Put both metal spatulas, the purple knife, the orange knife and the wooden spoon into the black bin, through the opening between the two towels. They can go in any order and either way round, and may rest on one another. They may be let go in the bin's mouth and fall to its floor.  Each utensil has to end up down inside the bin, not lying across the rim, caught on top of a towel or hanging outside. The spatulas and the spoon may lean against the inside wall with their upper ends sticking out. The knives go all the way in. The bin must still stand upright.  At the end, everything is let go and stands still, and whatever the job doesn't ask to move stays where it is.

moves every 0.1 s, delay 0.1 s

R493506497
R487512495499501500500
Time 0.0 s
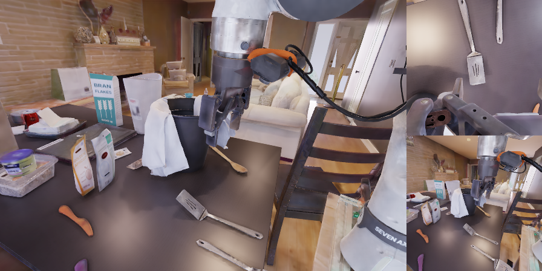C524 R511547345498599511440507420089e625453309

R476521491499502500492
R467528488499503500492
R467527488499503500494
R463528489498504500493
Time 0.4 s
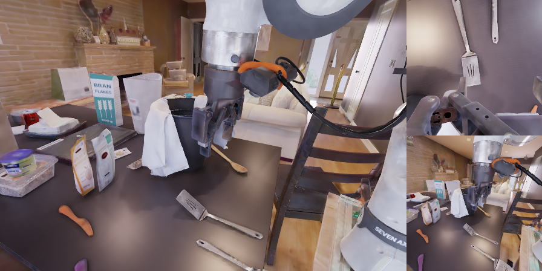C524 R506553342498599510440507420080e620452311

R461527490498504500493
R458528491499504500495
R466521495500503499500
R465523495500503499493
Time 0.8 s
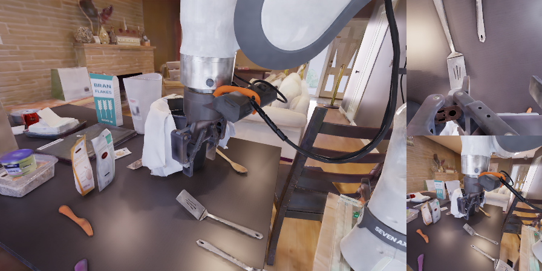C524 R498562338498600508438505422073e609450316

R462524494500504500493
R458527492499504500492
R466522494499503500500
R464524493499503500493
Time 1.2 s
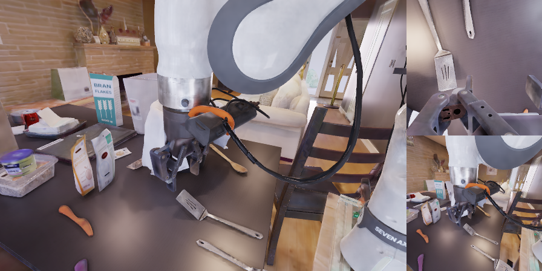C524 R489569335499600507436505423066e597449322

R462525493499504500493
R458528491499504500493
R465523493499503500500
R464524492499503500492
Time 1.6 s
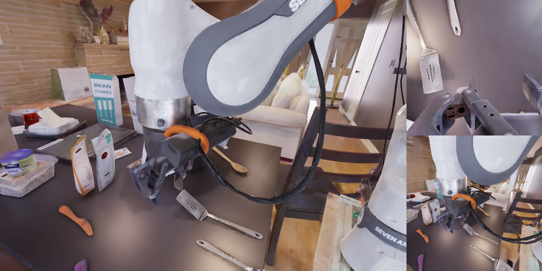C524 R481576332500600506435505424059e585451328

R462526491499504501492
R458528489499504501494
R465523490499503501500
R464525489499503500493
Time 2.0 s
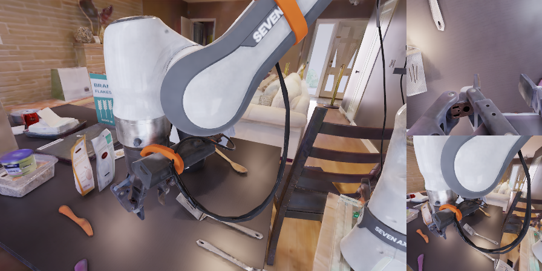C524 R473584329500600505433504426051e574455334

R462526489499503500493
R458529489499504501495
R465524492500503501500
R464527492500503501500
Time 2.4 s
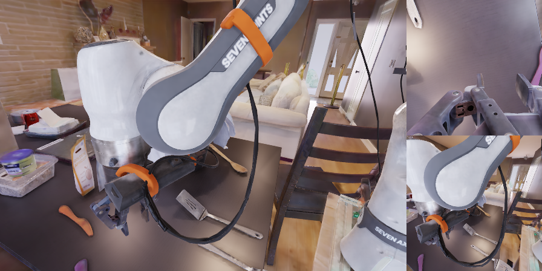C524 R465591325501600503432503427044e564461338

R462528492500504501500
R458530491500504501500
R464525493500503501500
R464527493500503501500
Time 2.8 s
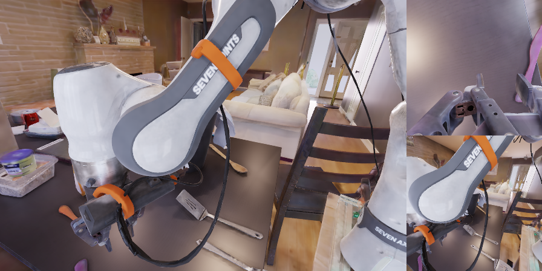C524 R457599322501600502430502428044e554468340

R463529494500504501500
R459532493500504501500
R466526495501503501500
R467528495501503501500
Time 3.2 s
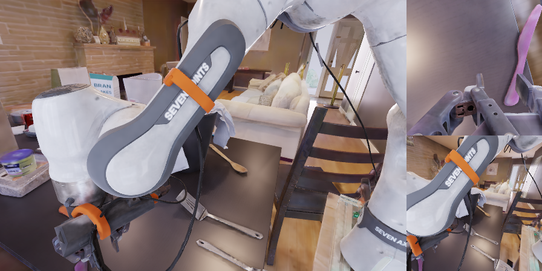C524 R449607319501600500429500430044e546476341

R470527496501503501500
R472525497502503501500
R475521499502503501500
R479519500502502501500
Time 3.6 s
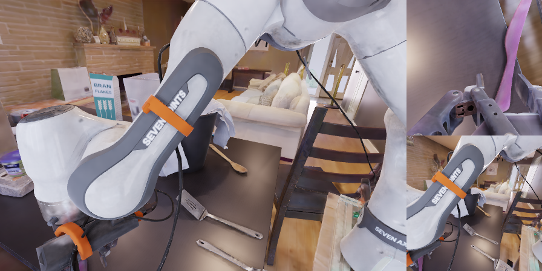C524 R442614316501600498428500431044e539484341

R481516501502502501500
R484513502502502501500
R487508503502502501500
R489507504503502501500
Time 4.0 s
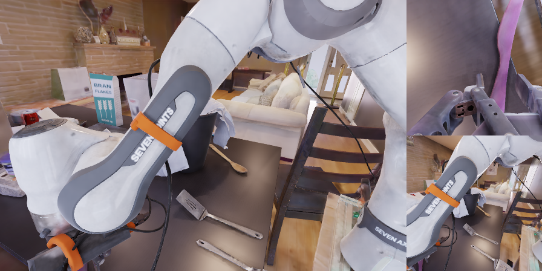C524 R439619315501600498427499432044e536489340

R491506504503502501500
R492505504503501501500
R493504504503501501500
R493503505503501501500
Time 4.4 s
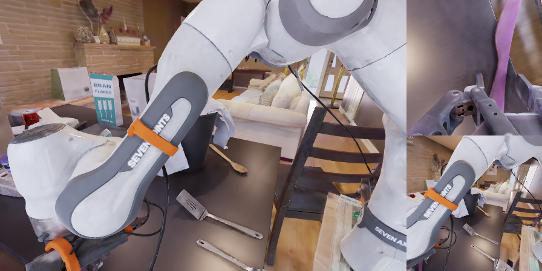C524 R438621315501600498427499432044e535491340

R494503505503501501500
R494502505503501501500
R494503504503501501500
R493503504503501501500
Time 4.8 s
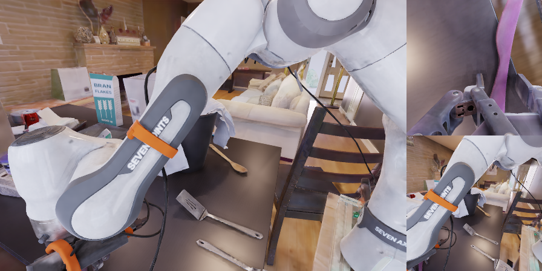C524 R438622315502600498427500432044e535492340

R493503504503501502500
R493503504502501502500
R493503505502501502500
R494503505502501501500
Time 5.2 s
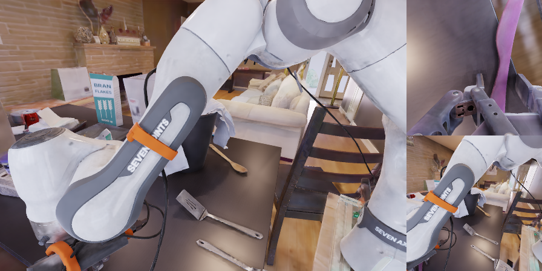C524 R438623315502600498427500432044e534492340

R494503505502501501500
R493502504502501501500
R493502504503501502500
R494502504503501501500
R494502504503501501500
R494502504502501501500
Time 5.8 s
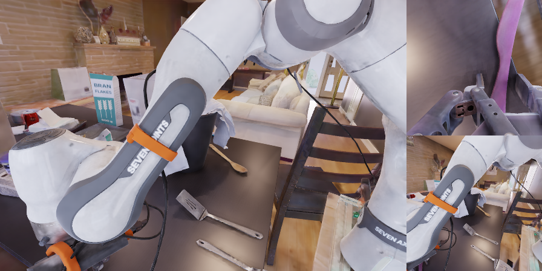C524 R438623315501600498427500432044e534492340

R495501504
R496501503
R498501502
hold
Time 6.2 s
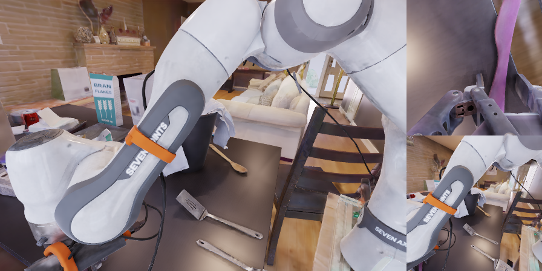C524 R437623316501600499426500433044e534493339

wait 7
R501500500
R501499500
R501498500500500500494
R501498500500500500494
R501498500500500500487
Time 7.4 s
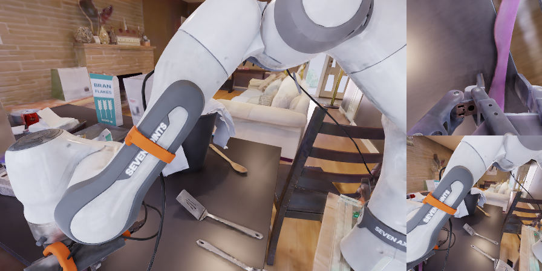C524 R437623316500600500426500433040e534493339

R501499500500500500492
R502499500500500500484
R503496499500500500491
R503496499500500500473
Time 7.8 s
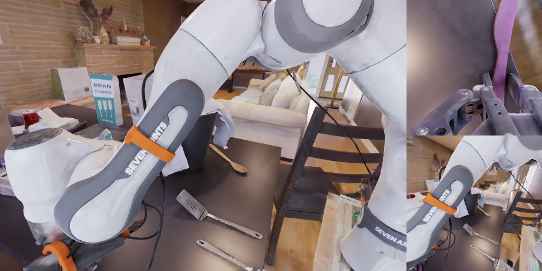C524 R436623316500600500426500433024e534493339

R503496499500500500479
R504493501500500500480
R504490503500500500480
R506479510501501500490
R508469516502501501490
R513452527502502501490
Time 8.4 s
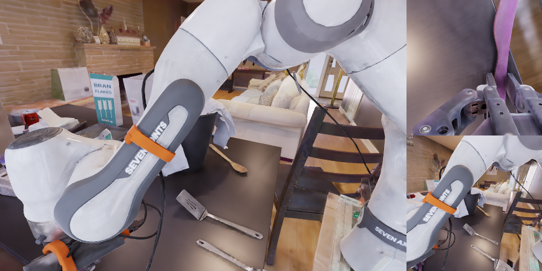C524 R436622317500600500426500433020e534492339

R519440536503502501490
R524437539503502501490
R528439537503502500490
R529452527
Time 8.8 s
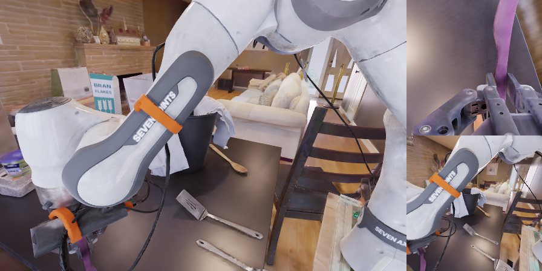C524 R435610327496600504423499436020e539484341

R528464517
R524477506499498497490
R520485500498498497490
R517489497498498497490
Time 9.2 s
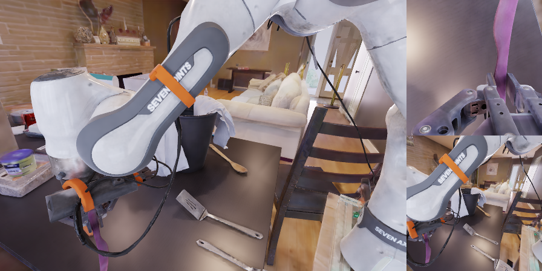C524 R438601334495600507422500437020e545477342

R516490496497498497490
R514490496497498497490
R513489497497498498490
R511490498498499498490
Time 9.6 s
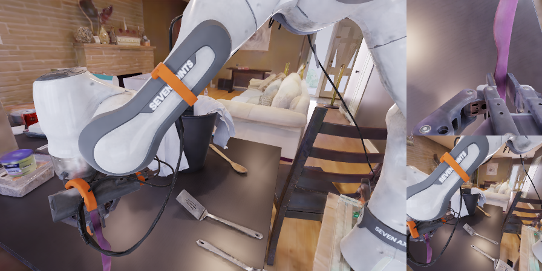C524 R440601334496600506423501437020e546476342

R509492499
R506496499
R502499499
hold
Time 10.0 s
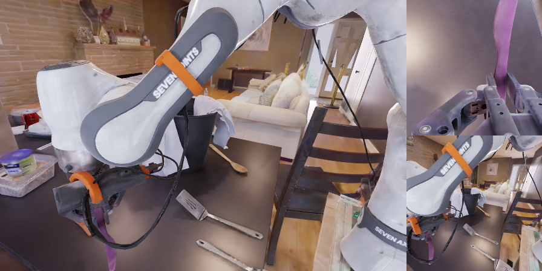C524 R443598333497600505423501436020e548474342

R498503500
R498502500
R497502500
R497502500
R497502500
R497502500
R497502500
R497502500
R499495506
R501488513501501501490
R506475525502501502490
R511462534503501502490
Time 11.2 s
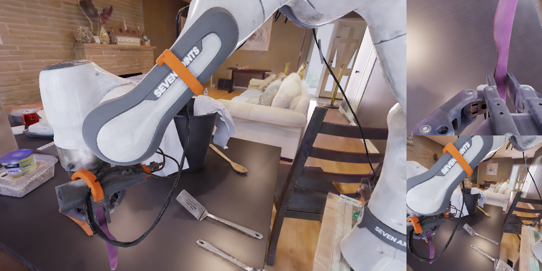C524 R443597335497600505423501436020e549473343

R517449543504502502490
R524441549505502502490
R529438551505502501490
R531438551505502501490
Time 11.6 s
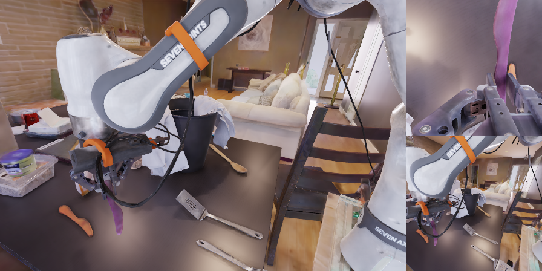C524 R444585348494600508421500438020e556468344

R532440550505502501490
R532441550505502502490
R531443551506503502490
R531444552506503501490
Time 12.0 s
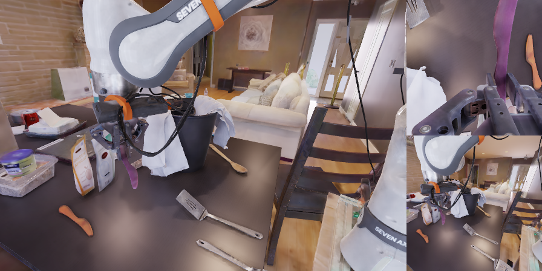C524 R449567365492599512419501441020e566461343

R531445552506503501490
R530446552505502501490
R530449554505502502490
R529450556505502502490
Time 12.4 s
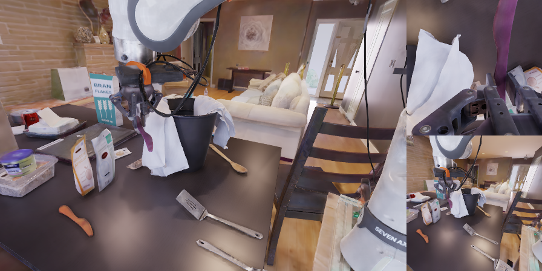C524 R456552381491598518418503443020e575456341

R526458552504502502490
R523466547503502501490
R520472542503502501490
R514481529
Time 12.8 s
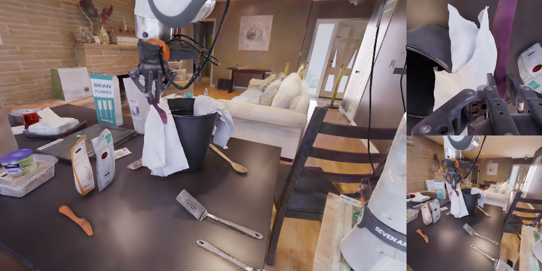C524 R463540398489597522416503446020e580454341

R514483530502501501490
R515483532502501501490
R517481539503501501490
R515483532
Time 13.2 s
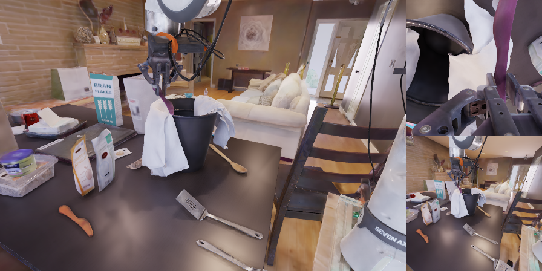C524 R466536408489596524415503447020e582454342

R514484534503501502490
R514485535503501502490
R515485541503502502490
R512487534503501502490
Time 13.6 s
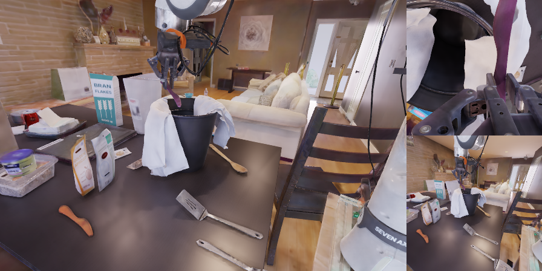C524 R471533418489596526414504449020e583453343

R510489536504501503490
R509492539504501504490
R508493545505502504490
R505495538504501504490
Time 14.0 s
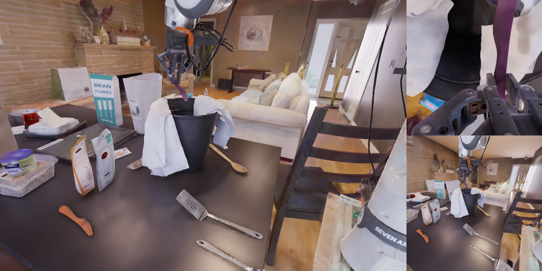C524 R476530428488595529413504451020e584454344

R502502541505502504490
R500508543507502505490
R499513548508503505490
R500511540507502504490
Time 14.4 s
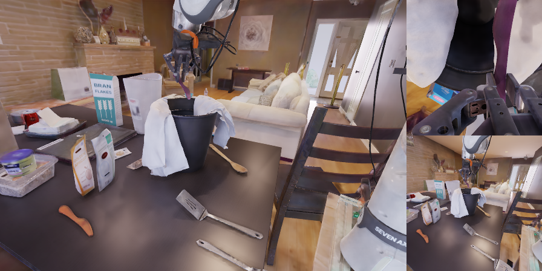C524 R478531439485594532411502454020e583454347

R500519535508503504490
R499526531510504504490
R500533529511506505490
R501529522509505504490
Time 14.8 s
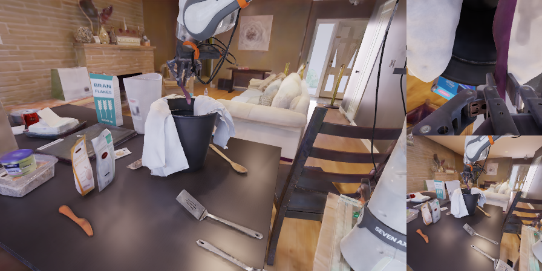C524 R478537449483591537410502456020e581456351

R502528513508504504490
R502524507508504504490
R502522503508504504490
R502520500507503504490
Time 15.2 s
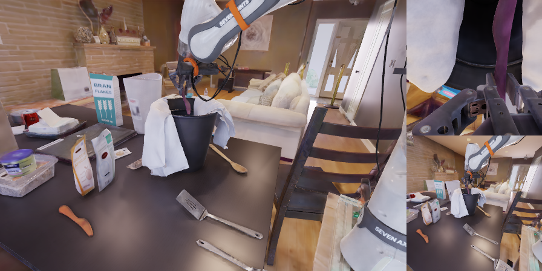C524 R479547453483588543408502461020e579458354

R501517499506502504490
R501511499505502503490
R500508499504502503490
R499507499504501503490
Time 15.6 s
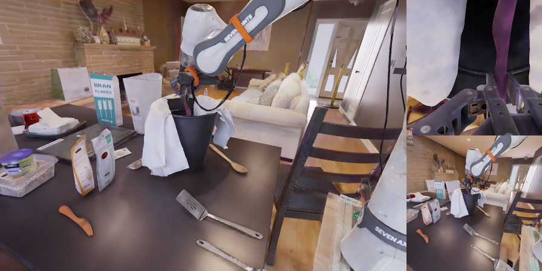C524 R481553453483587547407501463020e579458354

R498507499504501503490
R498508499504501503490
R498508498504501502490
R498506498504500502524
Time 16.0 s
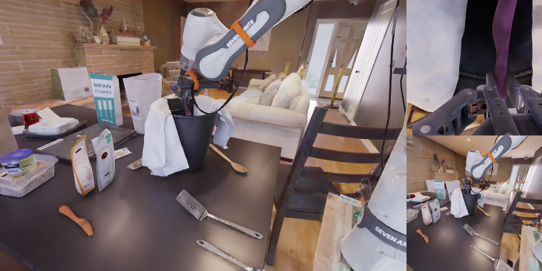C524 R481555453483586548406501465020e579458354

R498503498504500502524
R497501499503500502524
R497500499503500502516
R497499500503499502507
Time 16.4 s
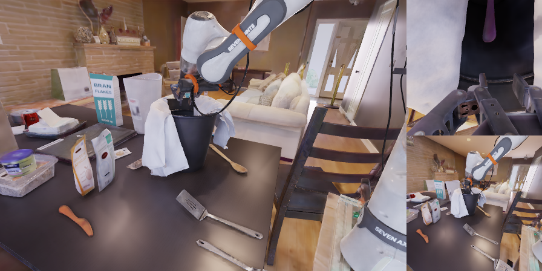C524 R481556453483586549406501466041e578458354

R497499500503499502500
hold
hold
hold
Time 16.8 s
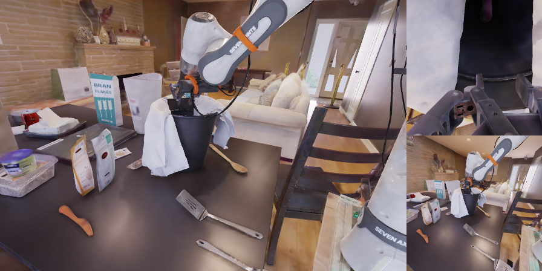C524 R480556453482584551406501465044e578458354

hold
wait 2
R499492494499499500500
R497484489499498500500
R492471478497495499500
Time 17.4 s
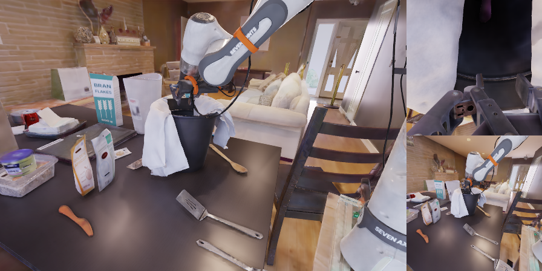C524 R480556453481584551406500465044e578458354

R488461467496493498500
R484461460495492496500
R482465457494492495500
R480470457494492495500
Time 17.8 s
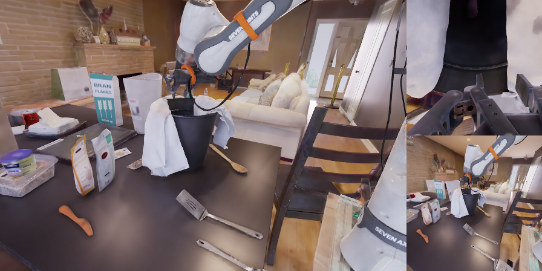C524 R475546446477584549409499459044e581456350

R486481469495494496500
R483487470495494496500
R480490469495494495500
R475490464494493495500
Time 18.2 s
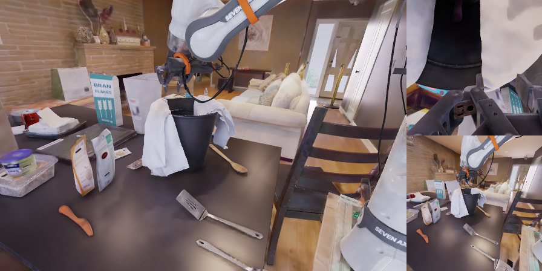C524 R469540436476586546411500454044e582454346

R479491470494494495500
R476494470494494495500
R474497469495493495500
R469499465494493495500
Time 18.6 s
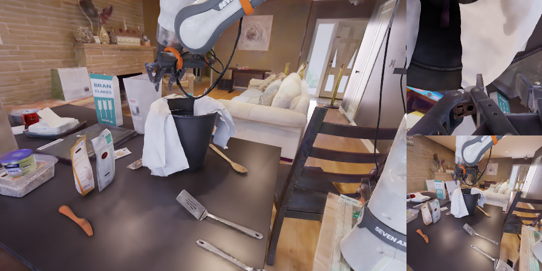C524 R463537427476587543414501450044e581454344

R474501472494494496500
R472505471494494495500
R470508470494493495500
R466511466494492495500
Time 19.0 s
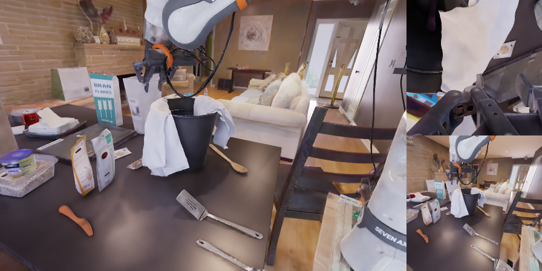C524 R456537418475588540416501445044e578455344

R472509472494493495500
R473515473494493495500
R474520473494493495500
R472525469494493495500
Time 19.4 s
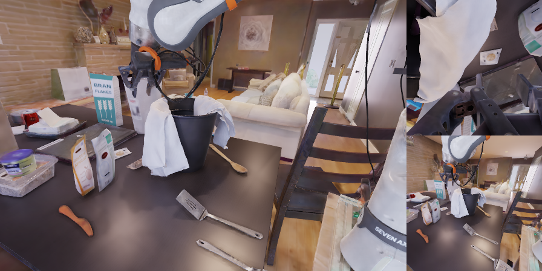C524 R448540410475590537420502441044e574457345

R477521475494494495500
R477524476494494495500
R478526477494494495500
R476531474494493495500
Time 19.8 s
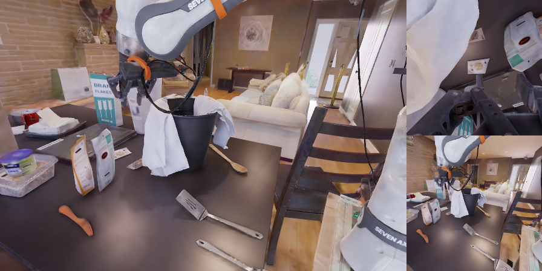C524 R442547402475591533423502437044e569460346

R480525479495494496500
R479528478495494496500
R478529478496493497500
R476533476496492497500
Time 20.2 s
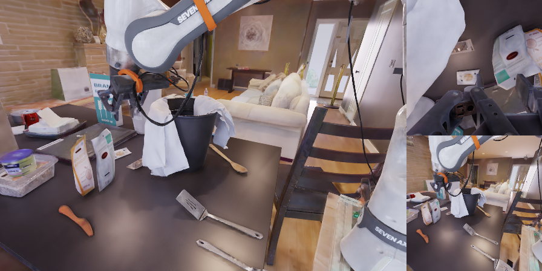C524 R438555395477593529426503433044e564463347

R479527482496493497500
R477529482497493498500
R476530482497493498500
R474534480497492498500
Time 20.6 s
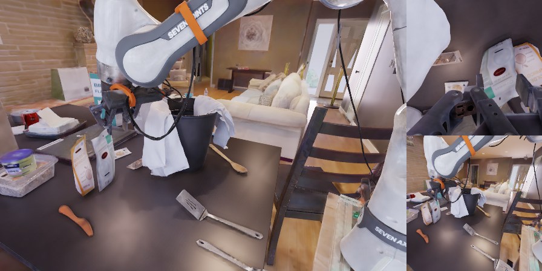C524 R434564389478594526429503430044e559466348

R477527484497493498500
R476529483497493498500
R475531483497493498500
R473535480497492498500
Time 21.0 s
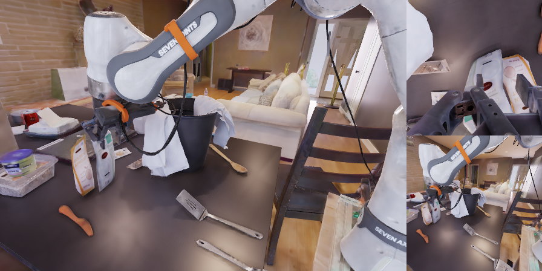C524 R430573383479595523432503426044e554471349

R477528484497493499500
R476530484497493499500
R475532484497493498500
R473535481497492498500
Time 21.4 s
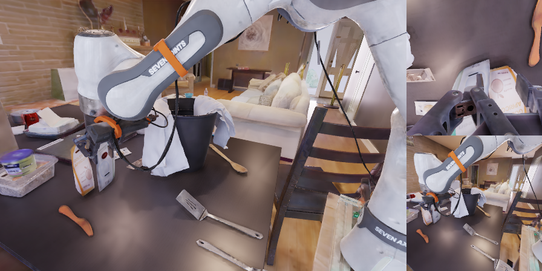C524 R425583378480596520436503423044e548477350

R476528485497494498500
R475531484497493498500
R475532484497493498500
R473537482497492498500
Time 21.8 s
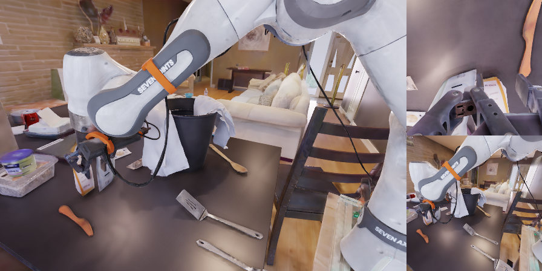C524 R421592372481597518440503420044e543483350

R477529486497494498500
R476532485497494498500
R476533485497494498500
R474537483496493497500
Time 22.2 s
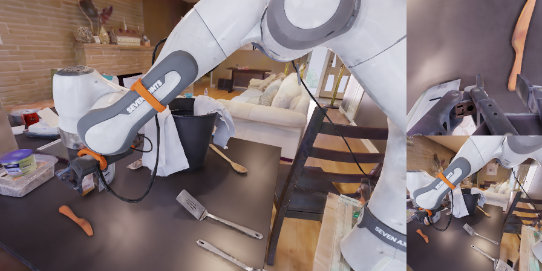C524 R416601367481597515444502417044e537491350

R479530487497494497500
R480530489497494497500
R482527491497495496500
R483525492496495496500
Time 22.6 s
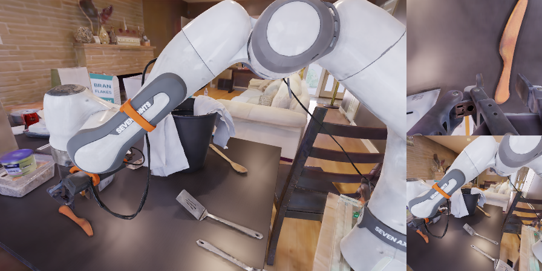C524 R411611363481597513449502414044e533500349

R484523492496496496500
R486520493496496497500
R489517494496497497500
R491514495496497497500
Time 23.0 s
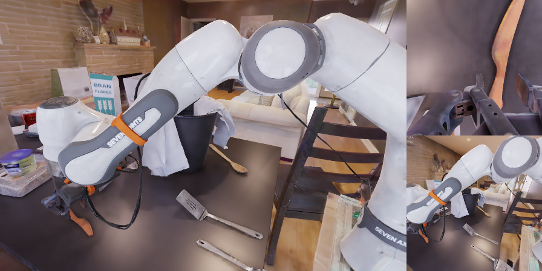C524 R408617360482598511452502412044e530508348

R493510496496498497500
R495508497497498497500
R496508497497499497500
R498507497497499497500
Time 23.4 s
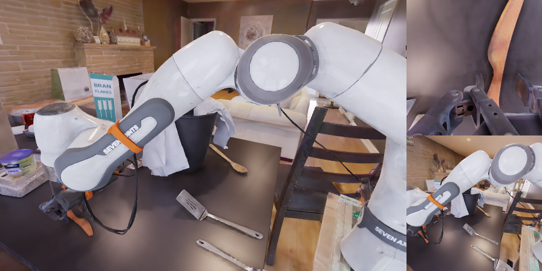C524 R406620360483598511453502412044e528513348

R499506498497499498500
R500504499497499498500
R500503499497499498500
R499503500497499498500
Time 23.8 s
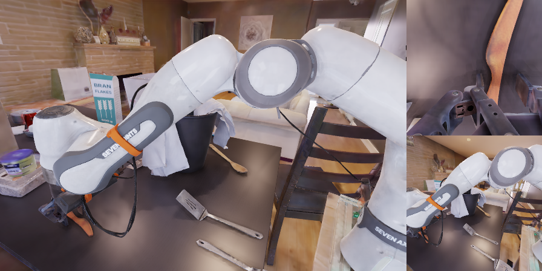C524 R406622359483598511453502412044e528514347

R499504500497499498500
R500504499497499498500
R500504498497500498500
R500503498497500498500
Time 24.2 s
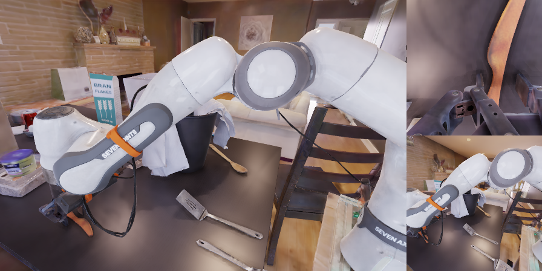C524 R405623360483598511454502411044e528515347

R500502498497500498500
R501501497497500498500
R501501497497500498500
R501501497497500498500
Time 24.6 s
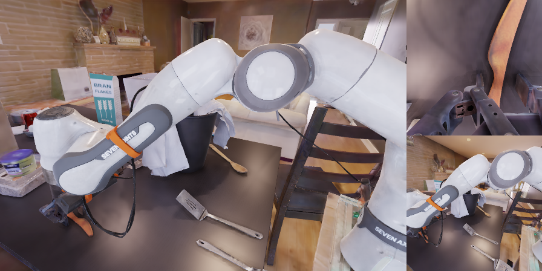C524 R405623360484598511453502412044e527516347

R500501498
hold
hold
hold
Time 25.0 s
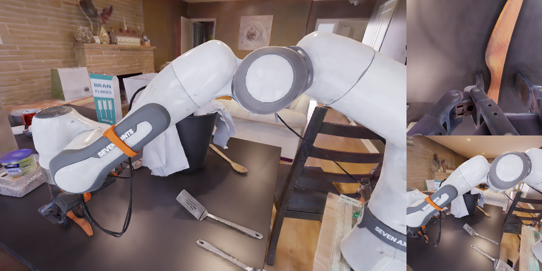C524 R405623359485599509454501411044e527517347

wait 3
R501498500
R501496500
R501496500500500500494
R501496500500500500494
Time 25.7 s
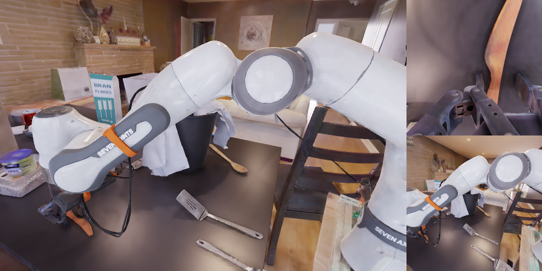C524 R405623359485599508453500412043e527517347

R501496500500499500487
R502497500500499500492
R502497500500500500484
R502497499500500500490
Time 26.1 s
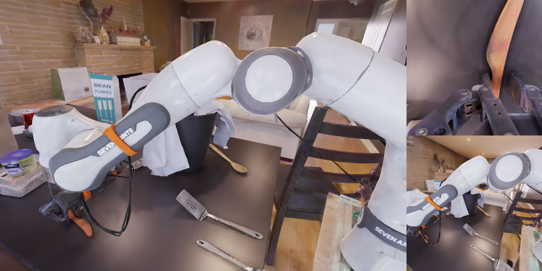C524 R405623359485599508454500411028e527517348

R502497499500500500473
R502498499500500500480
R504495499500500500480
R506492499501501500480
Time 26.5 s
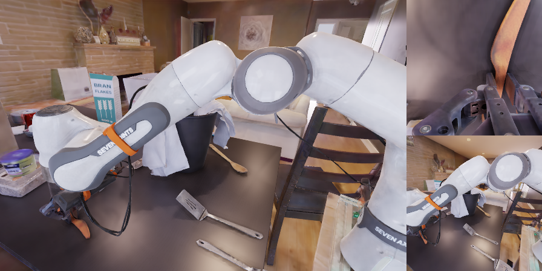C524 R405623359485599508454500411020e527517348

R512482497501501501490
R516473496502502502490
R524459496503504503490
R532449495503506504490
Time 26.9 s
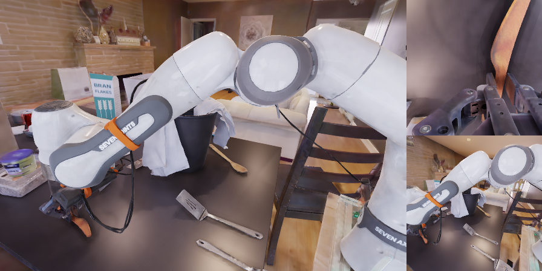C524 R407619358485599508454500411020e529511348

R537447498504506505490
R540449501505506504490
R536461505505505504490
R530473506505505503490
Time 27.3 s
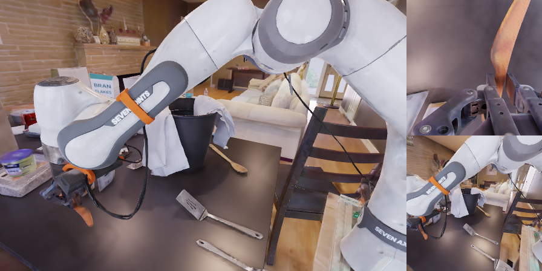C524 R414604356482598510451500413020e535495347

R520485506504504503490
R512493506503503503490
R505497505503502503490
R501498506503502503490
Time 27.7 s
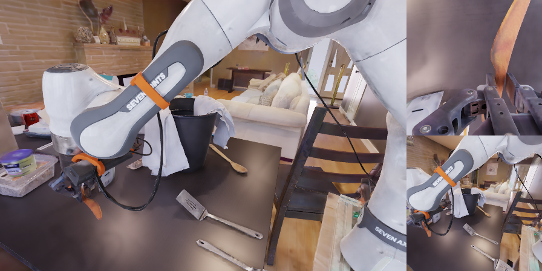C524 R420599356483598512449501414020e540486347

R498498506503501504490
R497497505503501504490
R498497504502501503490
R499498503
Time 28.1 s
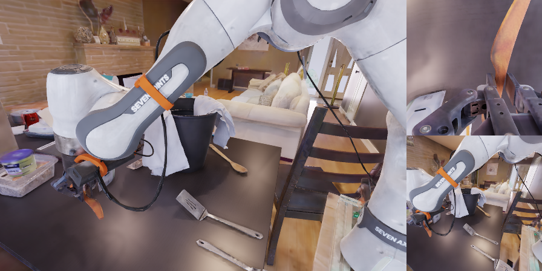C524 R420599357481597513448501415020e540485347

R499498501
hold
hold
hold
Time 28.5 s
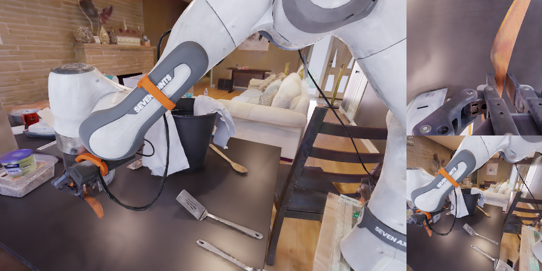C524 R420598357480597514447501415020e541484347

hold
R504493502501501500490
R510486504
R520472509502503502490
R528459513503505503490
R537448520504506503490
R543440525504507503490
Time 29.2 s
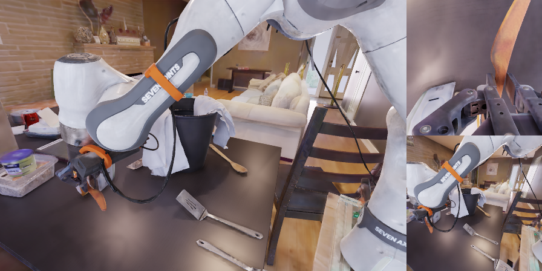C524 R424591360478596517444502417020e546478346

R545437531504507503490
R545438534504507504490
R543441537504508503490
R540444539503508503490
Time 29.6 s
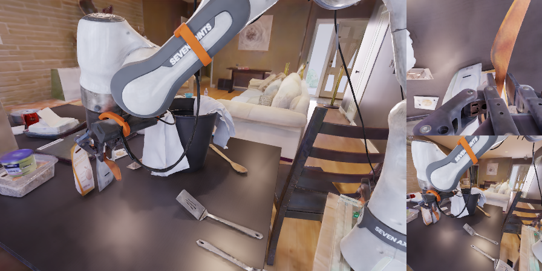C524 R434572370475594524438504421020e558466343

R537446541503508503490
R535448543502508502490
R534450544502508501490
R533452545502507501490
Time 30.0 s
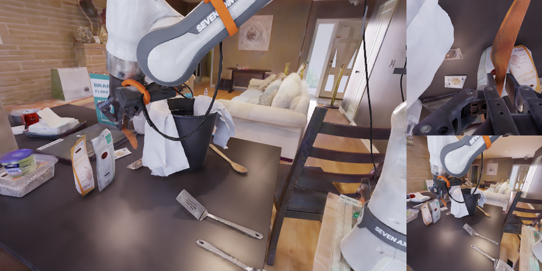C524 R443555385472591531431504427020e571458341

R534455546502506500490
R534458548502506500490
R532466544501505499490
R529473539500504499490
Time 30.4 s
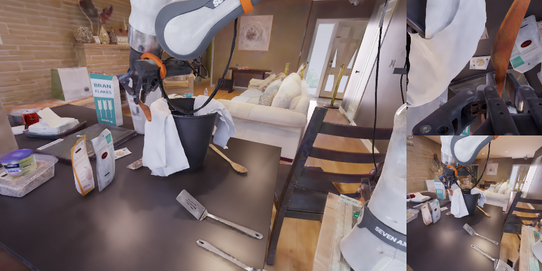C524 R452540402472588539425505434020e579454340

R525479534500503499490
R518487521
R517490522499501498490
R518490525500502499490
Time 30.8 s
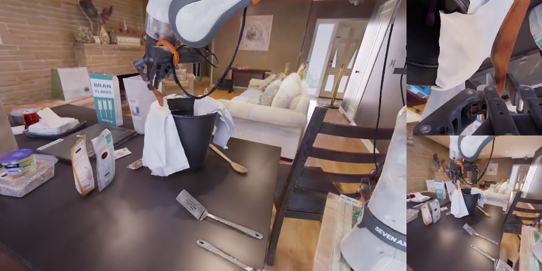C524 R459533414472586543421505439020e584453340

R520488531501502499490
R516491525
R516493528501501500490
R517495531502502500490
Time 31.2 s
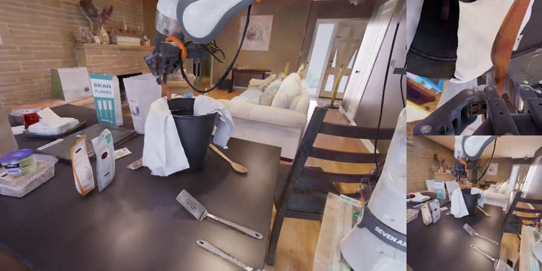C524 R464529422474585545418505443020e586452340

R519496536503502501490
R514497529503501501490
R515503530505501501490
R516509531506502502490
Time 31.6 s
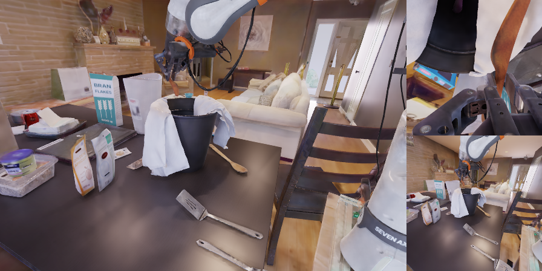C524 R470528432474584549415505447020e587452341

R519515535507504503490
R514513526505503502490
R512522522505503503490
R509529518505504504490
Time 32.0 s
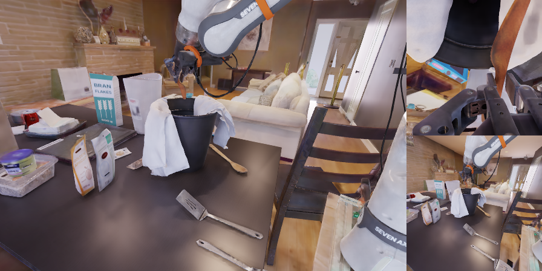C524 R477531441474580555413506451020e588452342

R509537519506505505490
R506533516504504504490
R503532512503503504490
R500528510503503504490
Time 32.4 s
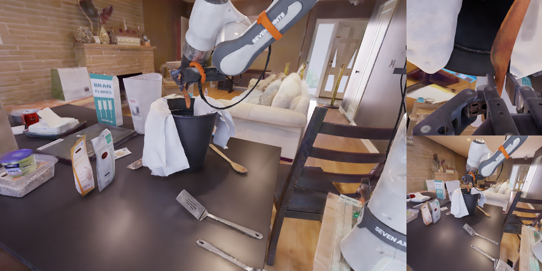C524 R481540445474575561411505456020e587453344

R498526508503503504490
R498524508503502503490
R497520508502502503490
R495515507502501502490
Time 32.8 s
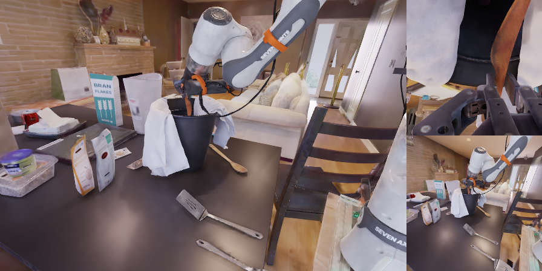C524 R483548446473572564409503459020e586454346

R494512507
R493511506502501501490
R493511505
R493511505502500502490
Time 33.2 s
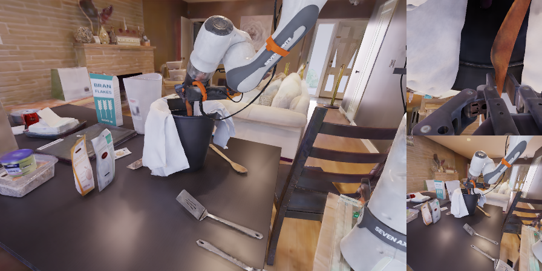C524 R484551446473571565408501460020e585454348

R493510505
R494509506501500501525
R494507506501500500525
R492504506501500500525
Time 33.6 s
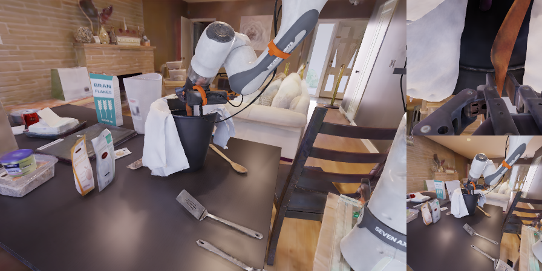C524 R484554446472570566408500461024e584455348

R492503506501499500516
R492502506501499500507
R492502506
R492502506
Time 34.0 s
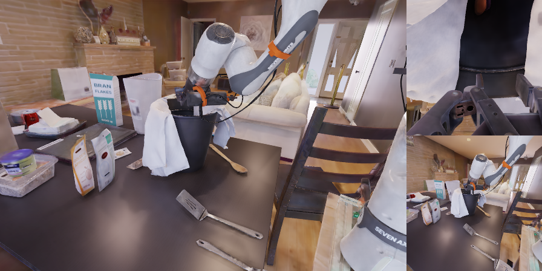C524 R484554446472570566408500461044e584455348

R492502506
R493501506
R495500505
R497499503
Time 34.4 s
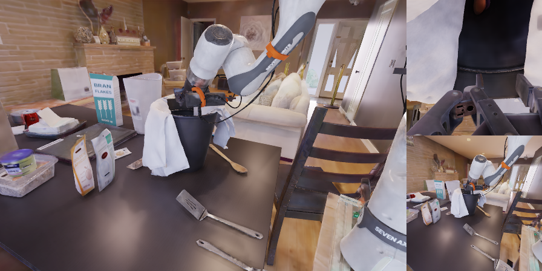C524 R483555447472570566408500461044e582455349

R499499501
hold
hold
hold
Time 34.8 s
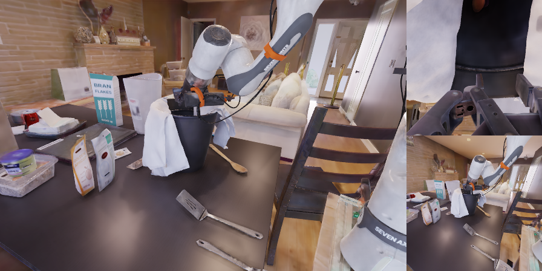C524 R482555448471569566408500460044e582455350

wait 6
R503494492498499499500
R506489485497498498500
R511479470494495497500
R516472457492493495500
R520470449492491495500
R524472446492491494500
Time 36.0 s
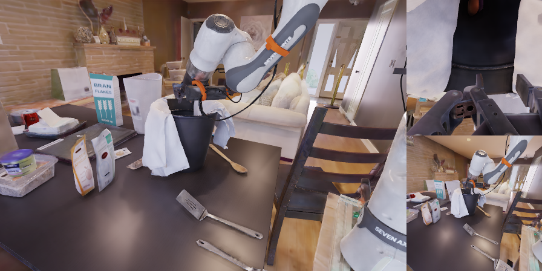C524 R482549442469573561410499457044e586453346

R527476446492491493500
R525486459494494493500
R524491457494494493500
R523495455493493492500
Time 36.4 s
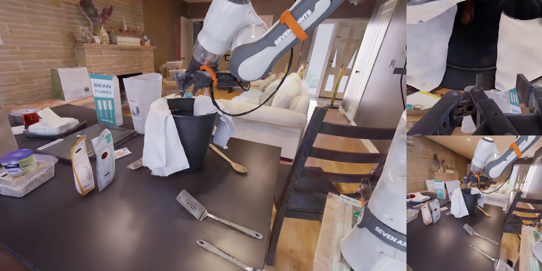C524 R486541429466577554414498449044e597450337

R523495449492492491500
R520496459493494492500
R520501458493493493500
R521509456492492492500
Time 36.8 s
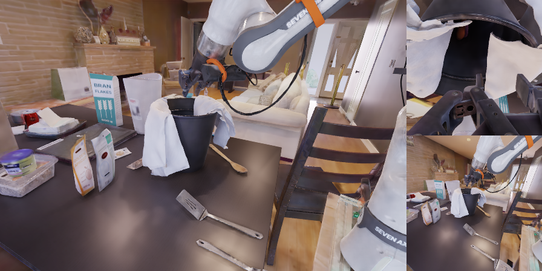C524 R489539418467581548417499444044e604449331

R522515451491491491500
R518513461493493493500
R518518463493493493500
R520525465493492492500
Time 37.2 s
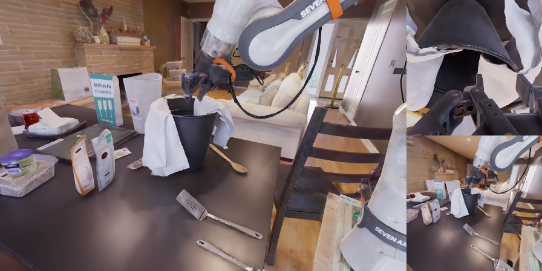C524 R492542407468585541421500439044e610449328

R521532462491491491500
R518526470493493493500
R517528472493493493500
R517532473493493493500
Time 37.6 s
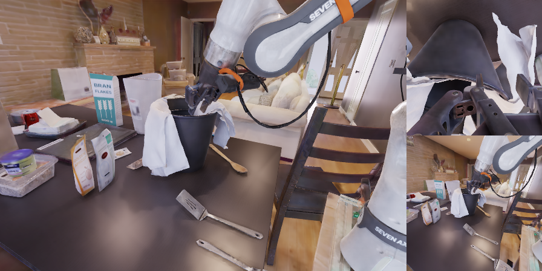C524 R495549399470589535425501434044e612449328

R518538470492492493500
R514530476493493494500
R512532477494493495500
R511535478494492495500
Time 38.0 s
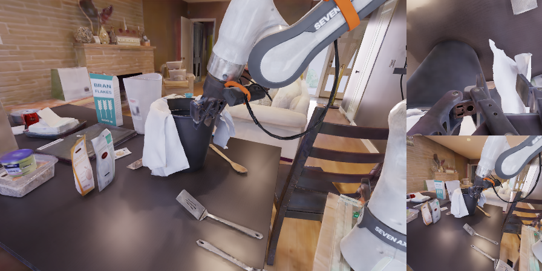C524 R499558392474592529429502430044e612449328

R511542476493491494500
R508535481494493495500
R507537482494493495500
R507539482494492495500
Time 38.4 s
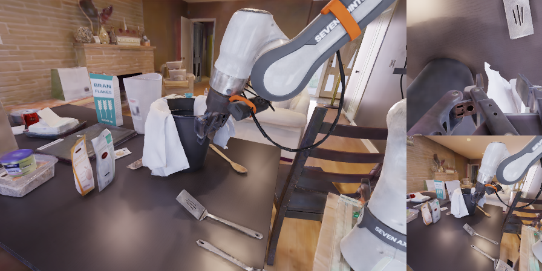C524 R503568386477595523434502425044e610449330

R508544479493492495500
R507535484494493496500
R507537483495493495500
R508538483495493495500
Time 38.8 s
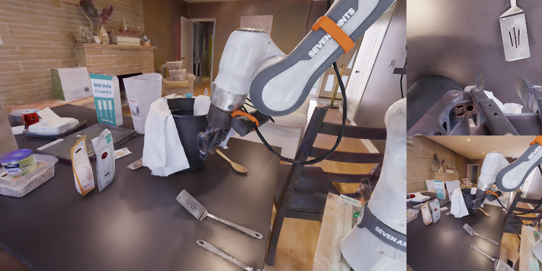C524 R505578381480596517439501421044e604449332

R509544480494492494500
R507535484495494495500
R507537484495493495500
R507539484495493495500
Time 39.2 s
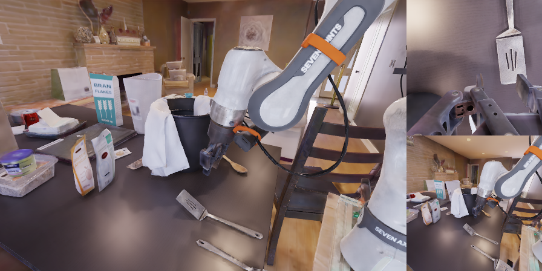C524 R507588376484598513444501417044e598449334

R509545481495492494500
R508536486496494495500
R508538485496494495500
R508540484495493494500
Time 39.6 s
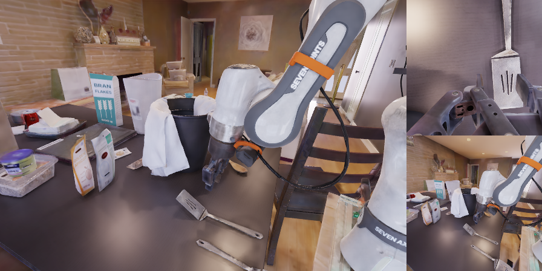C524 R509599371488599508449501414044e589451336

R509543482495493494500
R507536484496494495500
R505534486497494495500
R504530487497495496500
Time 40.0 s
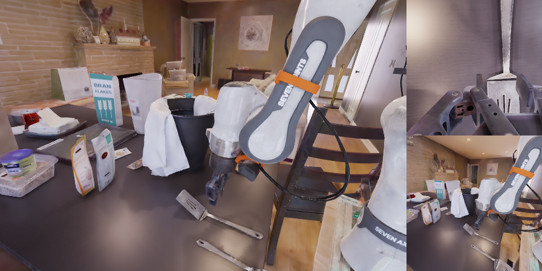C524 R512609367493600504454501411044e580453338

R502527489497495496500
R501524490497496497500
R500521492497496497500
R500517495498497498500
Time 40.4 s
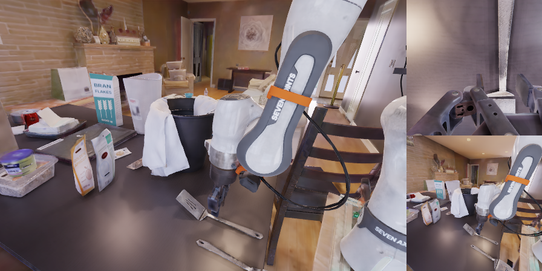C524 R514615363497600503457501410044e574456339

R500514496498498498500
R501513497498498498500
R501513496498498498500
R501513496498498498500
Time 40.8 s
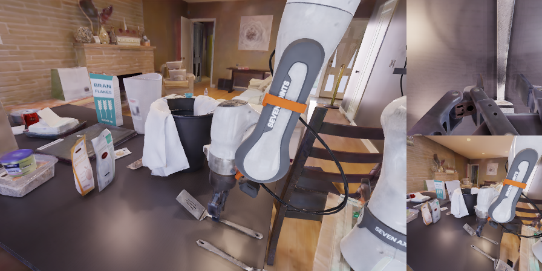C524 R514619362499600502459501409044e570458339

R500512496498498499500
R500510497498498499500
R499508498
R499506499
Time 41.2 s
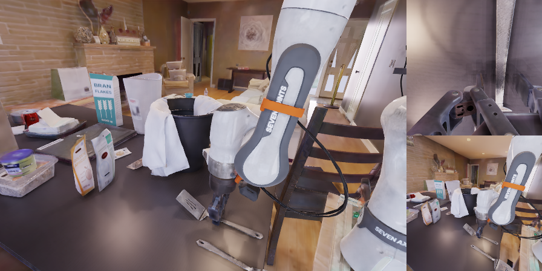C524 R515621361500600502460502408044e568459339

R499504500
R500504499
R500504499
R500504500
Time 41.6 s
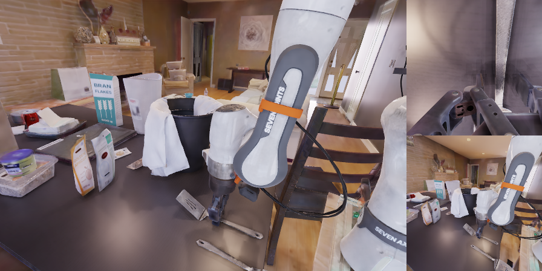C524 R515621361500600501461501408044e568459340

R500503500
hold
hold
hold
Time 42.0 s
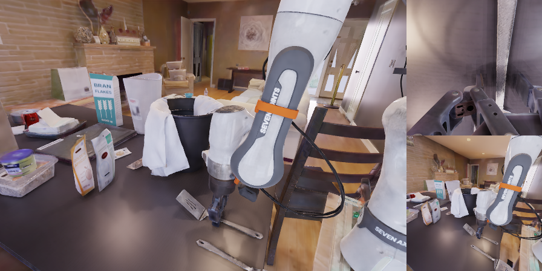C524 R515622361500600500461500408044e567459340

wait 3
R500491500
R500483500
R498475501
R496468502
R493474504
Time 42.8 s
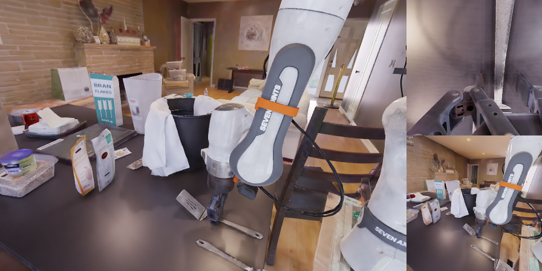C524 R513620361499600500461500408044e568459340

R489482506
R492496505
R496506504
R500512503500501497500
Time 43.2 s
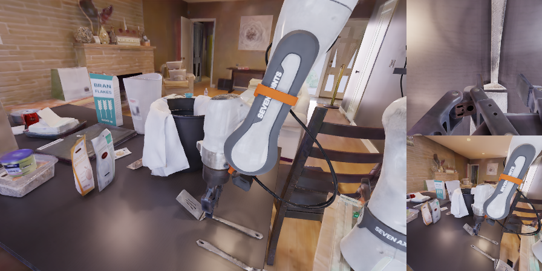C524 R509615363498600500461499408044e571457339

R501514503500501497500
R500511502
R499510502
R499509502
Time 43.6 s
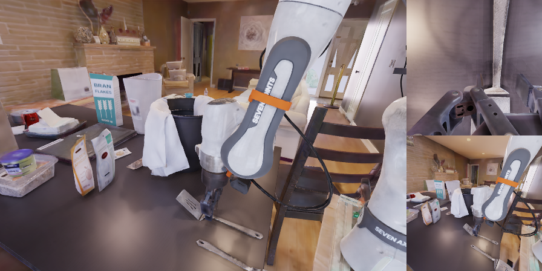C524 R509618363500600500461500408044e568459340

R499510502
R500511502
R500509502
R499506501
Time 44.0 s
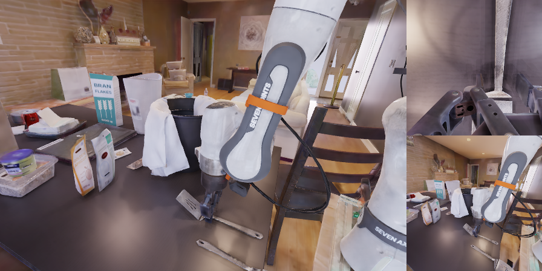C524 R509621363500600500461500408044e566460341

R499503501
R498501501
hold
hold
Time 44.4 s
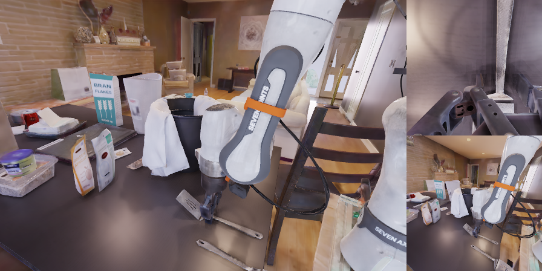C524 R509622363500600500461500408044e565461341

hold
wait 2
R500503500
R500505500
R500504500
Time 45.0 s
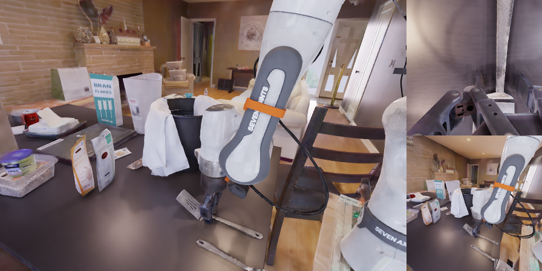C524 R509622363500600500461500408044e565461341

R500503500
R500501500500500500460
R500500500500500500460
R500499500500500500460
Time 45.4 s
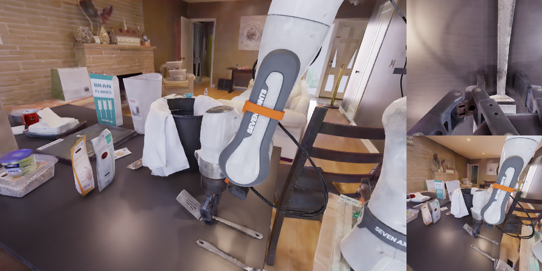C524 R509623363500600500461500408036e564462341

R502497499500500500468
R503497499500500500478
R503497499500500499488
R504495498500500500489
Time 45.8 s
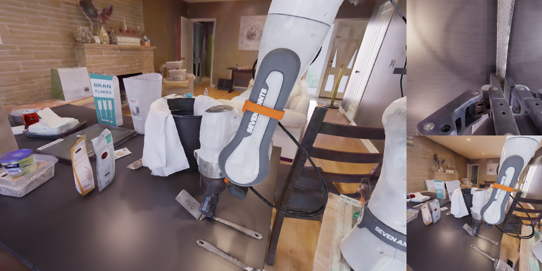C524 R508623363500600500461500408011e564461341

R505492496500500500489
R507482491501500501489
R509472487502501502490
R512454483504501503490
R514440481505501505490
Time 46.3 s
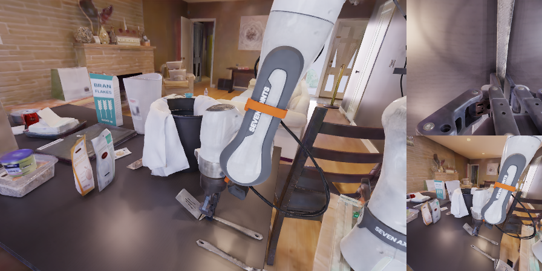C524 R508621362499600501459501409011e567460340

R514434483505502505490
R516433486504503504490
R516445492503503503490
R515458496502502502490
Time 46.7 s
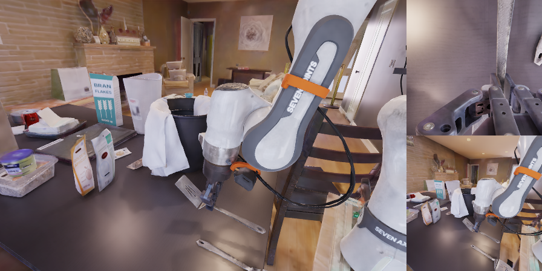C524 R508606359493600506457503410011e581453335

R515474497
R514485497
R513491498
R511494498
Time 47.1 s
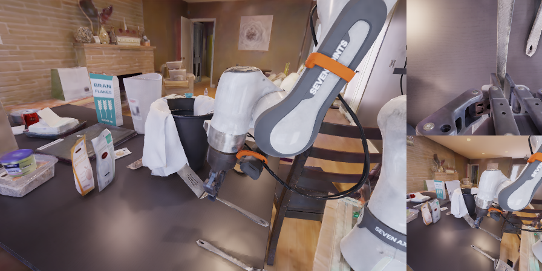C524 R509598358490599507455502411011e591450334

R510494499
R510494499
R510494499
R508494498
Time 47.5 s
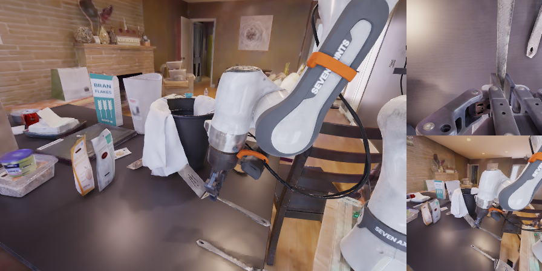C524 R510598359491599507455502411011e592450334

R506495497
R503497497
R501499498
hold
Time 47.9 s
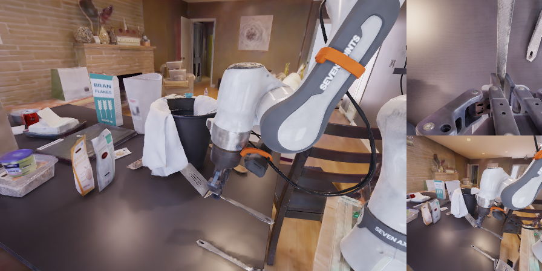C524 R512596358492599508456503410011e595450333

R499502501
R499502501
R499502501
R499502501
R499502501
R499502501
R499502501
R499502501
R497493503501501501490
R496483505502502502490
R493465511504504504490
R492449515505505506490
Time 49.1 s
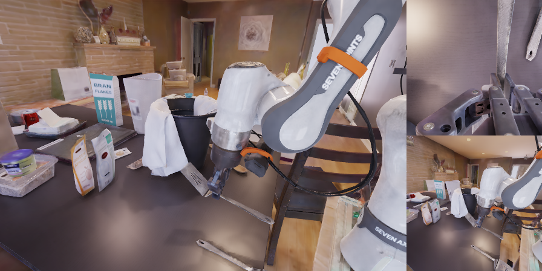C524 R511595358491599509455504411011e597449333

R492433522506507508490
R492424527506508510490
R492421532507509510490
R492423536507509510490
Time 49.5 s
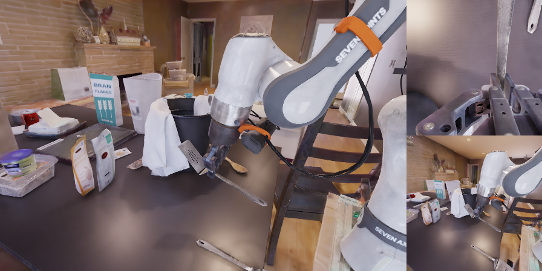C524 R507579365485598514449504414011e609449331

R490429542507510509490
R488435546506510508490
R485441552506510507490
R481446555505510506490
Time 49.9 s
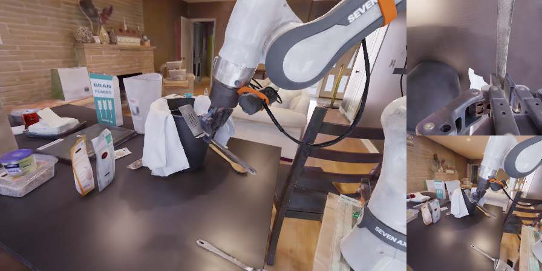C524 R503559377476595521440503420011e621450328

R479451559505511505490
R476454561504511504490
R476463557504510503490
R476471552503508502490
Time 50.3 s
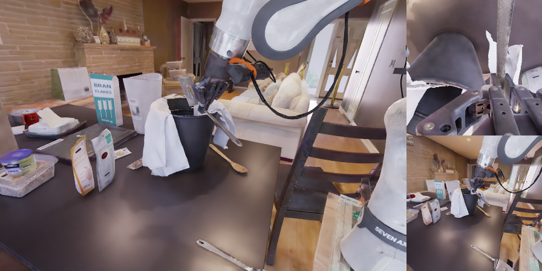C524 R498543393472592528431502427011e620450327

R477476548503507502490
R482484534502505501490
R482484534502506501490
R481483536502506501490
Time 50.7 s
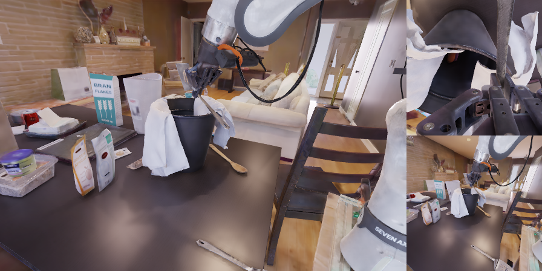C524 R493536406472590533426502432011e613449330

R480479541502507502490
R483484533502505501490
R482485535502505501490
R481485537502506502490
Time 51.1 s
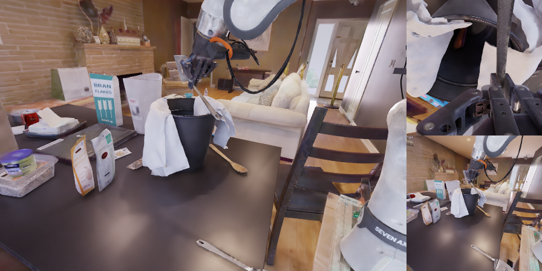C524 R490531416472589537422501437011e607449332

R479483542503507503490
R482487534502505502490
R480491537503506502490
R478494540504507503490
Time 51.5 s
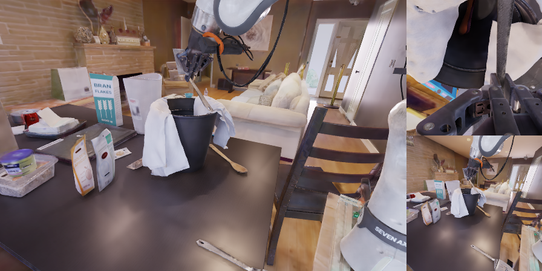C524 R486527426472587540419501442011e601449335

R476494546505508504490
R479496538504505504490
R480506538506506504490
R481515539507507505490
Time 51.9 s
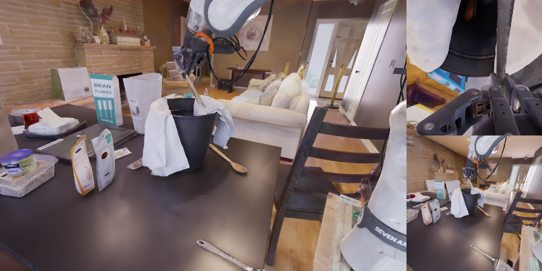C524 R483526436474585545414501448011e594450339

R480522542509508506490
R483518532506505505490
R488525522506505505490
R494530515507505505490
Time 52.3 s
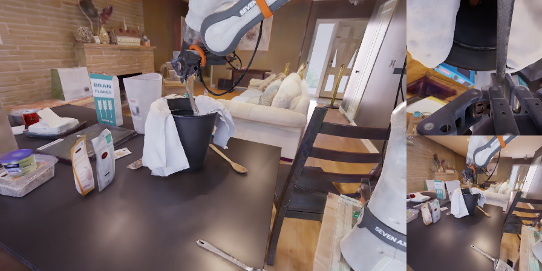C524 R480533446475581553411501455011e588452343

R498536510507506505490
R499531505505503505490
R499530497503502504490
R498525493503502504490
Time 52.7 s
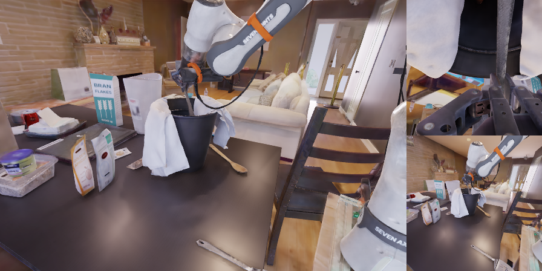C524 R481542450477577560408502462011e583454346

R497523490502502504490
R496521489501501504490
R496518489501500503490
R496513491500499503490
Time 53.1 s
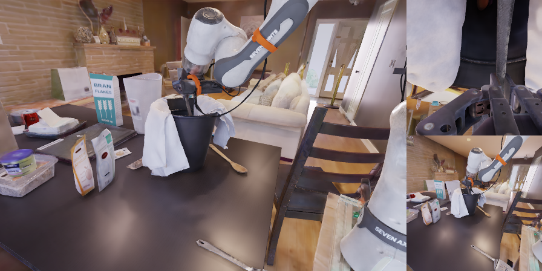C524 R482549449479575563406502465011e581455346

R495511492
R495510492500499503490
R495510492
R495511491
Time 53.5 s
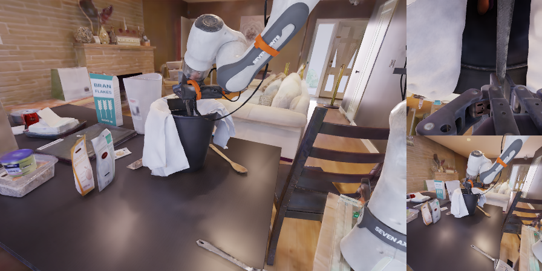C524 R483552448479574564406502467011e581455347

R495510491500499502490
R495508492500499502533
R495506493499498502533
R495505494499498502532
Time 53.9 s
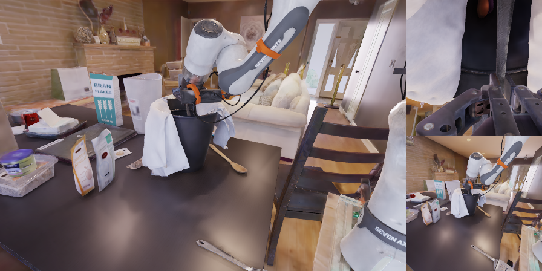C524 R483554447479573565405502468016e580455347

R495504494499498502523
R495504494499498502514
R495504494499498502505
R495504494499498501500
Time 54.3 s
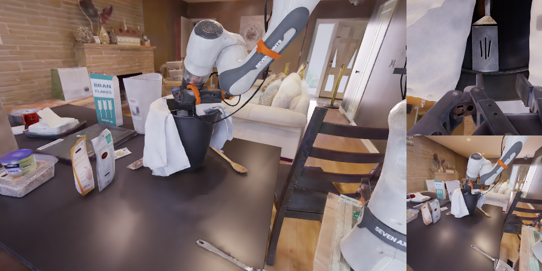C524 R483554447479573565405502468044e580455347

R496504494
R497503496
R499502498
hold
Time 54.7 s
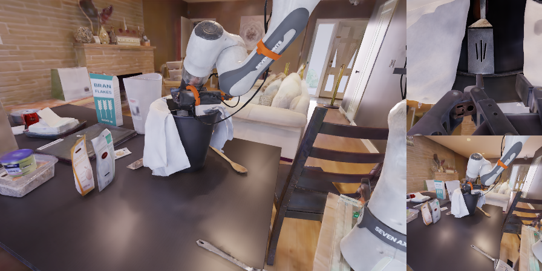C524 R482555445478573565406501466044e580455347

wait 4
R502494493498499500500
R505488485496498499500
R511477470493496497500
R517467457491494496500
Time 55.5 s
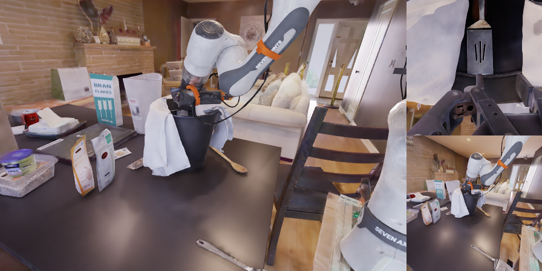C524 R482555444477574563406500466044e581455346

R523464449490493494500
R528466446490494493500
R529471445490494493500
R525480456492495494500
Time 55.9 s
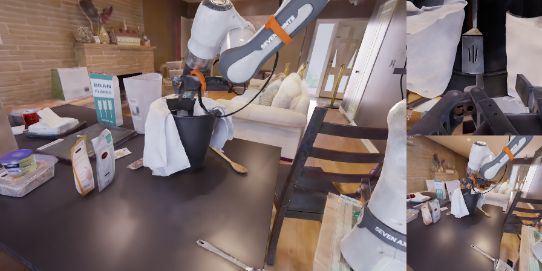C524 R484545433475579555408499461044e591451341

R524487455491494493500
R524492452490494493500
R523494447489493492500
R520494455491494494500
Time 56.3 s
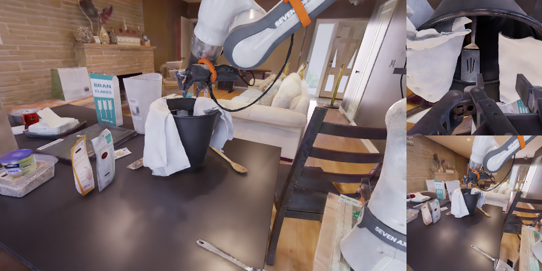C524 R489541422476584548410499456044e601449336

R520500454491494494500
R521508453491493493500
R522514449490492492500
R518512457491494493500
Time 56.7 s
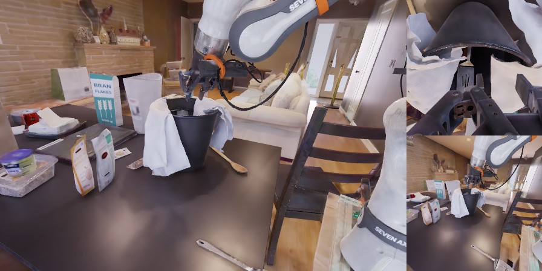C524 R492542411477588541412500452044e608449333

R518515458491494494500
R519519458491493494500
R520524455491493493500
R518519462492494494500
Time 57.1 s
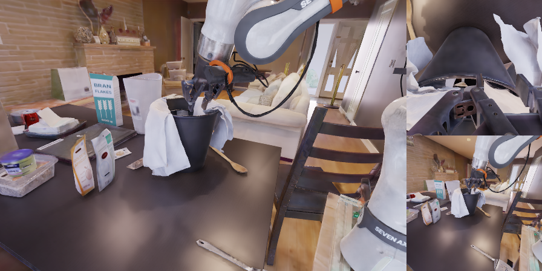C524 R496548400479592533415500447044e611449332

R518520462492494494500
R518522462492493494500
R519526459491493493500
R517521465492494494500
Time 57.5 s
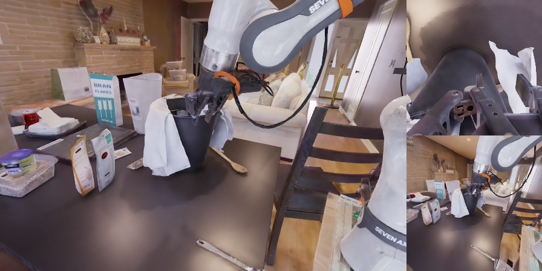C524 R499555391482595526418500443044e612449332

R517522465492494494500
R517523464492494494500
R517527460492493494500
R515521467493494495500
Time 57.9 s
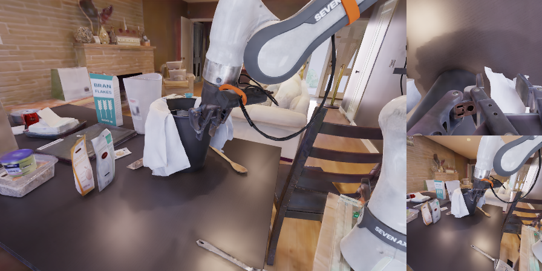C524 R503564382486597520420501440044e612449332

R514523466493494495500
R513525466492494495500
R513529463492493494500
R510524469493494495500
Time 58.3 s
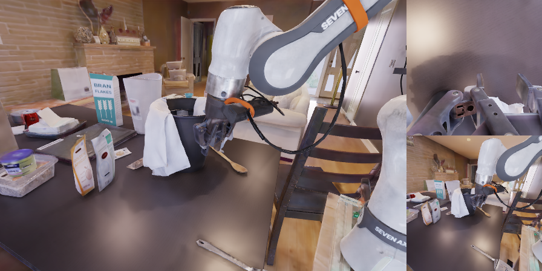C524 R507571373490599514423501436044e612449333

R509526470493494495500
R509529468493494495500
R510533465492493495500
R507527471493494496500
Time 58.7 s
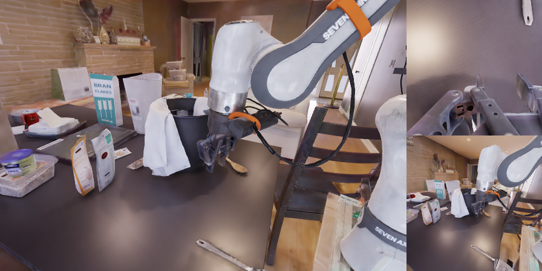C524 R510579365495600508426502433044e609449333

R508528471493494496500
R508529470493494495500
R509533466493493494500
R507528472494494495500
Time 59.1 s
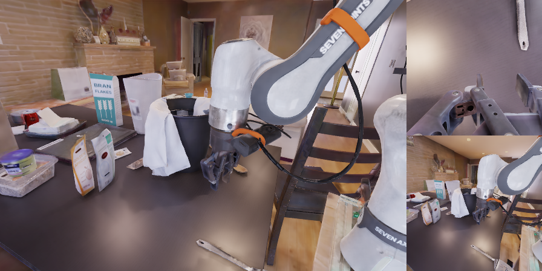C524 R514588356500600502430501429044e604449334

R507529471494494495500
R508531470494494495500
R509534466493494495500
R507529472494495495500
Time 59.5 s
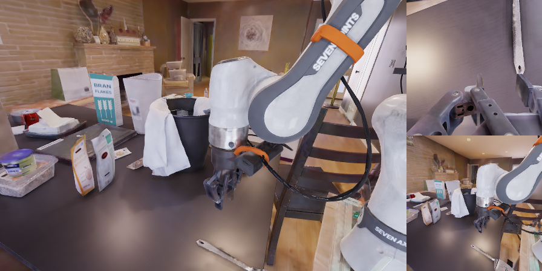C524 R516596348505600497433501426044e597449333

R507531472494495495500
R507533472494494495500
R508535469494494494500
R506531474495495495500
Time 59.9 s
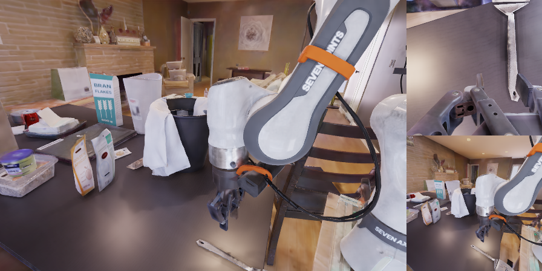C524 R520605341511599492436501423044e588451332

R505529477495495495500
R502526480495495496500
R500523482495496496500
R499521484496496497500
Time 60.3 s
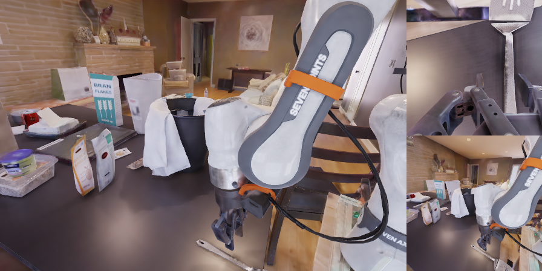C524 R523613335516598489439501420044e579453330

R498518485496497497500
R498514487497497498500
R497512489497498499500
R497510489497498499500
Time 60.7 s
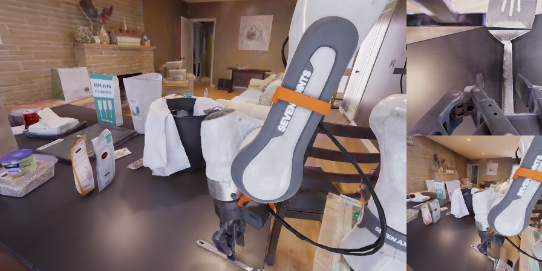C524 R524618332519597488441502419044e573456329

R497510489496498499500
R498510489496498499500
R498510490497498499500
R497508492497498499500
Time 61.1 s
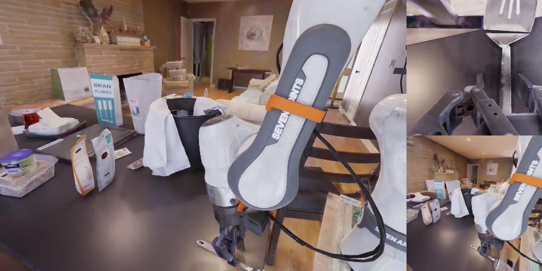C524 R524620330521597487442502418044e570457328

R497505493
R496503494
R496502494
R497501494
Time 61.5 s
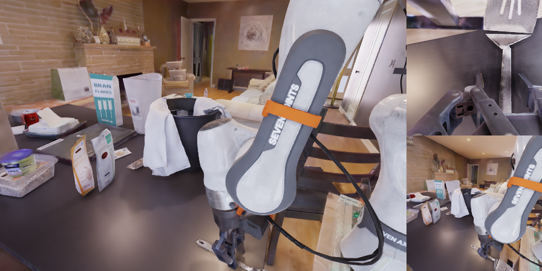C524 R524622330522597488443502418044e568458328

R497501494
R498501495
R499501497
hold
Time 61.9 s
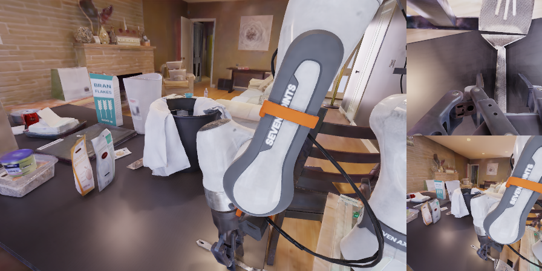C524 R523622328521597486444500417044e568458328

hold
hold
hold
hold
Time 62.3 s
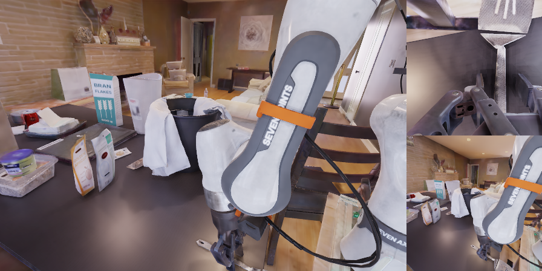C524 R523622328521597486444500417044e567458328

hold
R501499500500501500460
R501500500500501500460
R501500500500500500460
R501500500500500500469
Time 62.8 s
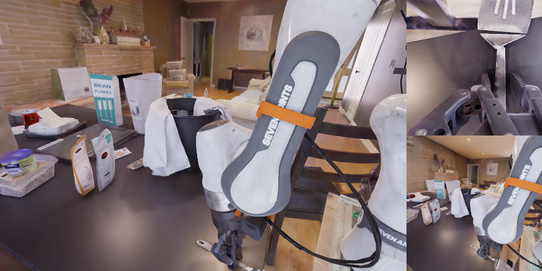C524 R523622328521597485443500418026e567458328

R501500500500500500479
R501499500500500500486
R500496502500500500486
R500493504501501501486
R498482510502502502490
R497471516502503504490
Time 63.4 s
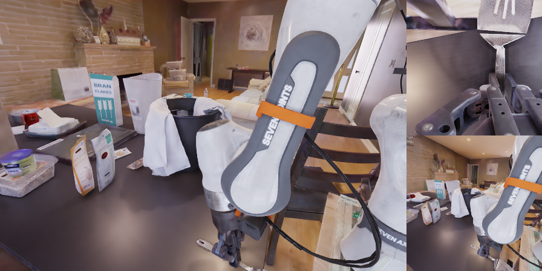C524 R523622329521597485443500418014e568458328

R495455526504505506490
R496443532505507507490
R498440534506507508490
R500441532506507508490
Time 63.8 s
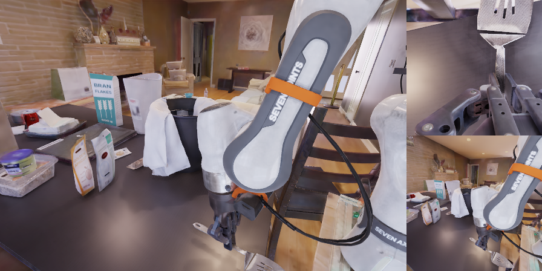C524 R519613336516598488440499420014e576454330

R503453523505506506490
R505465516504505504490
R506479508503503503490
R505488505502502501490
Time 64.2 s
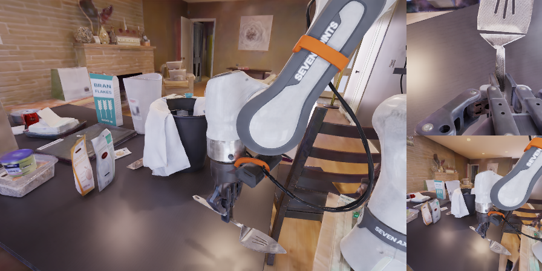C524 R518600343509599490436498423014e591450332

R505493503
R505495503
R504496503
R504496503
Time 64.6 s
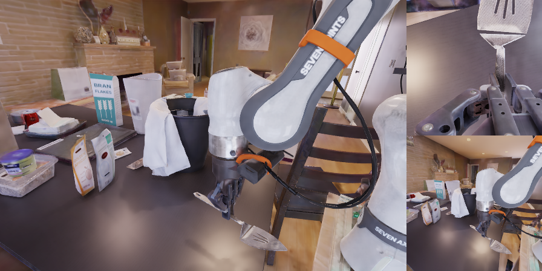C524 R518599343508599490436498423014e593450333

R504496504
R504496503
R503496502
R502496500
R501497499
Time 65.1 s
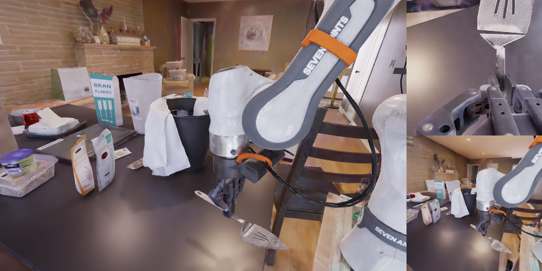C524 R519599344509599491435499424014e594450333

R501498499
hold
hold
R499501499
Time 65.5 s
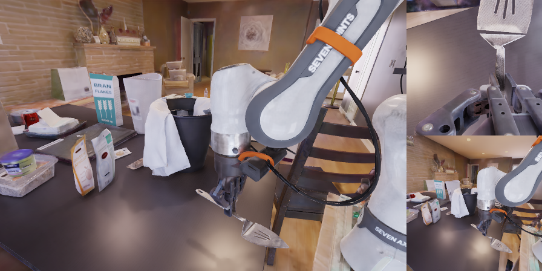C524 R519598344508599492435499424014e596449333

R499501499
hold
hold
hold
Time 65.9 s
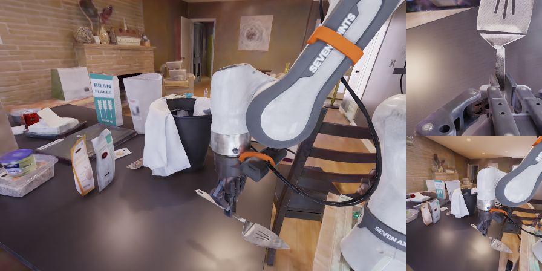C524 R519598344508599492435499424014e597449333

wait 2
R498494507501501501490
R496487513502502502490
R493473525504504505490
R491460535505505506490
R490447545506507508490
R490439550507508509490
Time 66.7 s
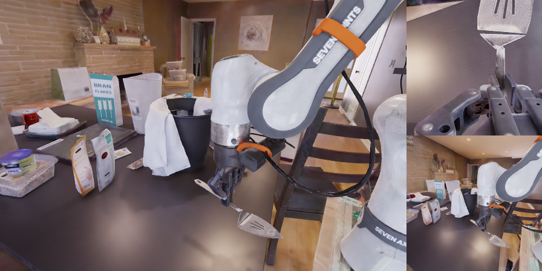C524 R517592350505600495433500426014e601449333

R490435553508509509490
R490434554508509509490
R489436554508508508490
R488438554508508508490
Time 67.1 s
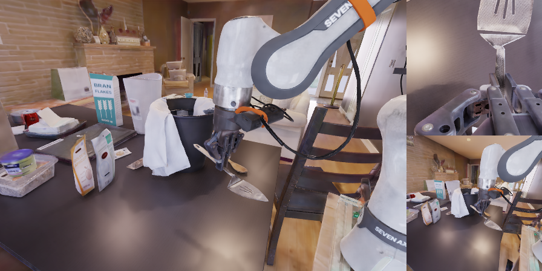C524 R513574366495600503426498432014e614449332

R485441556509508507490
R483443557509509507490
R480446558509508506490
R477449560509508505490
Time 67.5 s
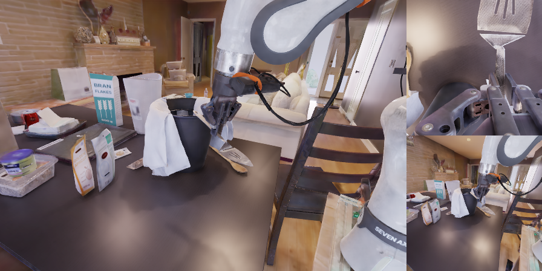C524 R509556382487598512421497439014e620450330

R474452562508508504490
R471455564508508504490
R467459566509508503490
R465462568509508502490
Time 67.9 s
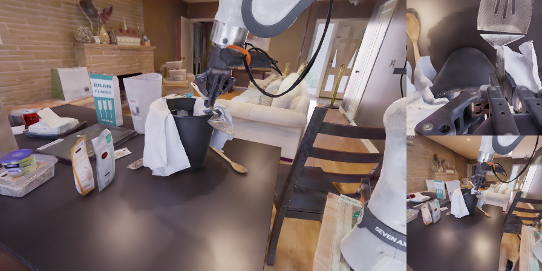C524 R503540399481596521416495446014e618450330

R467470562508507502490
R469477557507506501490
R471481552507505501490
R476488540505504501490
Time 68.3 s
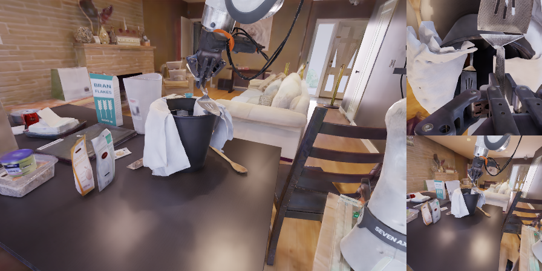C524 R496530415479593529412496452014e610449332

R475489540506503501490
R475490543507504502490
R473488548508504503490
R475491541507503503490
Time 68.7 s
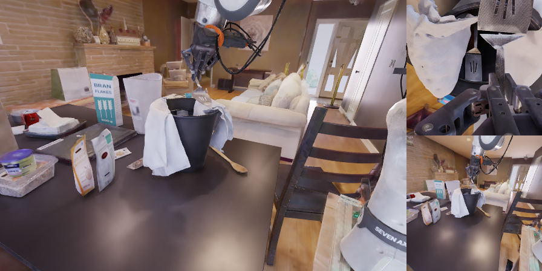C524 R492526426480592535410497456014e603449335

R474495543507503503490
R472497546508503503490
R471497552509504504490
R474499544508503503490
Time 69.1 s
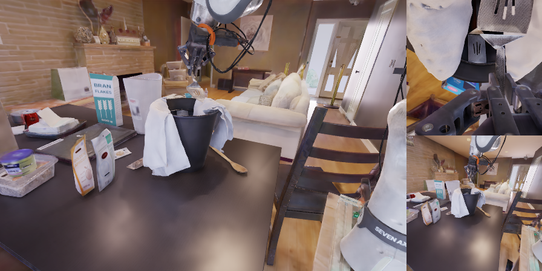C524 R488523436479589541408497461014e597450338

R475510543510503503490
R475519542511504503490
R475527543513504504490
R481537533512503504490
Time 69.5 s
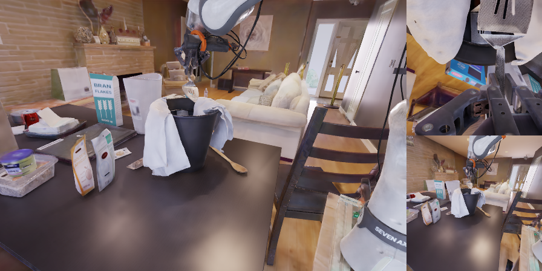C524 R484525448480584550406498465014e589452342

R487545522511502503490
R492549511510501503490
R494540503507500503490
R495536496505499503490
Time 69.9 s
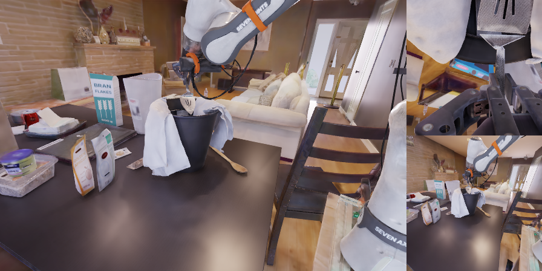C524 R483537455482578560405501470014e583454346

R494531492504499503490
R493529491503498502490
R493527490502498502490
R493525492502497502490
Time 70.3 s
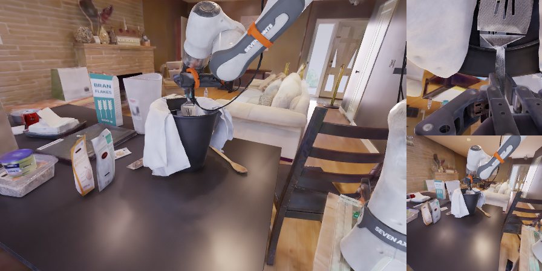C524 R484545454482574565404501472014e581455347

R492520493501497502490
R492518494501497502490
R492516494500497502490
R491516493500497502490
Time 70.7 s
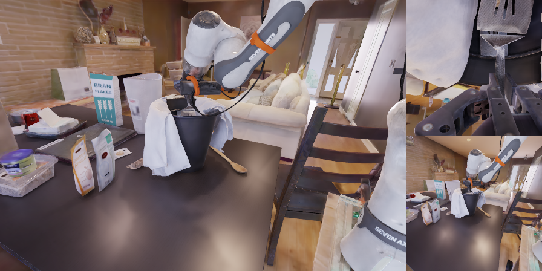C524 R484549453482573566404501473014e579456347

R492517493500497501490
R491516493500497501490
R491515493500497501530
R491513494500497501530
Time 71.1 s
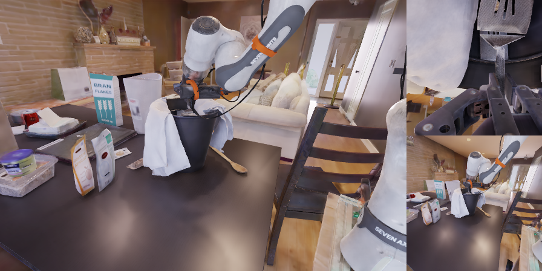C524 R484552453483572567404501473014e578456347

R492511495499497501530
R492510495499496501521
R493510495499496501512
R492510495499496501500
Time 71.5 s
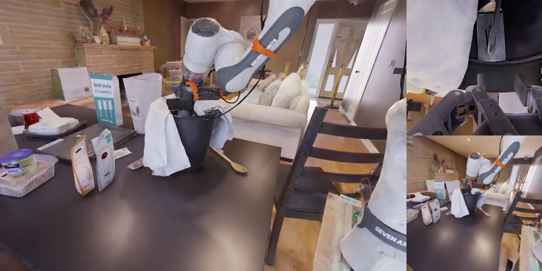C524 R484552452483571568404501474043e578456347

R492510495498497501500
R494509495498497501500
R496507497
R498504498
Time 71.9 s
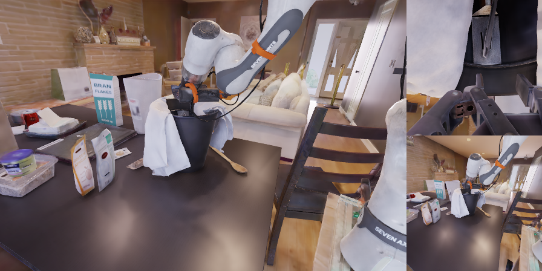C524 R482554451480572567404500471044e577456347

hold
hold
hold
hold
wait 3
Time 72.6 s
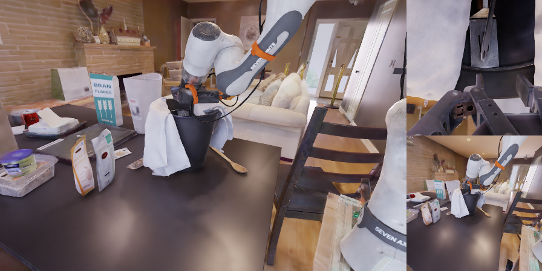C524 R482555451479572566404500470044e577457348

hold
hold
hold
hold
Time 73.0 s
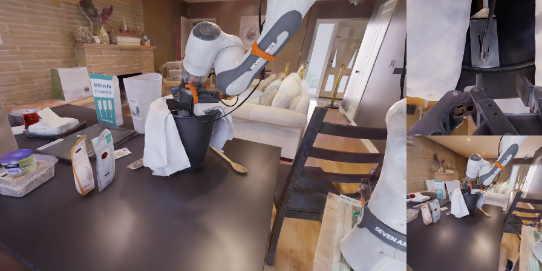C524 R482555451479572566404500471044e577457348

hold
hold
R505492494499500499528
R509486488499499499528
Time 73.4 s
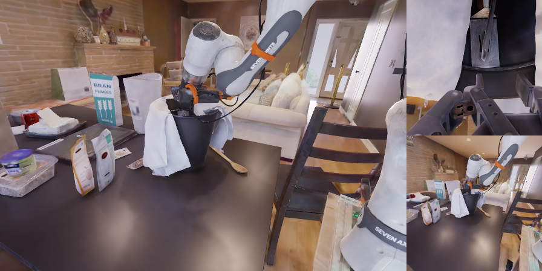C524 R482555451479572566405500470046e577456347

R520476477497498498525
R531469467495498497515
R540469462495498496506
R544471460495498495500
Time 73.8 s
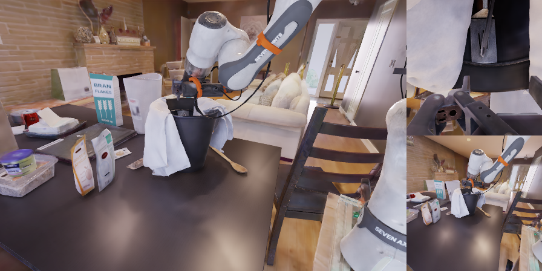C524 R485548447478574563405499467072e584454345

R546475460494499495500
R537484468495499496500
R537488468495499496500
R539492467495499496500
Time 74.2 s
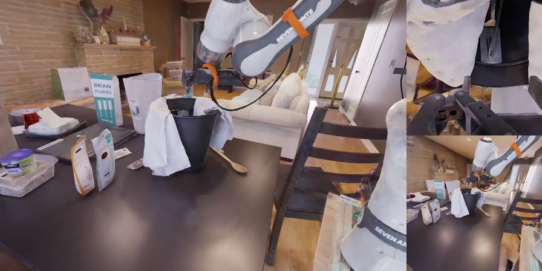C524 R495540438477577559406500465072e599450339

R542492465495499495500
R535494470496500496500
R537496469495499496500
R540500468495499496500
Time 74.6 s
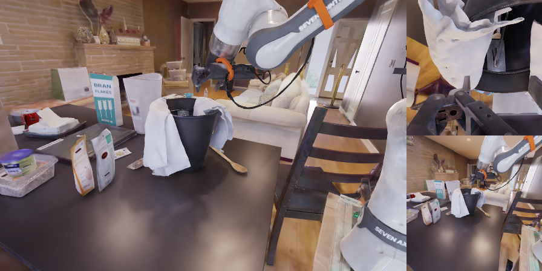C524 R504538430478580556407501463072e611449334

R544503465494499495500
R536503471495499496500
R537509473495499496500
R538516474495499496500
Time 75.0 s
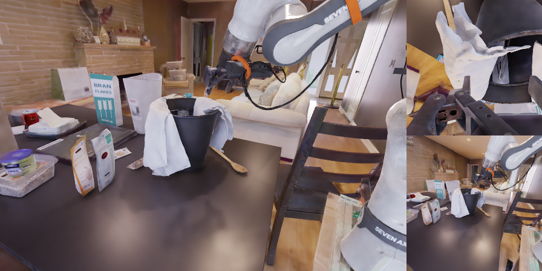C524 R513538423479583551408501460072e622451330

R541524474494499495500
R534520480495500496500
R531526486495500496500
R529531490495500496500
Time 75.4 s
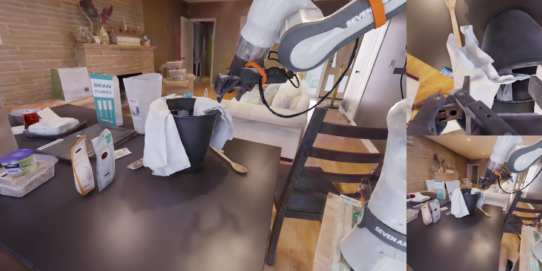C524 R522544416480586547409502458072e630452327

R530539493494500495500
R523532496495500496500
R518534500496499497500
R516538504496499498500
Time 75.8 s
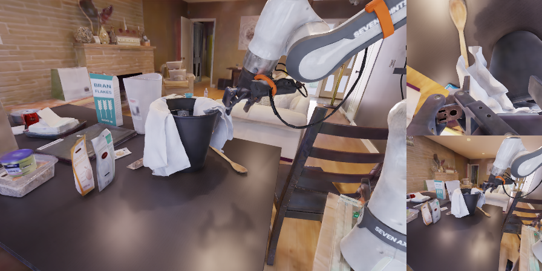C524 R529553413484589542410504457072e632453326

R516545506496499497500
R513538508498499497500
R512540511498499496500
R511542514499499496500
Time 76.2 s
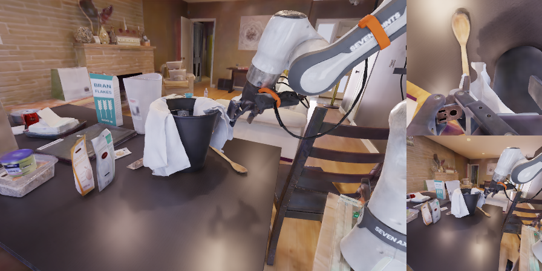C524 R533564413485591537410503456072e628452328

R512547517498499496500
R511540516499499496500
R512542517499499496500
R512543518499499497500
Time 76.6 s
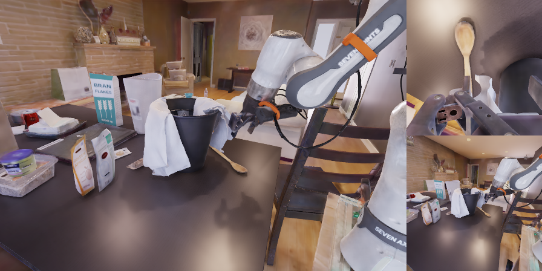C524 R536575415486593534411503455072e619450333

R513547519499499497500
R512540517499499497500
R511542518499499496500
R511543520499498497500
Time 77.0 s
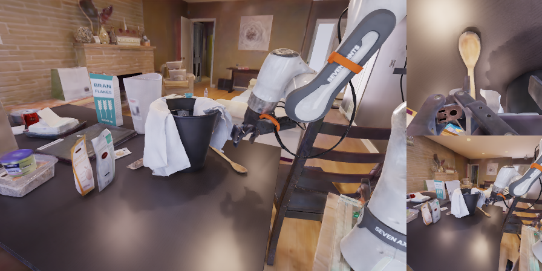C524 R540586417486594532411502454072e608450340

R511547523498498497500
R510541521499499497500
R509543522498499497500
R507545523498499497500
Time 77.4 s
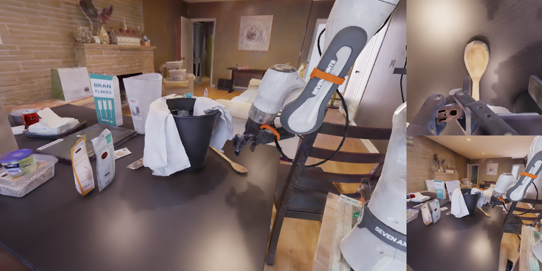C524 R543597421486595529412502452072e596452347

R507548524497498497500
R505542520497498498500
R501540519496499498500
R498535517496499499500
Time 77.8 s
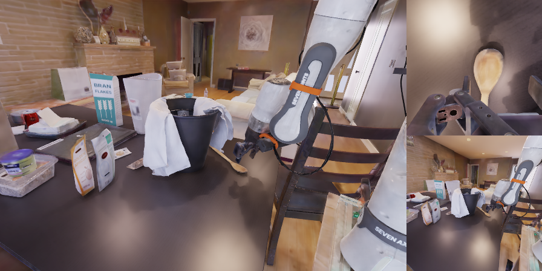C524 R545608425488596526413502451072e587457357

R495531516496499499500
R494528515497500500500
R494524513
R494520510498500500500
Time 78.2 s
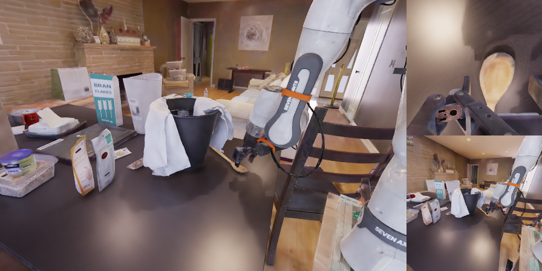C524 R546615429488597523413501450072e585461365

R494518508
R495516507
R495516507498500500500
R495516506
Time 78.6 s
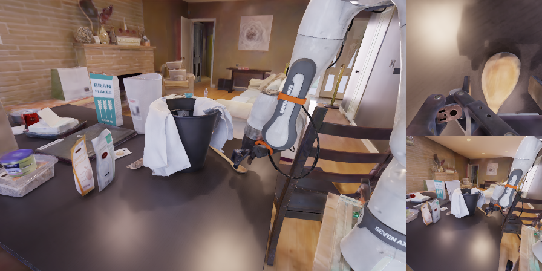C524 R545618431488597522414501450072e584464369

R495516506497500500500
R496513505
R497511504
R499509503
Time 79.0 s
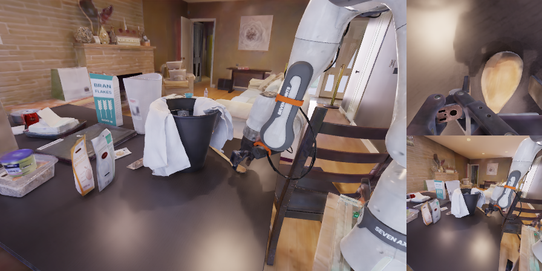C524 R544620432487597521414499449072e584466372

R498507501
R498507501
R498506500
R499506500
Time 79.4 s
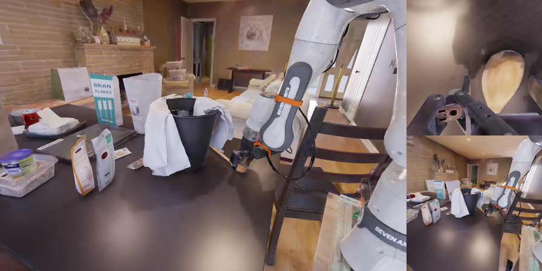C524 R544621433487597521414499449072e584466373

R501505500
R501503500
hold
hold
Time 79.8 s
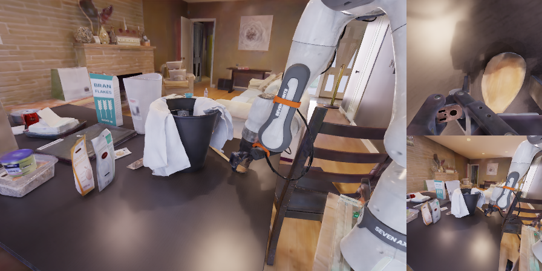C524 R544623433488597520414499449072e583467374

hold
hold
hold
R500498499500501500460
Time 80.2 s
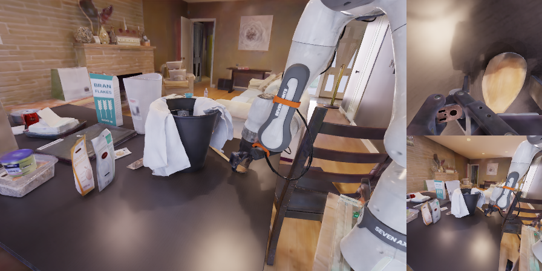C524 R544623433488597520414500449072e583467374

R500498499501500500460
R500498499501500500460
R500498499501500499460
R500498500501500499460
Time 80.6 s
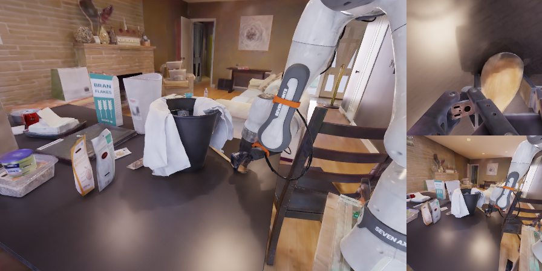C524 R544623433488597520414499450049e583467374

R500498499500500500460
R503495501500500500460
R507492503501500499460
R514484507
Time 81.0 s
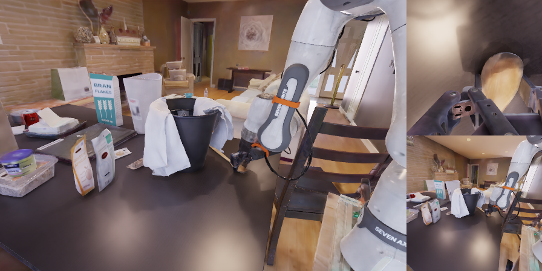C524 R543623433488597520413500450048e583467373

R521476510501500497490
R530463514502500496490
R536453517502499494490
R538445518503498493490
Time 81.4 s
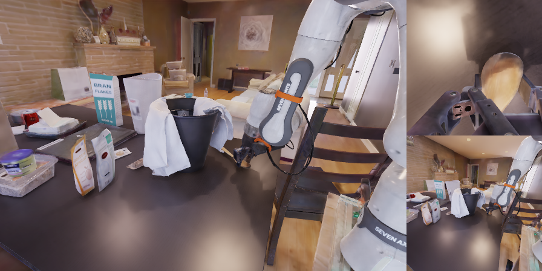C524 R548617437491597521412503452048e587464370

R538441519502498493490
R533439519502497492490
R527438519501496492490
R519442518501495492490
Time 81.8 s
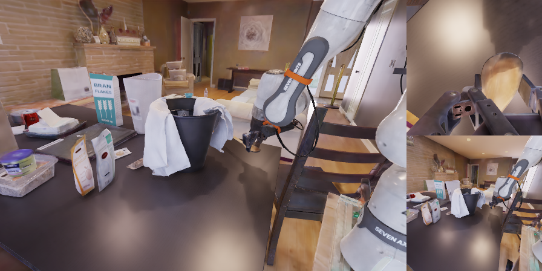C524 R559601445499597524413511453048e595457360

R513446518500494493490
R508460515500494495490
R505471511499495497490
R503485507499496498490
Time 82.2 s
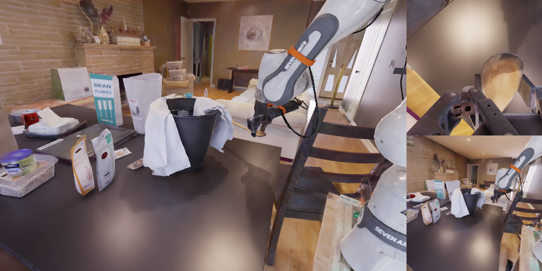C524 R563586450505597526415517450048e598452350

R502493504498497499490
R501497503499497500490
R500498503
R500498503
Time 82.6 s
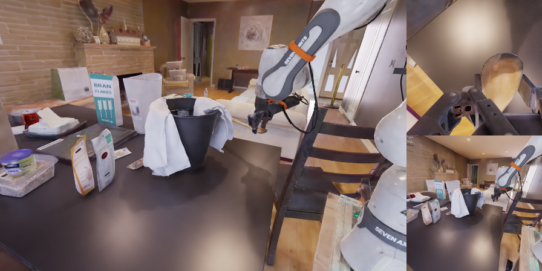C524 R564584451506597525416518449048e598452349

R500498503
R500498503
R500499502
hold
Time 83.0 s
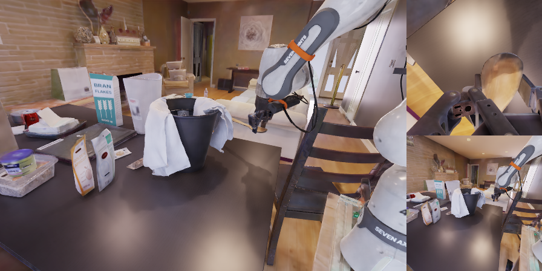C524 R564583451505597525417518447048e598452349

hold
hold
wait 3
R499492506499498499490
R497485511499496499490
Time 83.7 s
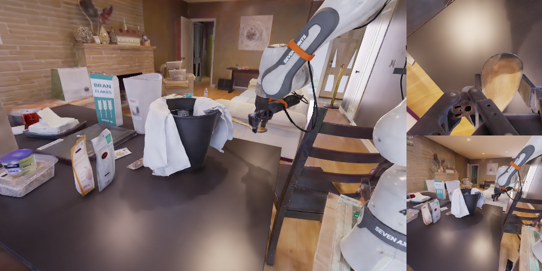C524 R564583451505597525417518447048e598452349

R494470521499492499490
R491458528499489499490
R489446535499485499490
R488439539499483498490
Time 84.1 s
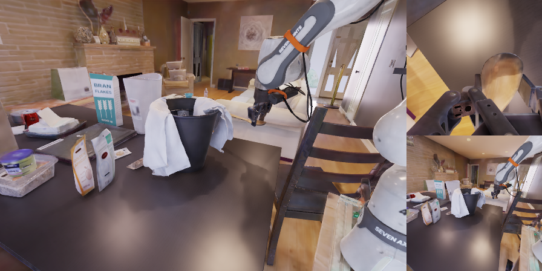C524 R562575457504597524422518440048e598452348

R485435540498481498490
R483434540498479498490
R479436537497477497490
R476440536497475496490
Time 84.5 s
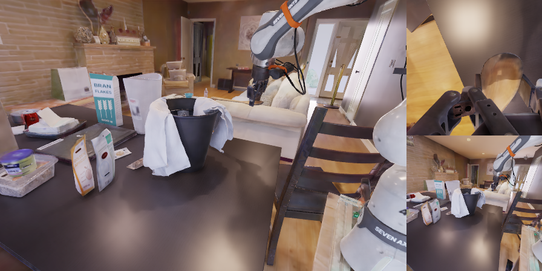C524 R558554468501597523436518425048e598452348

R473447533497474496490
R471453531497474495490
R471459528496474495490
R471462526496474494490
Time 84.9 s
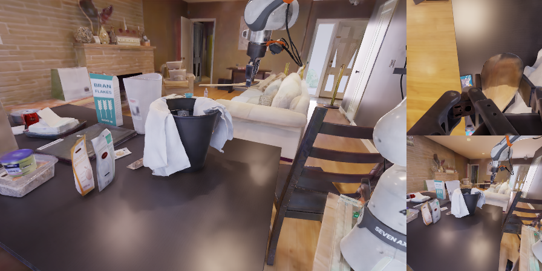C524 R551535474499598520459518411048e597453351

R472467523497474494490
R473469521498474493490
R474473518498475492490
R475475517499475491490
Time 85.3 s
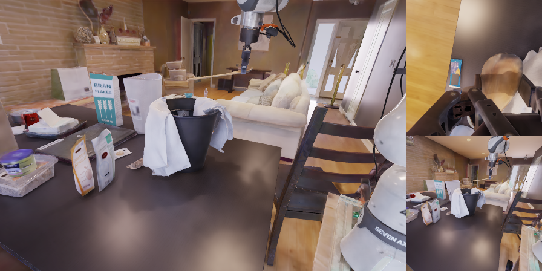C524 R543523477499599516486516402048e594455357

R477477517501475490490
R479479518502475489490
R479481517503475488490
R479483517503476488490
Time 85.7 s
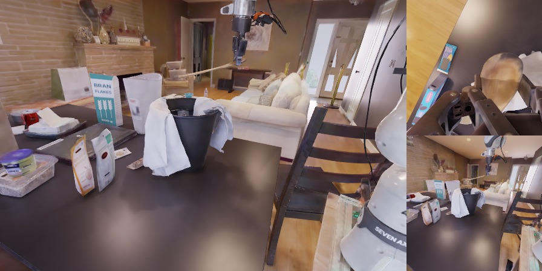C524 R535515477502599515514515402048e591458361

R478484517504476488490
R477485517505476488490
R476486517506476488490
R475487516507476488490
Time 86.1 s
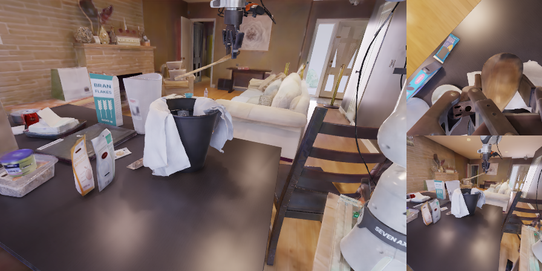C524 R528509478506598519541514410048e587460365

R474487515508476488490
R474488515508476488490
R474488515508476489490
R473488515509476489490
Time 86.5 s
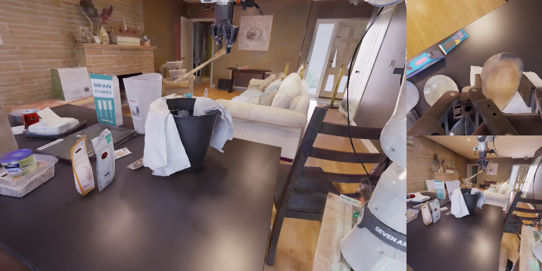C524 R520504478510596526565514425048e583462366

R472488516509476490490
R469488517510476491490
R466489518511476492490
R463490519512475492490
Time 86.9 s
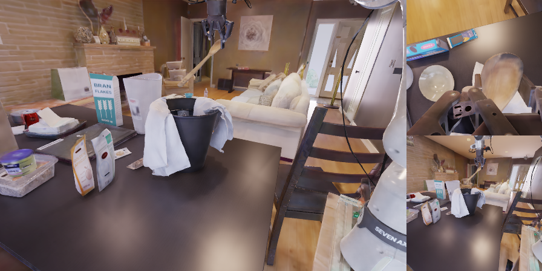C524 R513500478510594534583511445048e581463366

R462493518512475493490
R461495517512475493490
R460499514513475493490
R460504511513475494490
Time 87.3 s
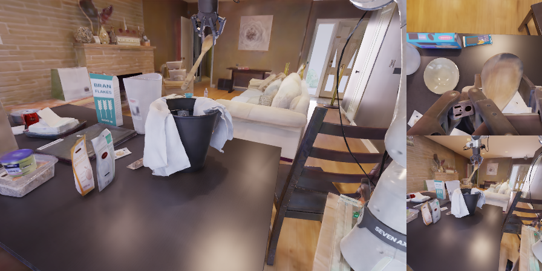C524 R503497479506590543595509469048e579463365

R460514503513475494490
R462522497514475494490
R469530489514477495490
R475535482513479496490
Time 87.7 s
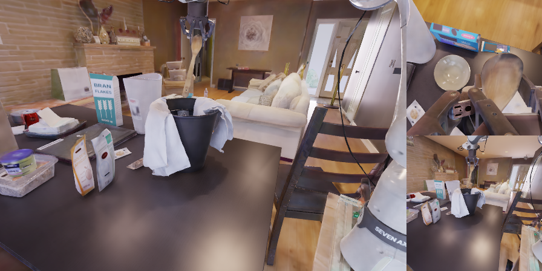C524 R490500480497586552600507494048e578463364

R482536478512482496490
R488537476511484497490
R491539474511486498490
R493540473510487498490
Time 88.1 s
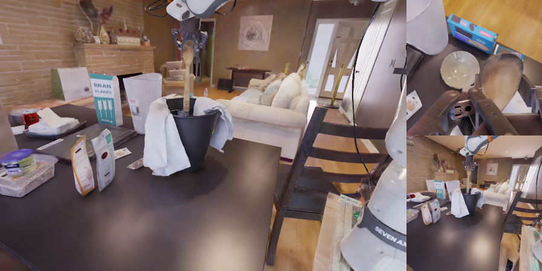C524 R482510474490581558599503513048e581460360

R497532478508490499490
R497529479507492501490
R497524482507494502490
R497522484507495502490
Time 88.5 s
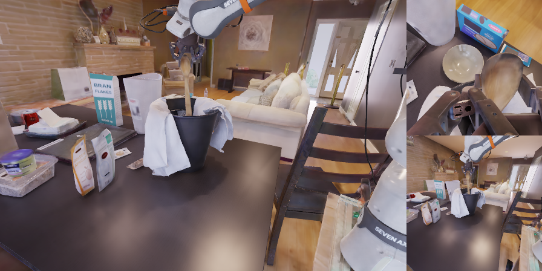C524 R480520468485578560597500524048e582458356

R498521485506496503490
R497518487505496503490
R498513489504497503490
R498510491504498503490
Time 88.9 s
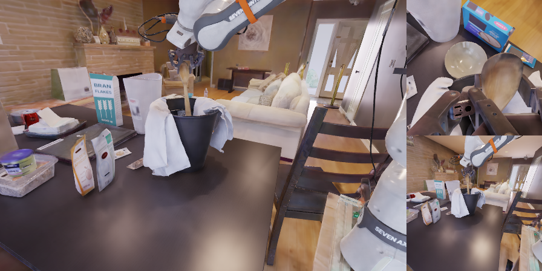C524 R479526465483576562596498529048e583457355

R498509492504498503490
R497509492504498503490
R497510491503498503490
R497509492503498503490
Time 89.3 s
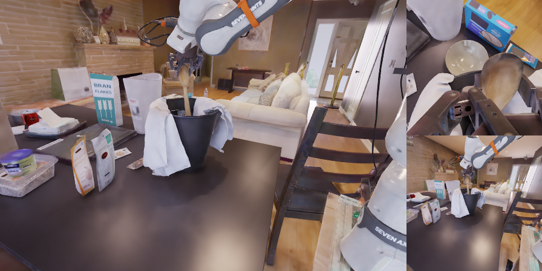C524 R479528463482576563595498530048e583457354

R497507492503498504524
R497506493503499504524
R498504494503499503524
R499503495503499503517
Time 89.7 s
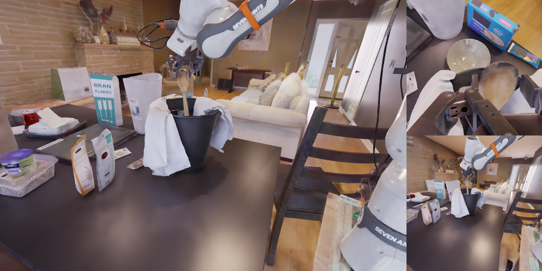C524 R478530462481575563595498531059e584457354

R498503496502499503508
R498503496502499503500
R498503496502499503500
R499503496502500503500
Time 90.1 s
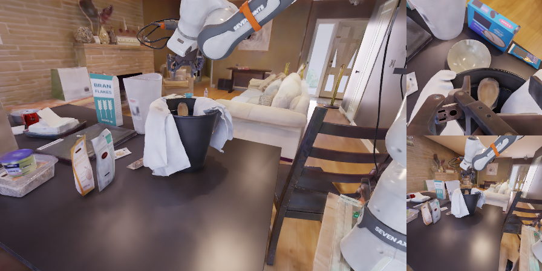C524 R478530462480575564595498532072e584456354

R500502496
R500500498
hold
hold
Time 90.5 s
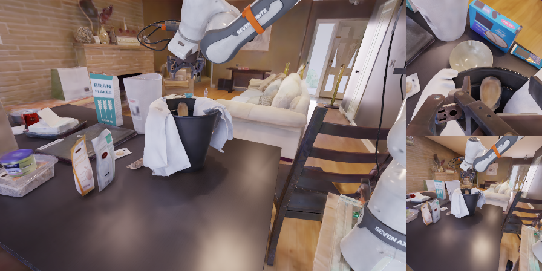C524 R478531461478573564595500532072e584456353

hold
hold
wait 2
R500501497497500499508
R502500494495500498508
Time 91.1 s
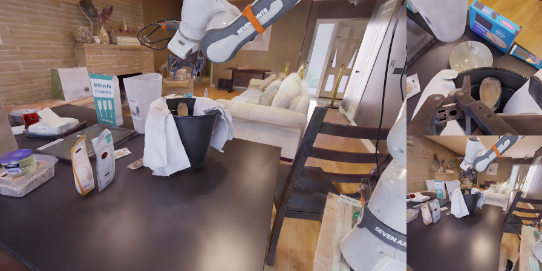C524 R478530461478573565595500532073e584456353

R505500487490500496506
R507499481486499494500
R509498476483499493500
R509496475483499493500
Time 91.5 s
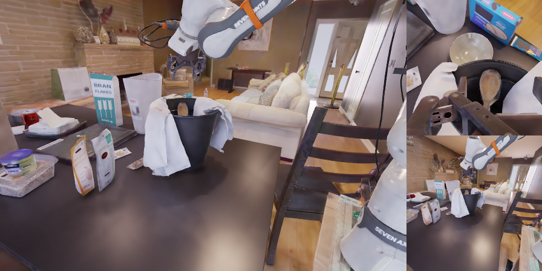C524 R479531458480578559595501531080e585455352

R508496477484499493500
R506498484488498495500
R504499486489498496500
R504501488489498496500
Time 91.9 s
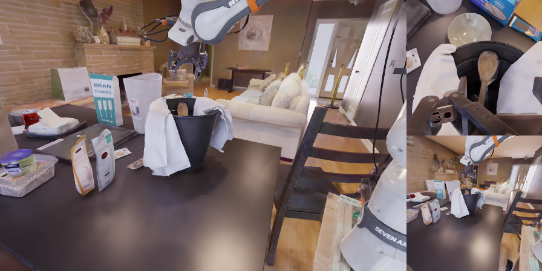C524 R482530453484585550595500530080e585455350

R504500487489498496500
R503499486489498496500
R501499488491498497500
R500499488491497497500
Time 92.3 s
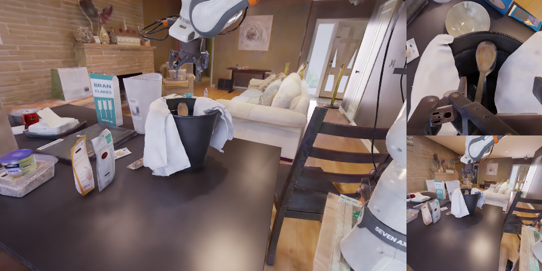C524 R483530451486589544595500530080e585454350

R500499488491497497500
R500499490491497498500
R499499492493497498500
R499499493494497499500
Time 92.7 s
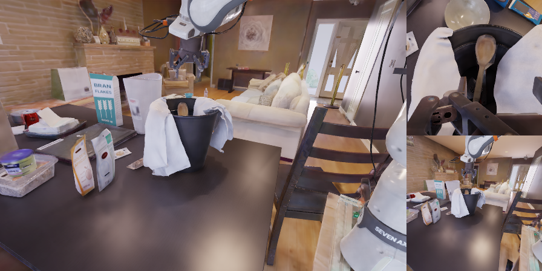C524 R484530449488591540595500530080e585454350

R498500493494498499500
R498500493494498499500
R498500494495497499500
R497500496496497499500
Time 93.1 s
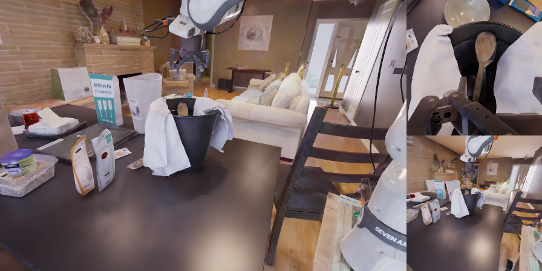C524 R484529448488592538595500530080e585455350

R497501498497498499500
R498502500
R497502501
R498502502
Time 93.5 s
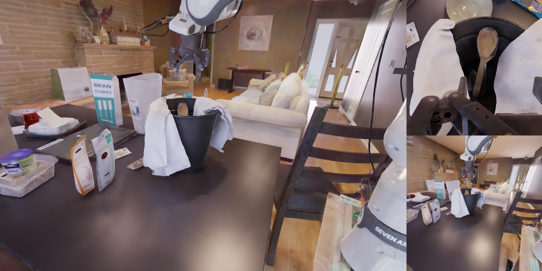C524 R484529447488593535595500532080e585455350

R499501501
hold
hold
hold
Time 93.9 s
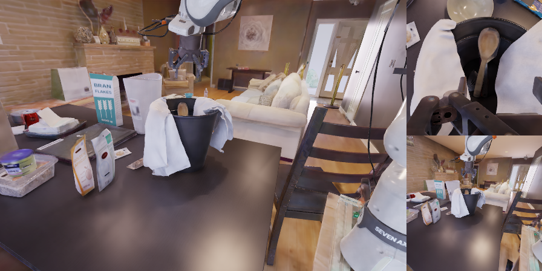C524 R483530447488593535595500532080e585455351

hold
hold
hold
hold
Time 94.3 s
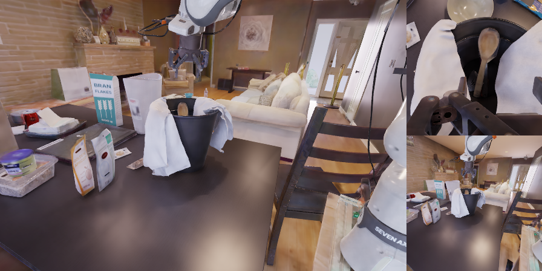C524 R483530447488593535595500532080e585455351

hold
hold
hold
hold
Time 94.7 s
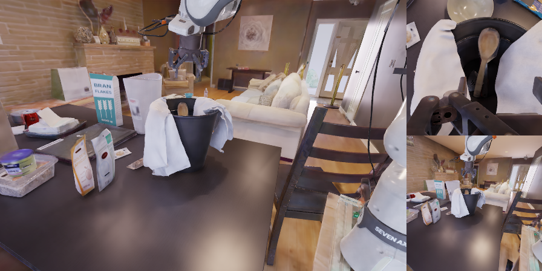C524 R483530447488593535595500532080e585455351

hold
hold
hold
hold
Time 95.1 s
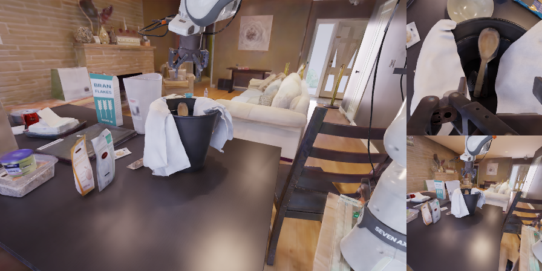C524 R483530447488593535595500532080e585455351

done
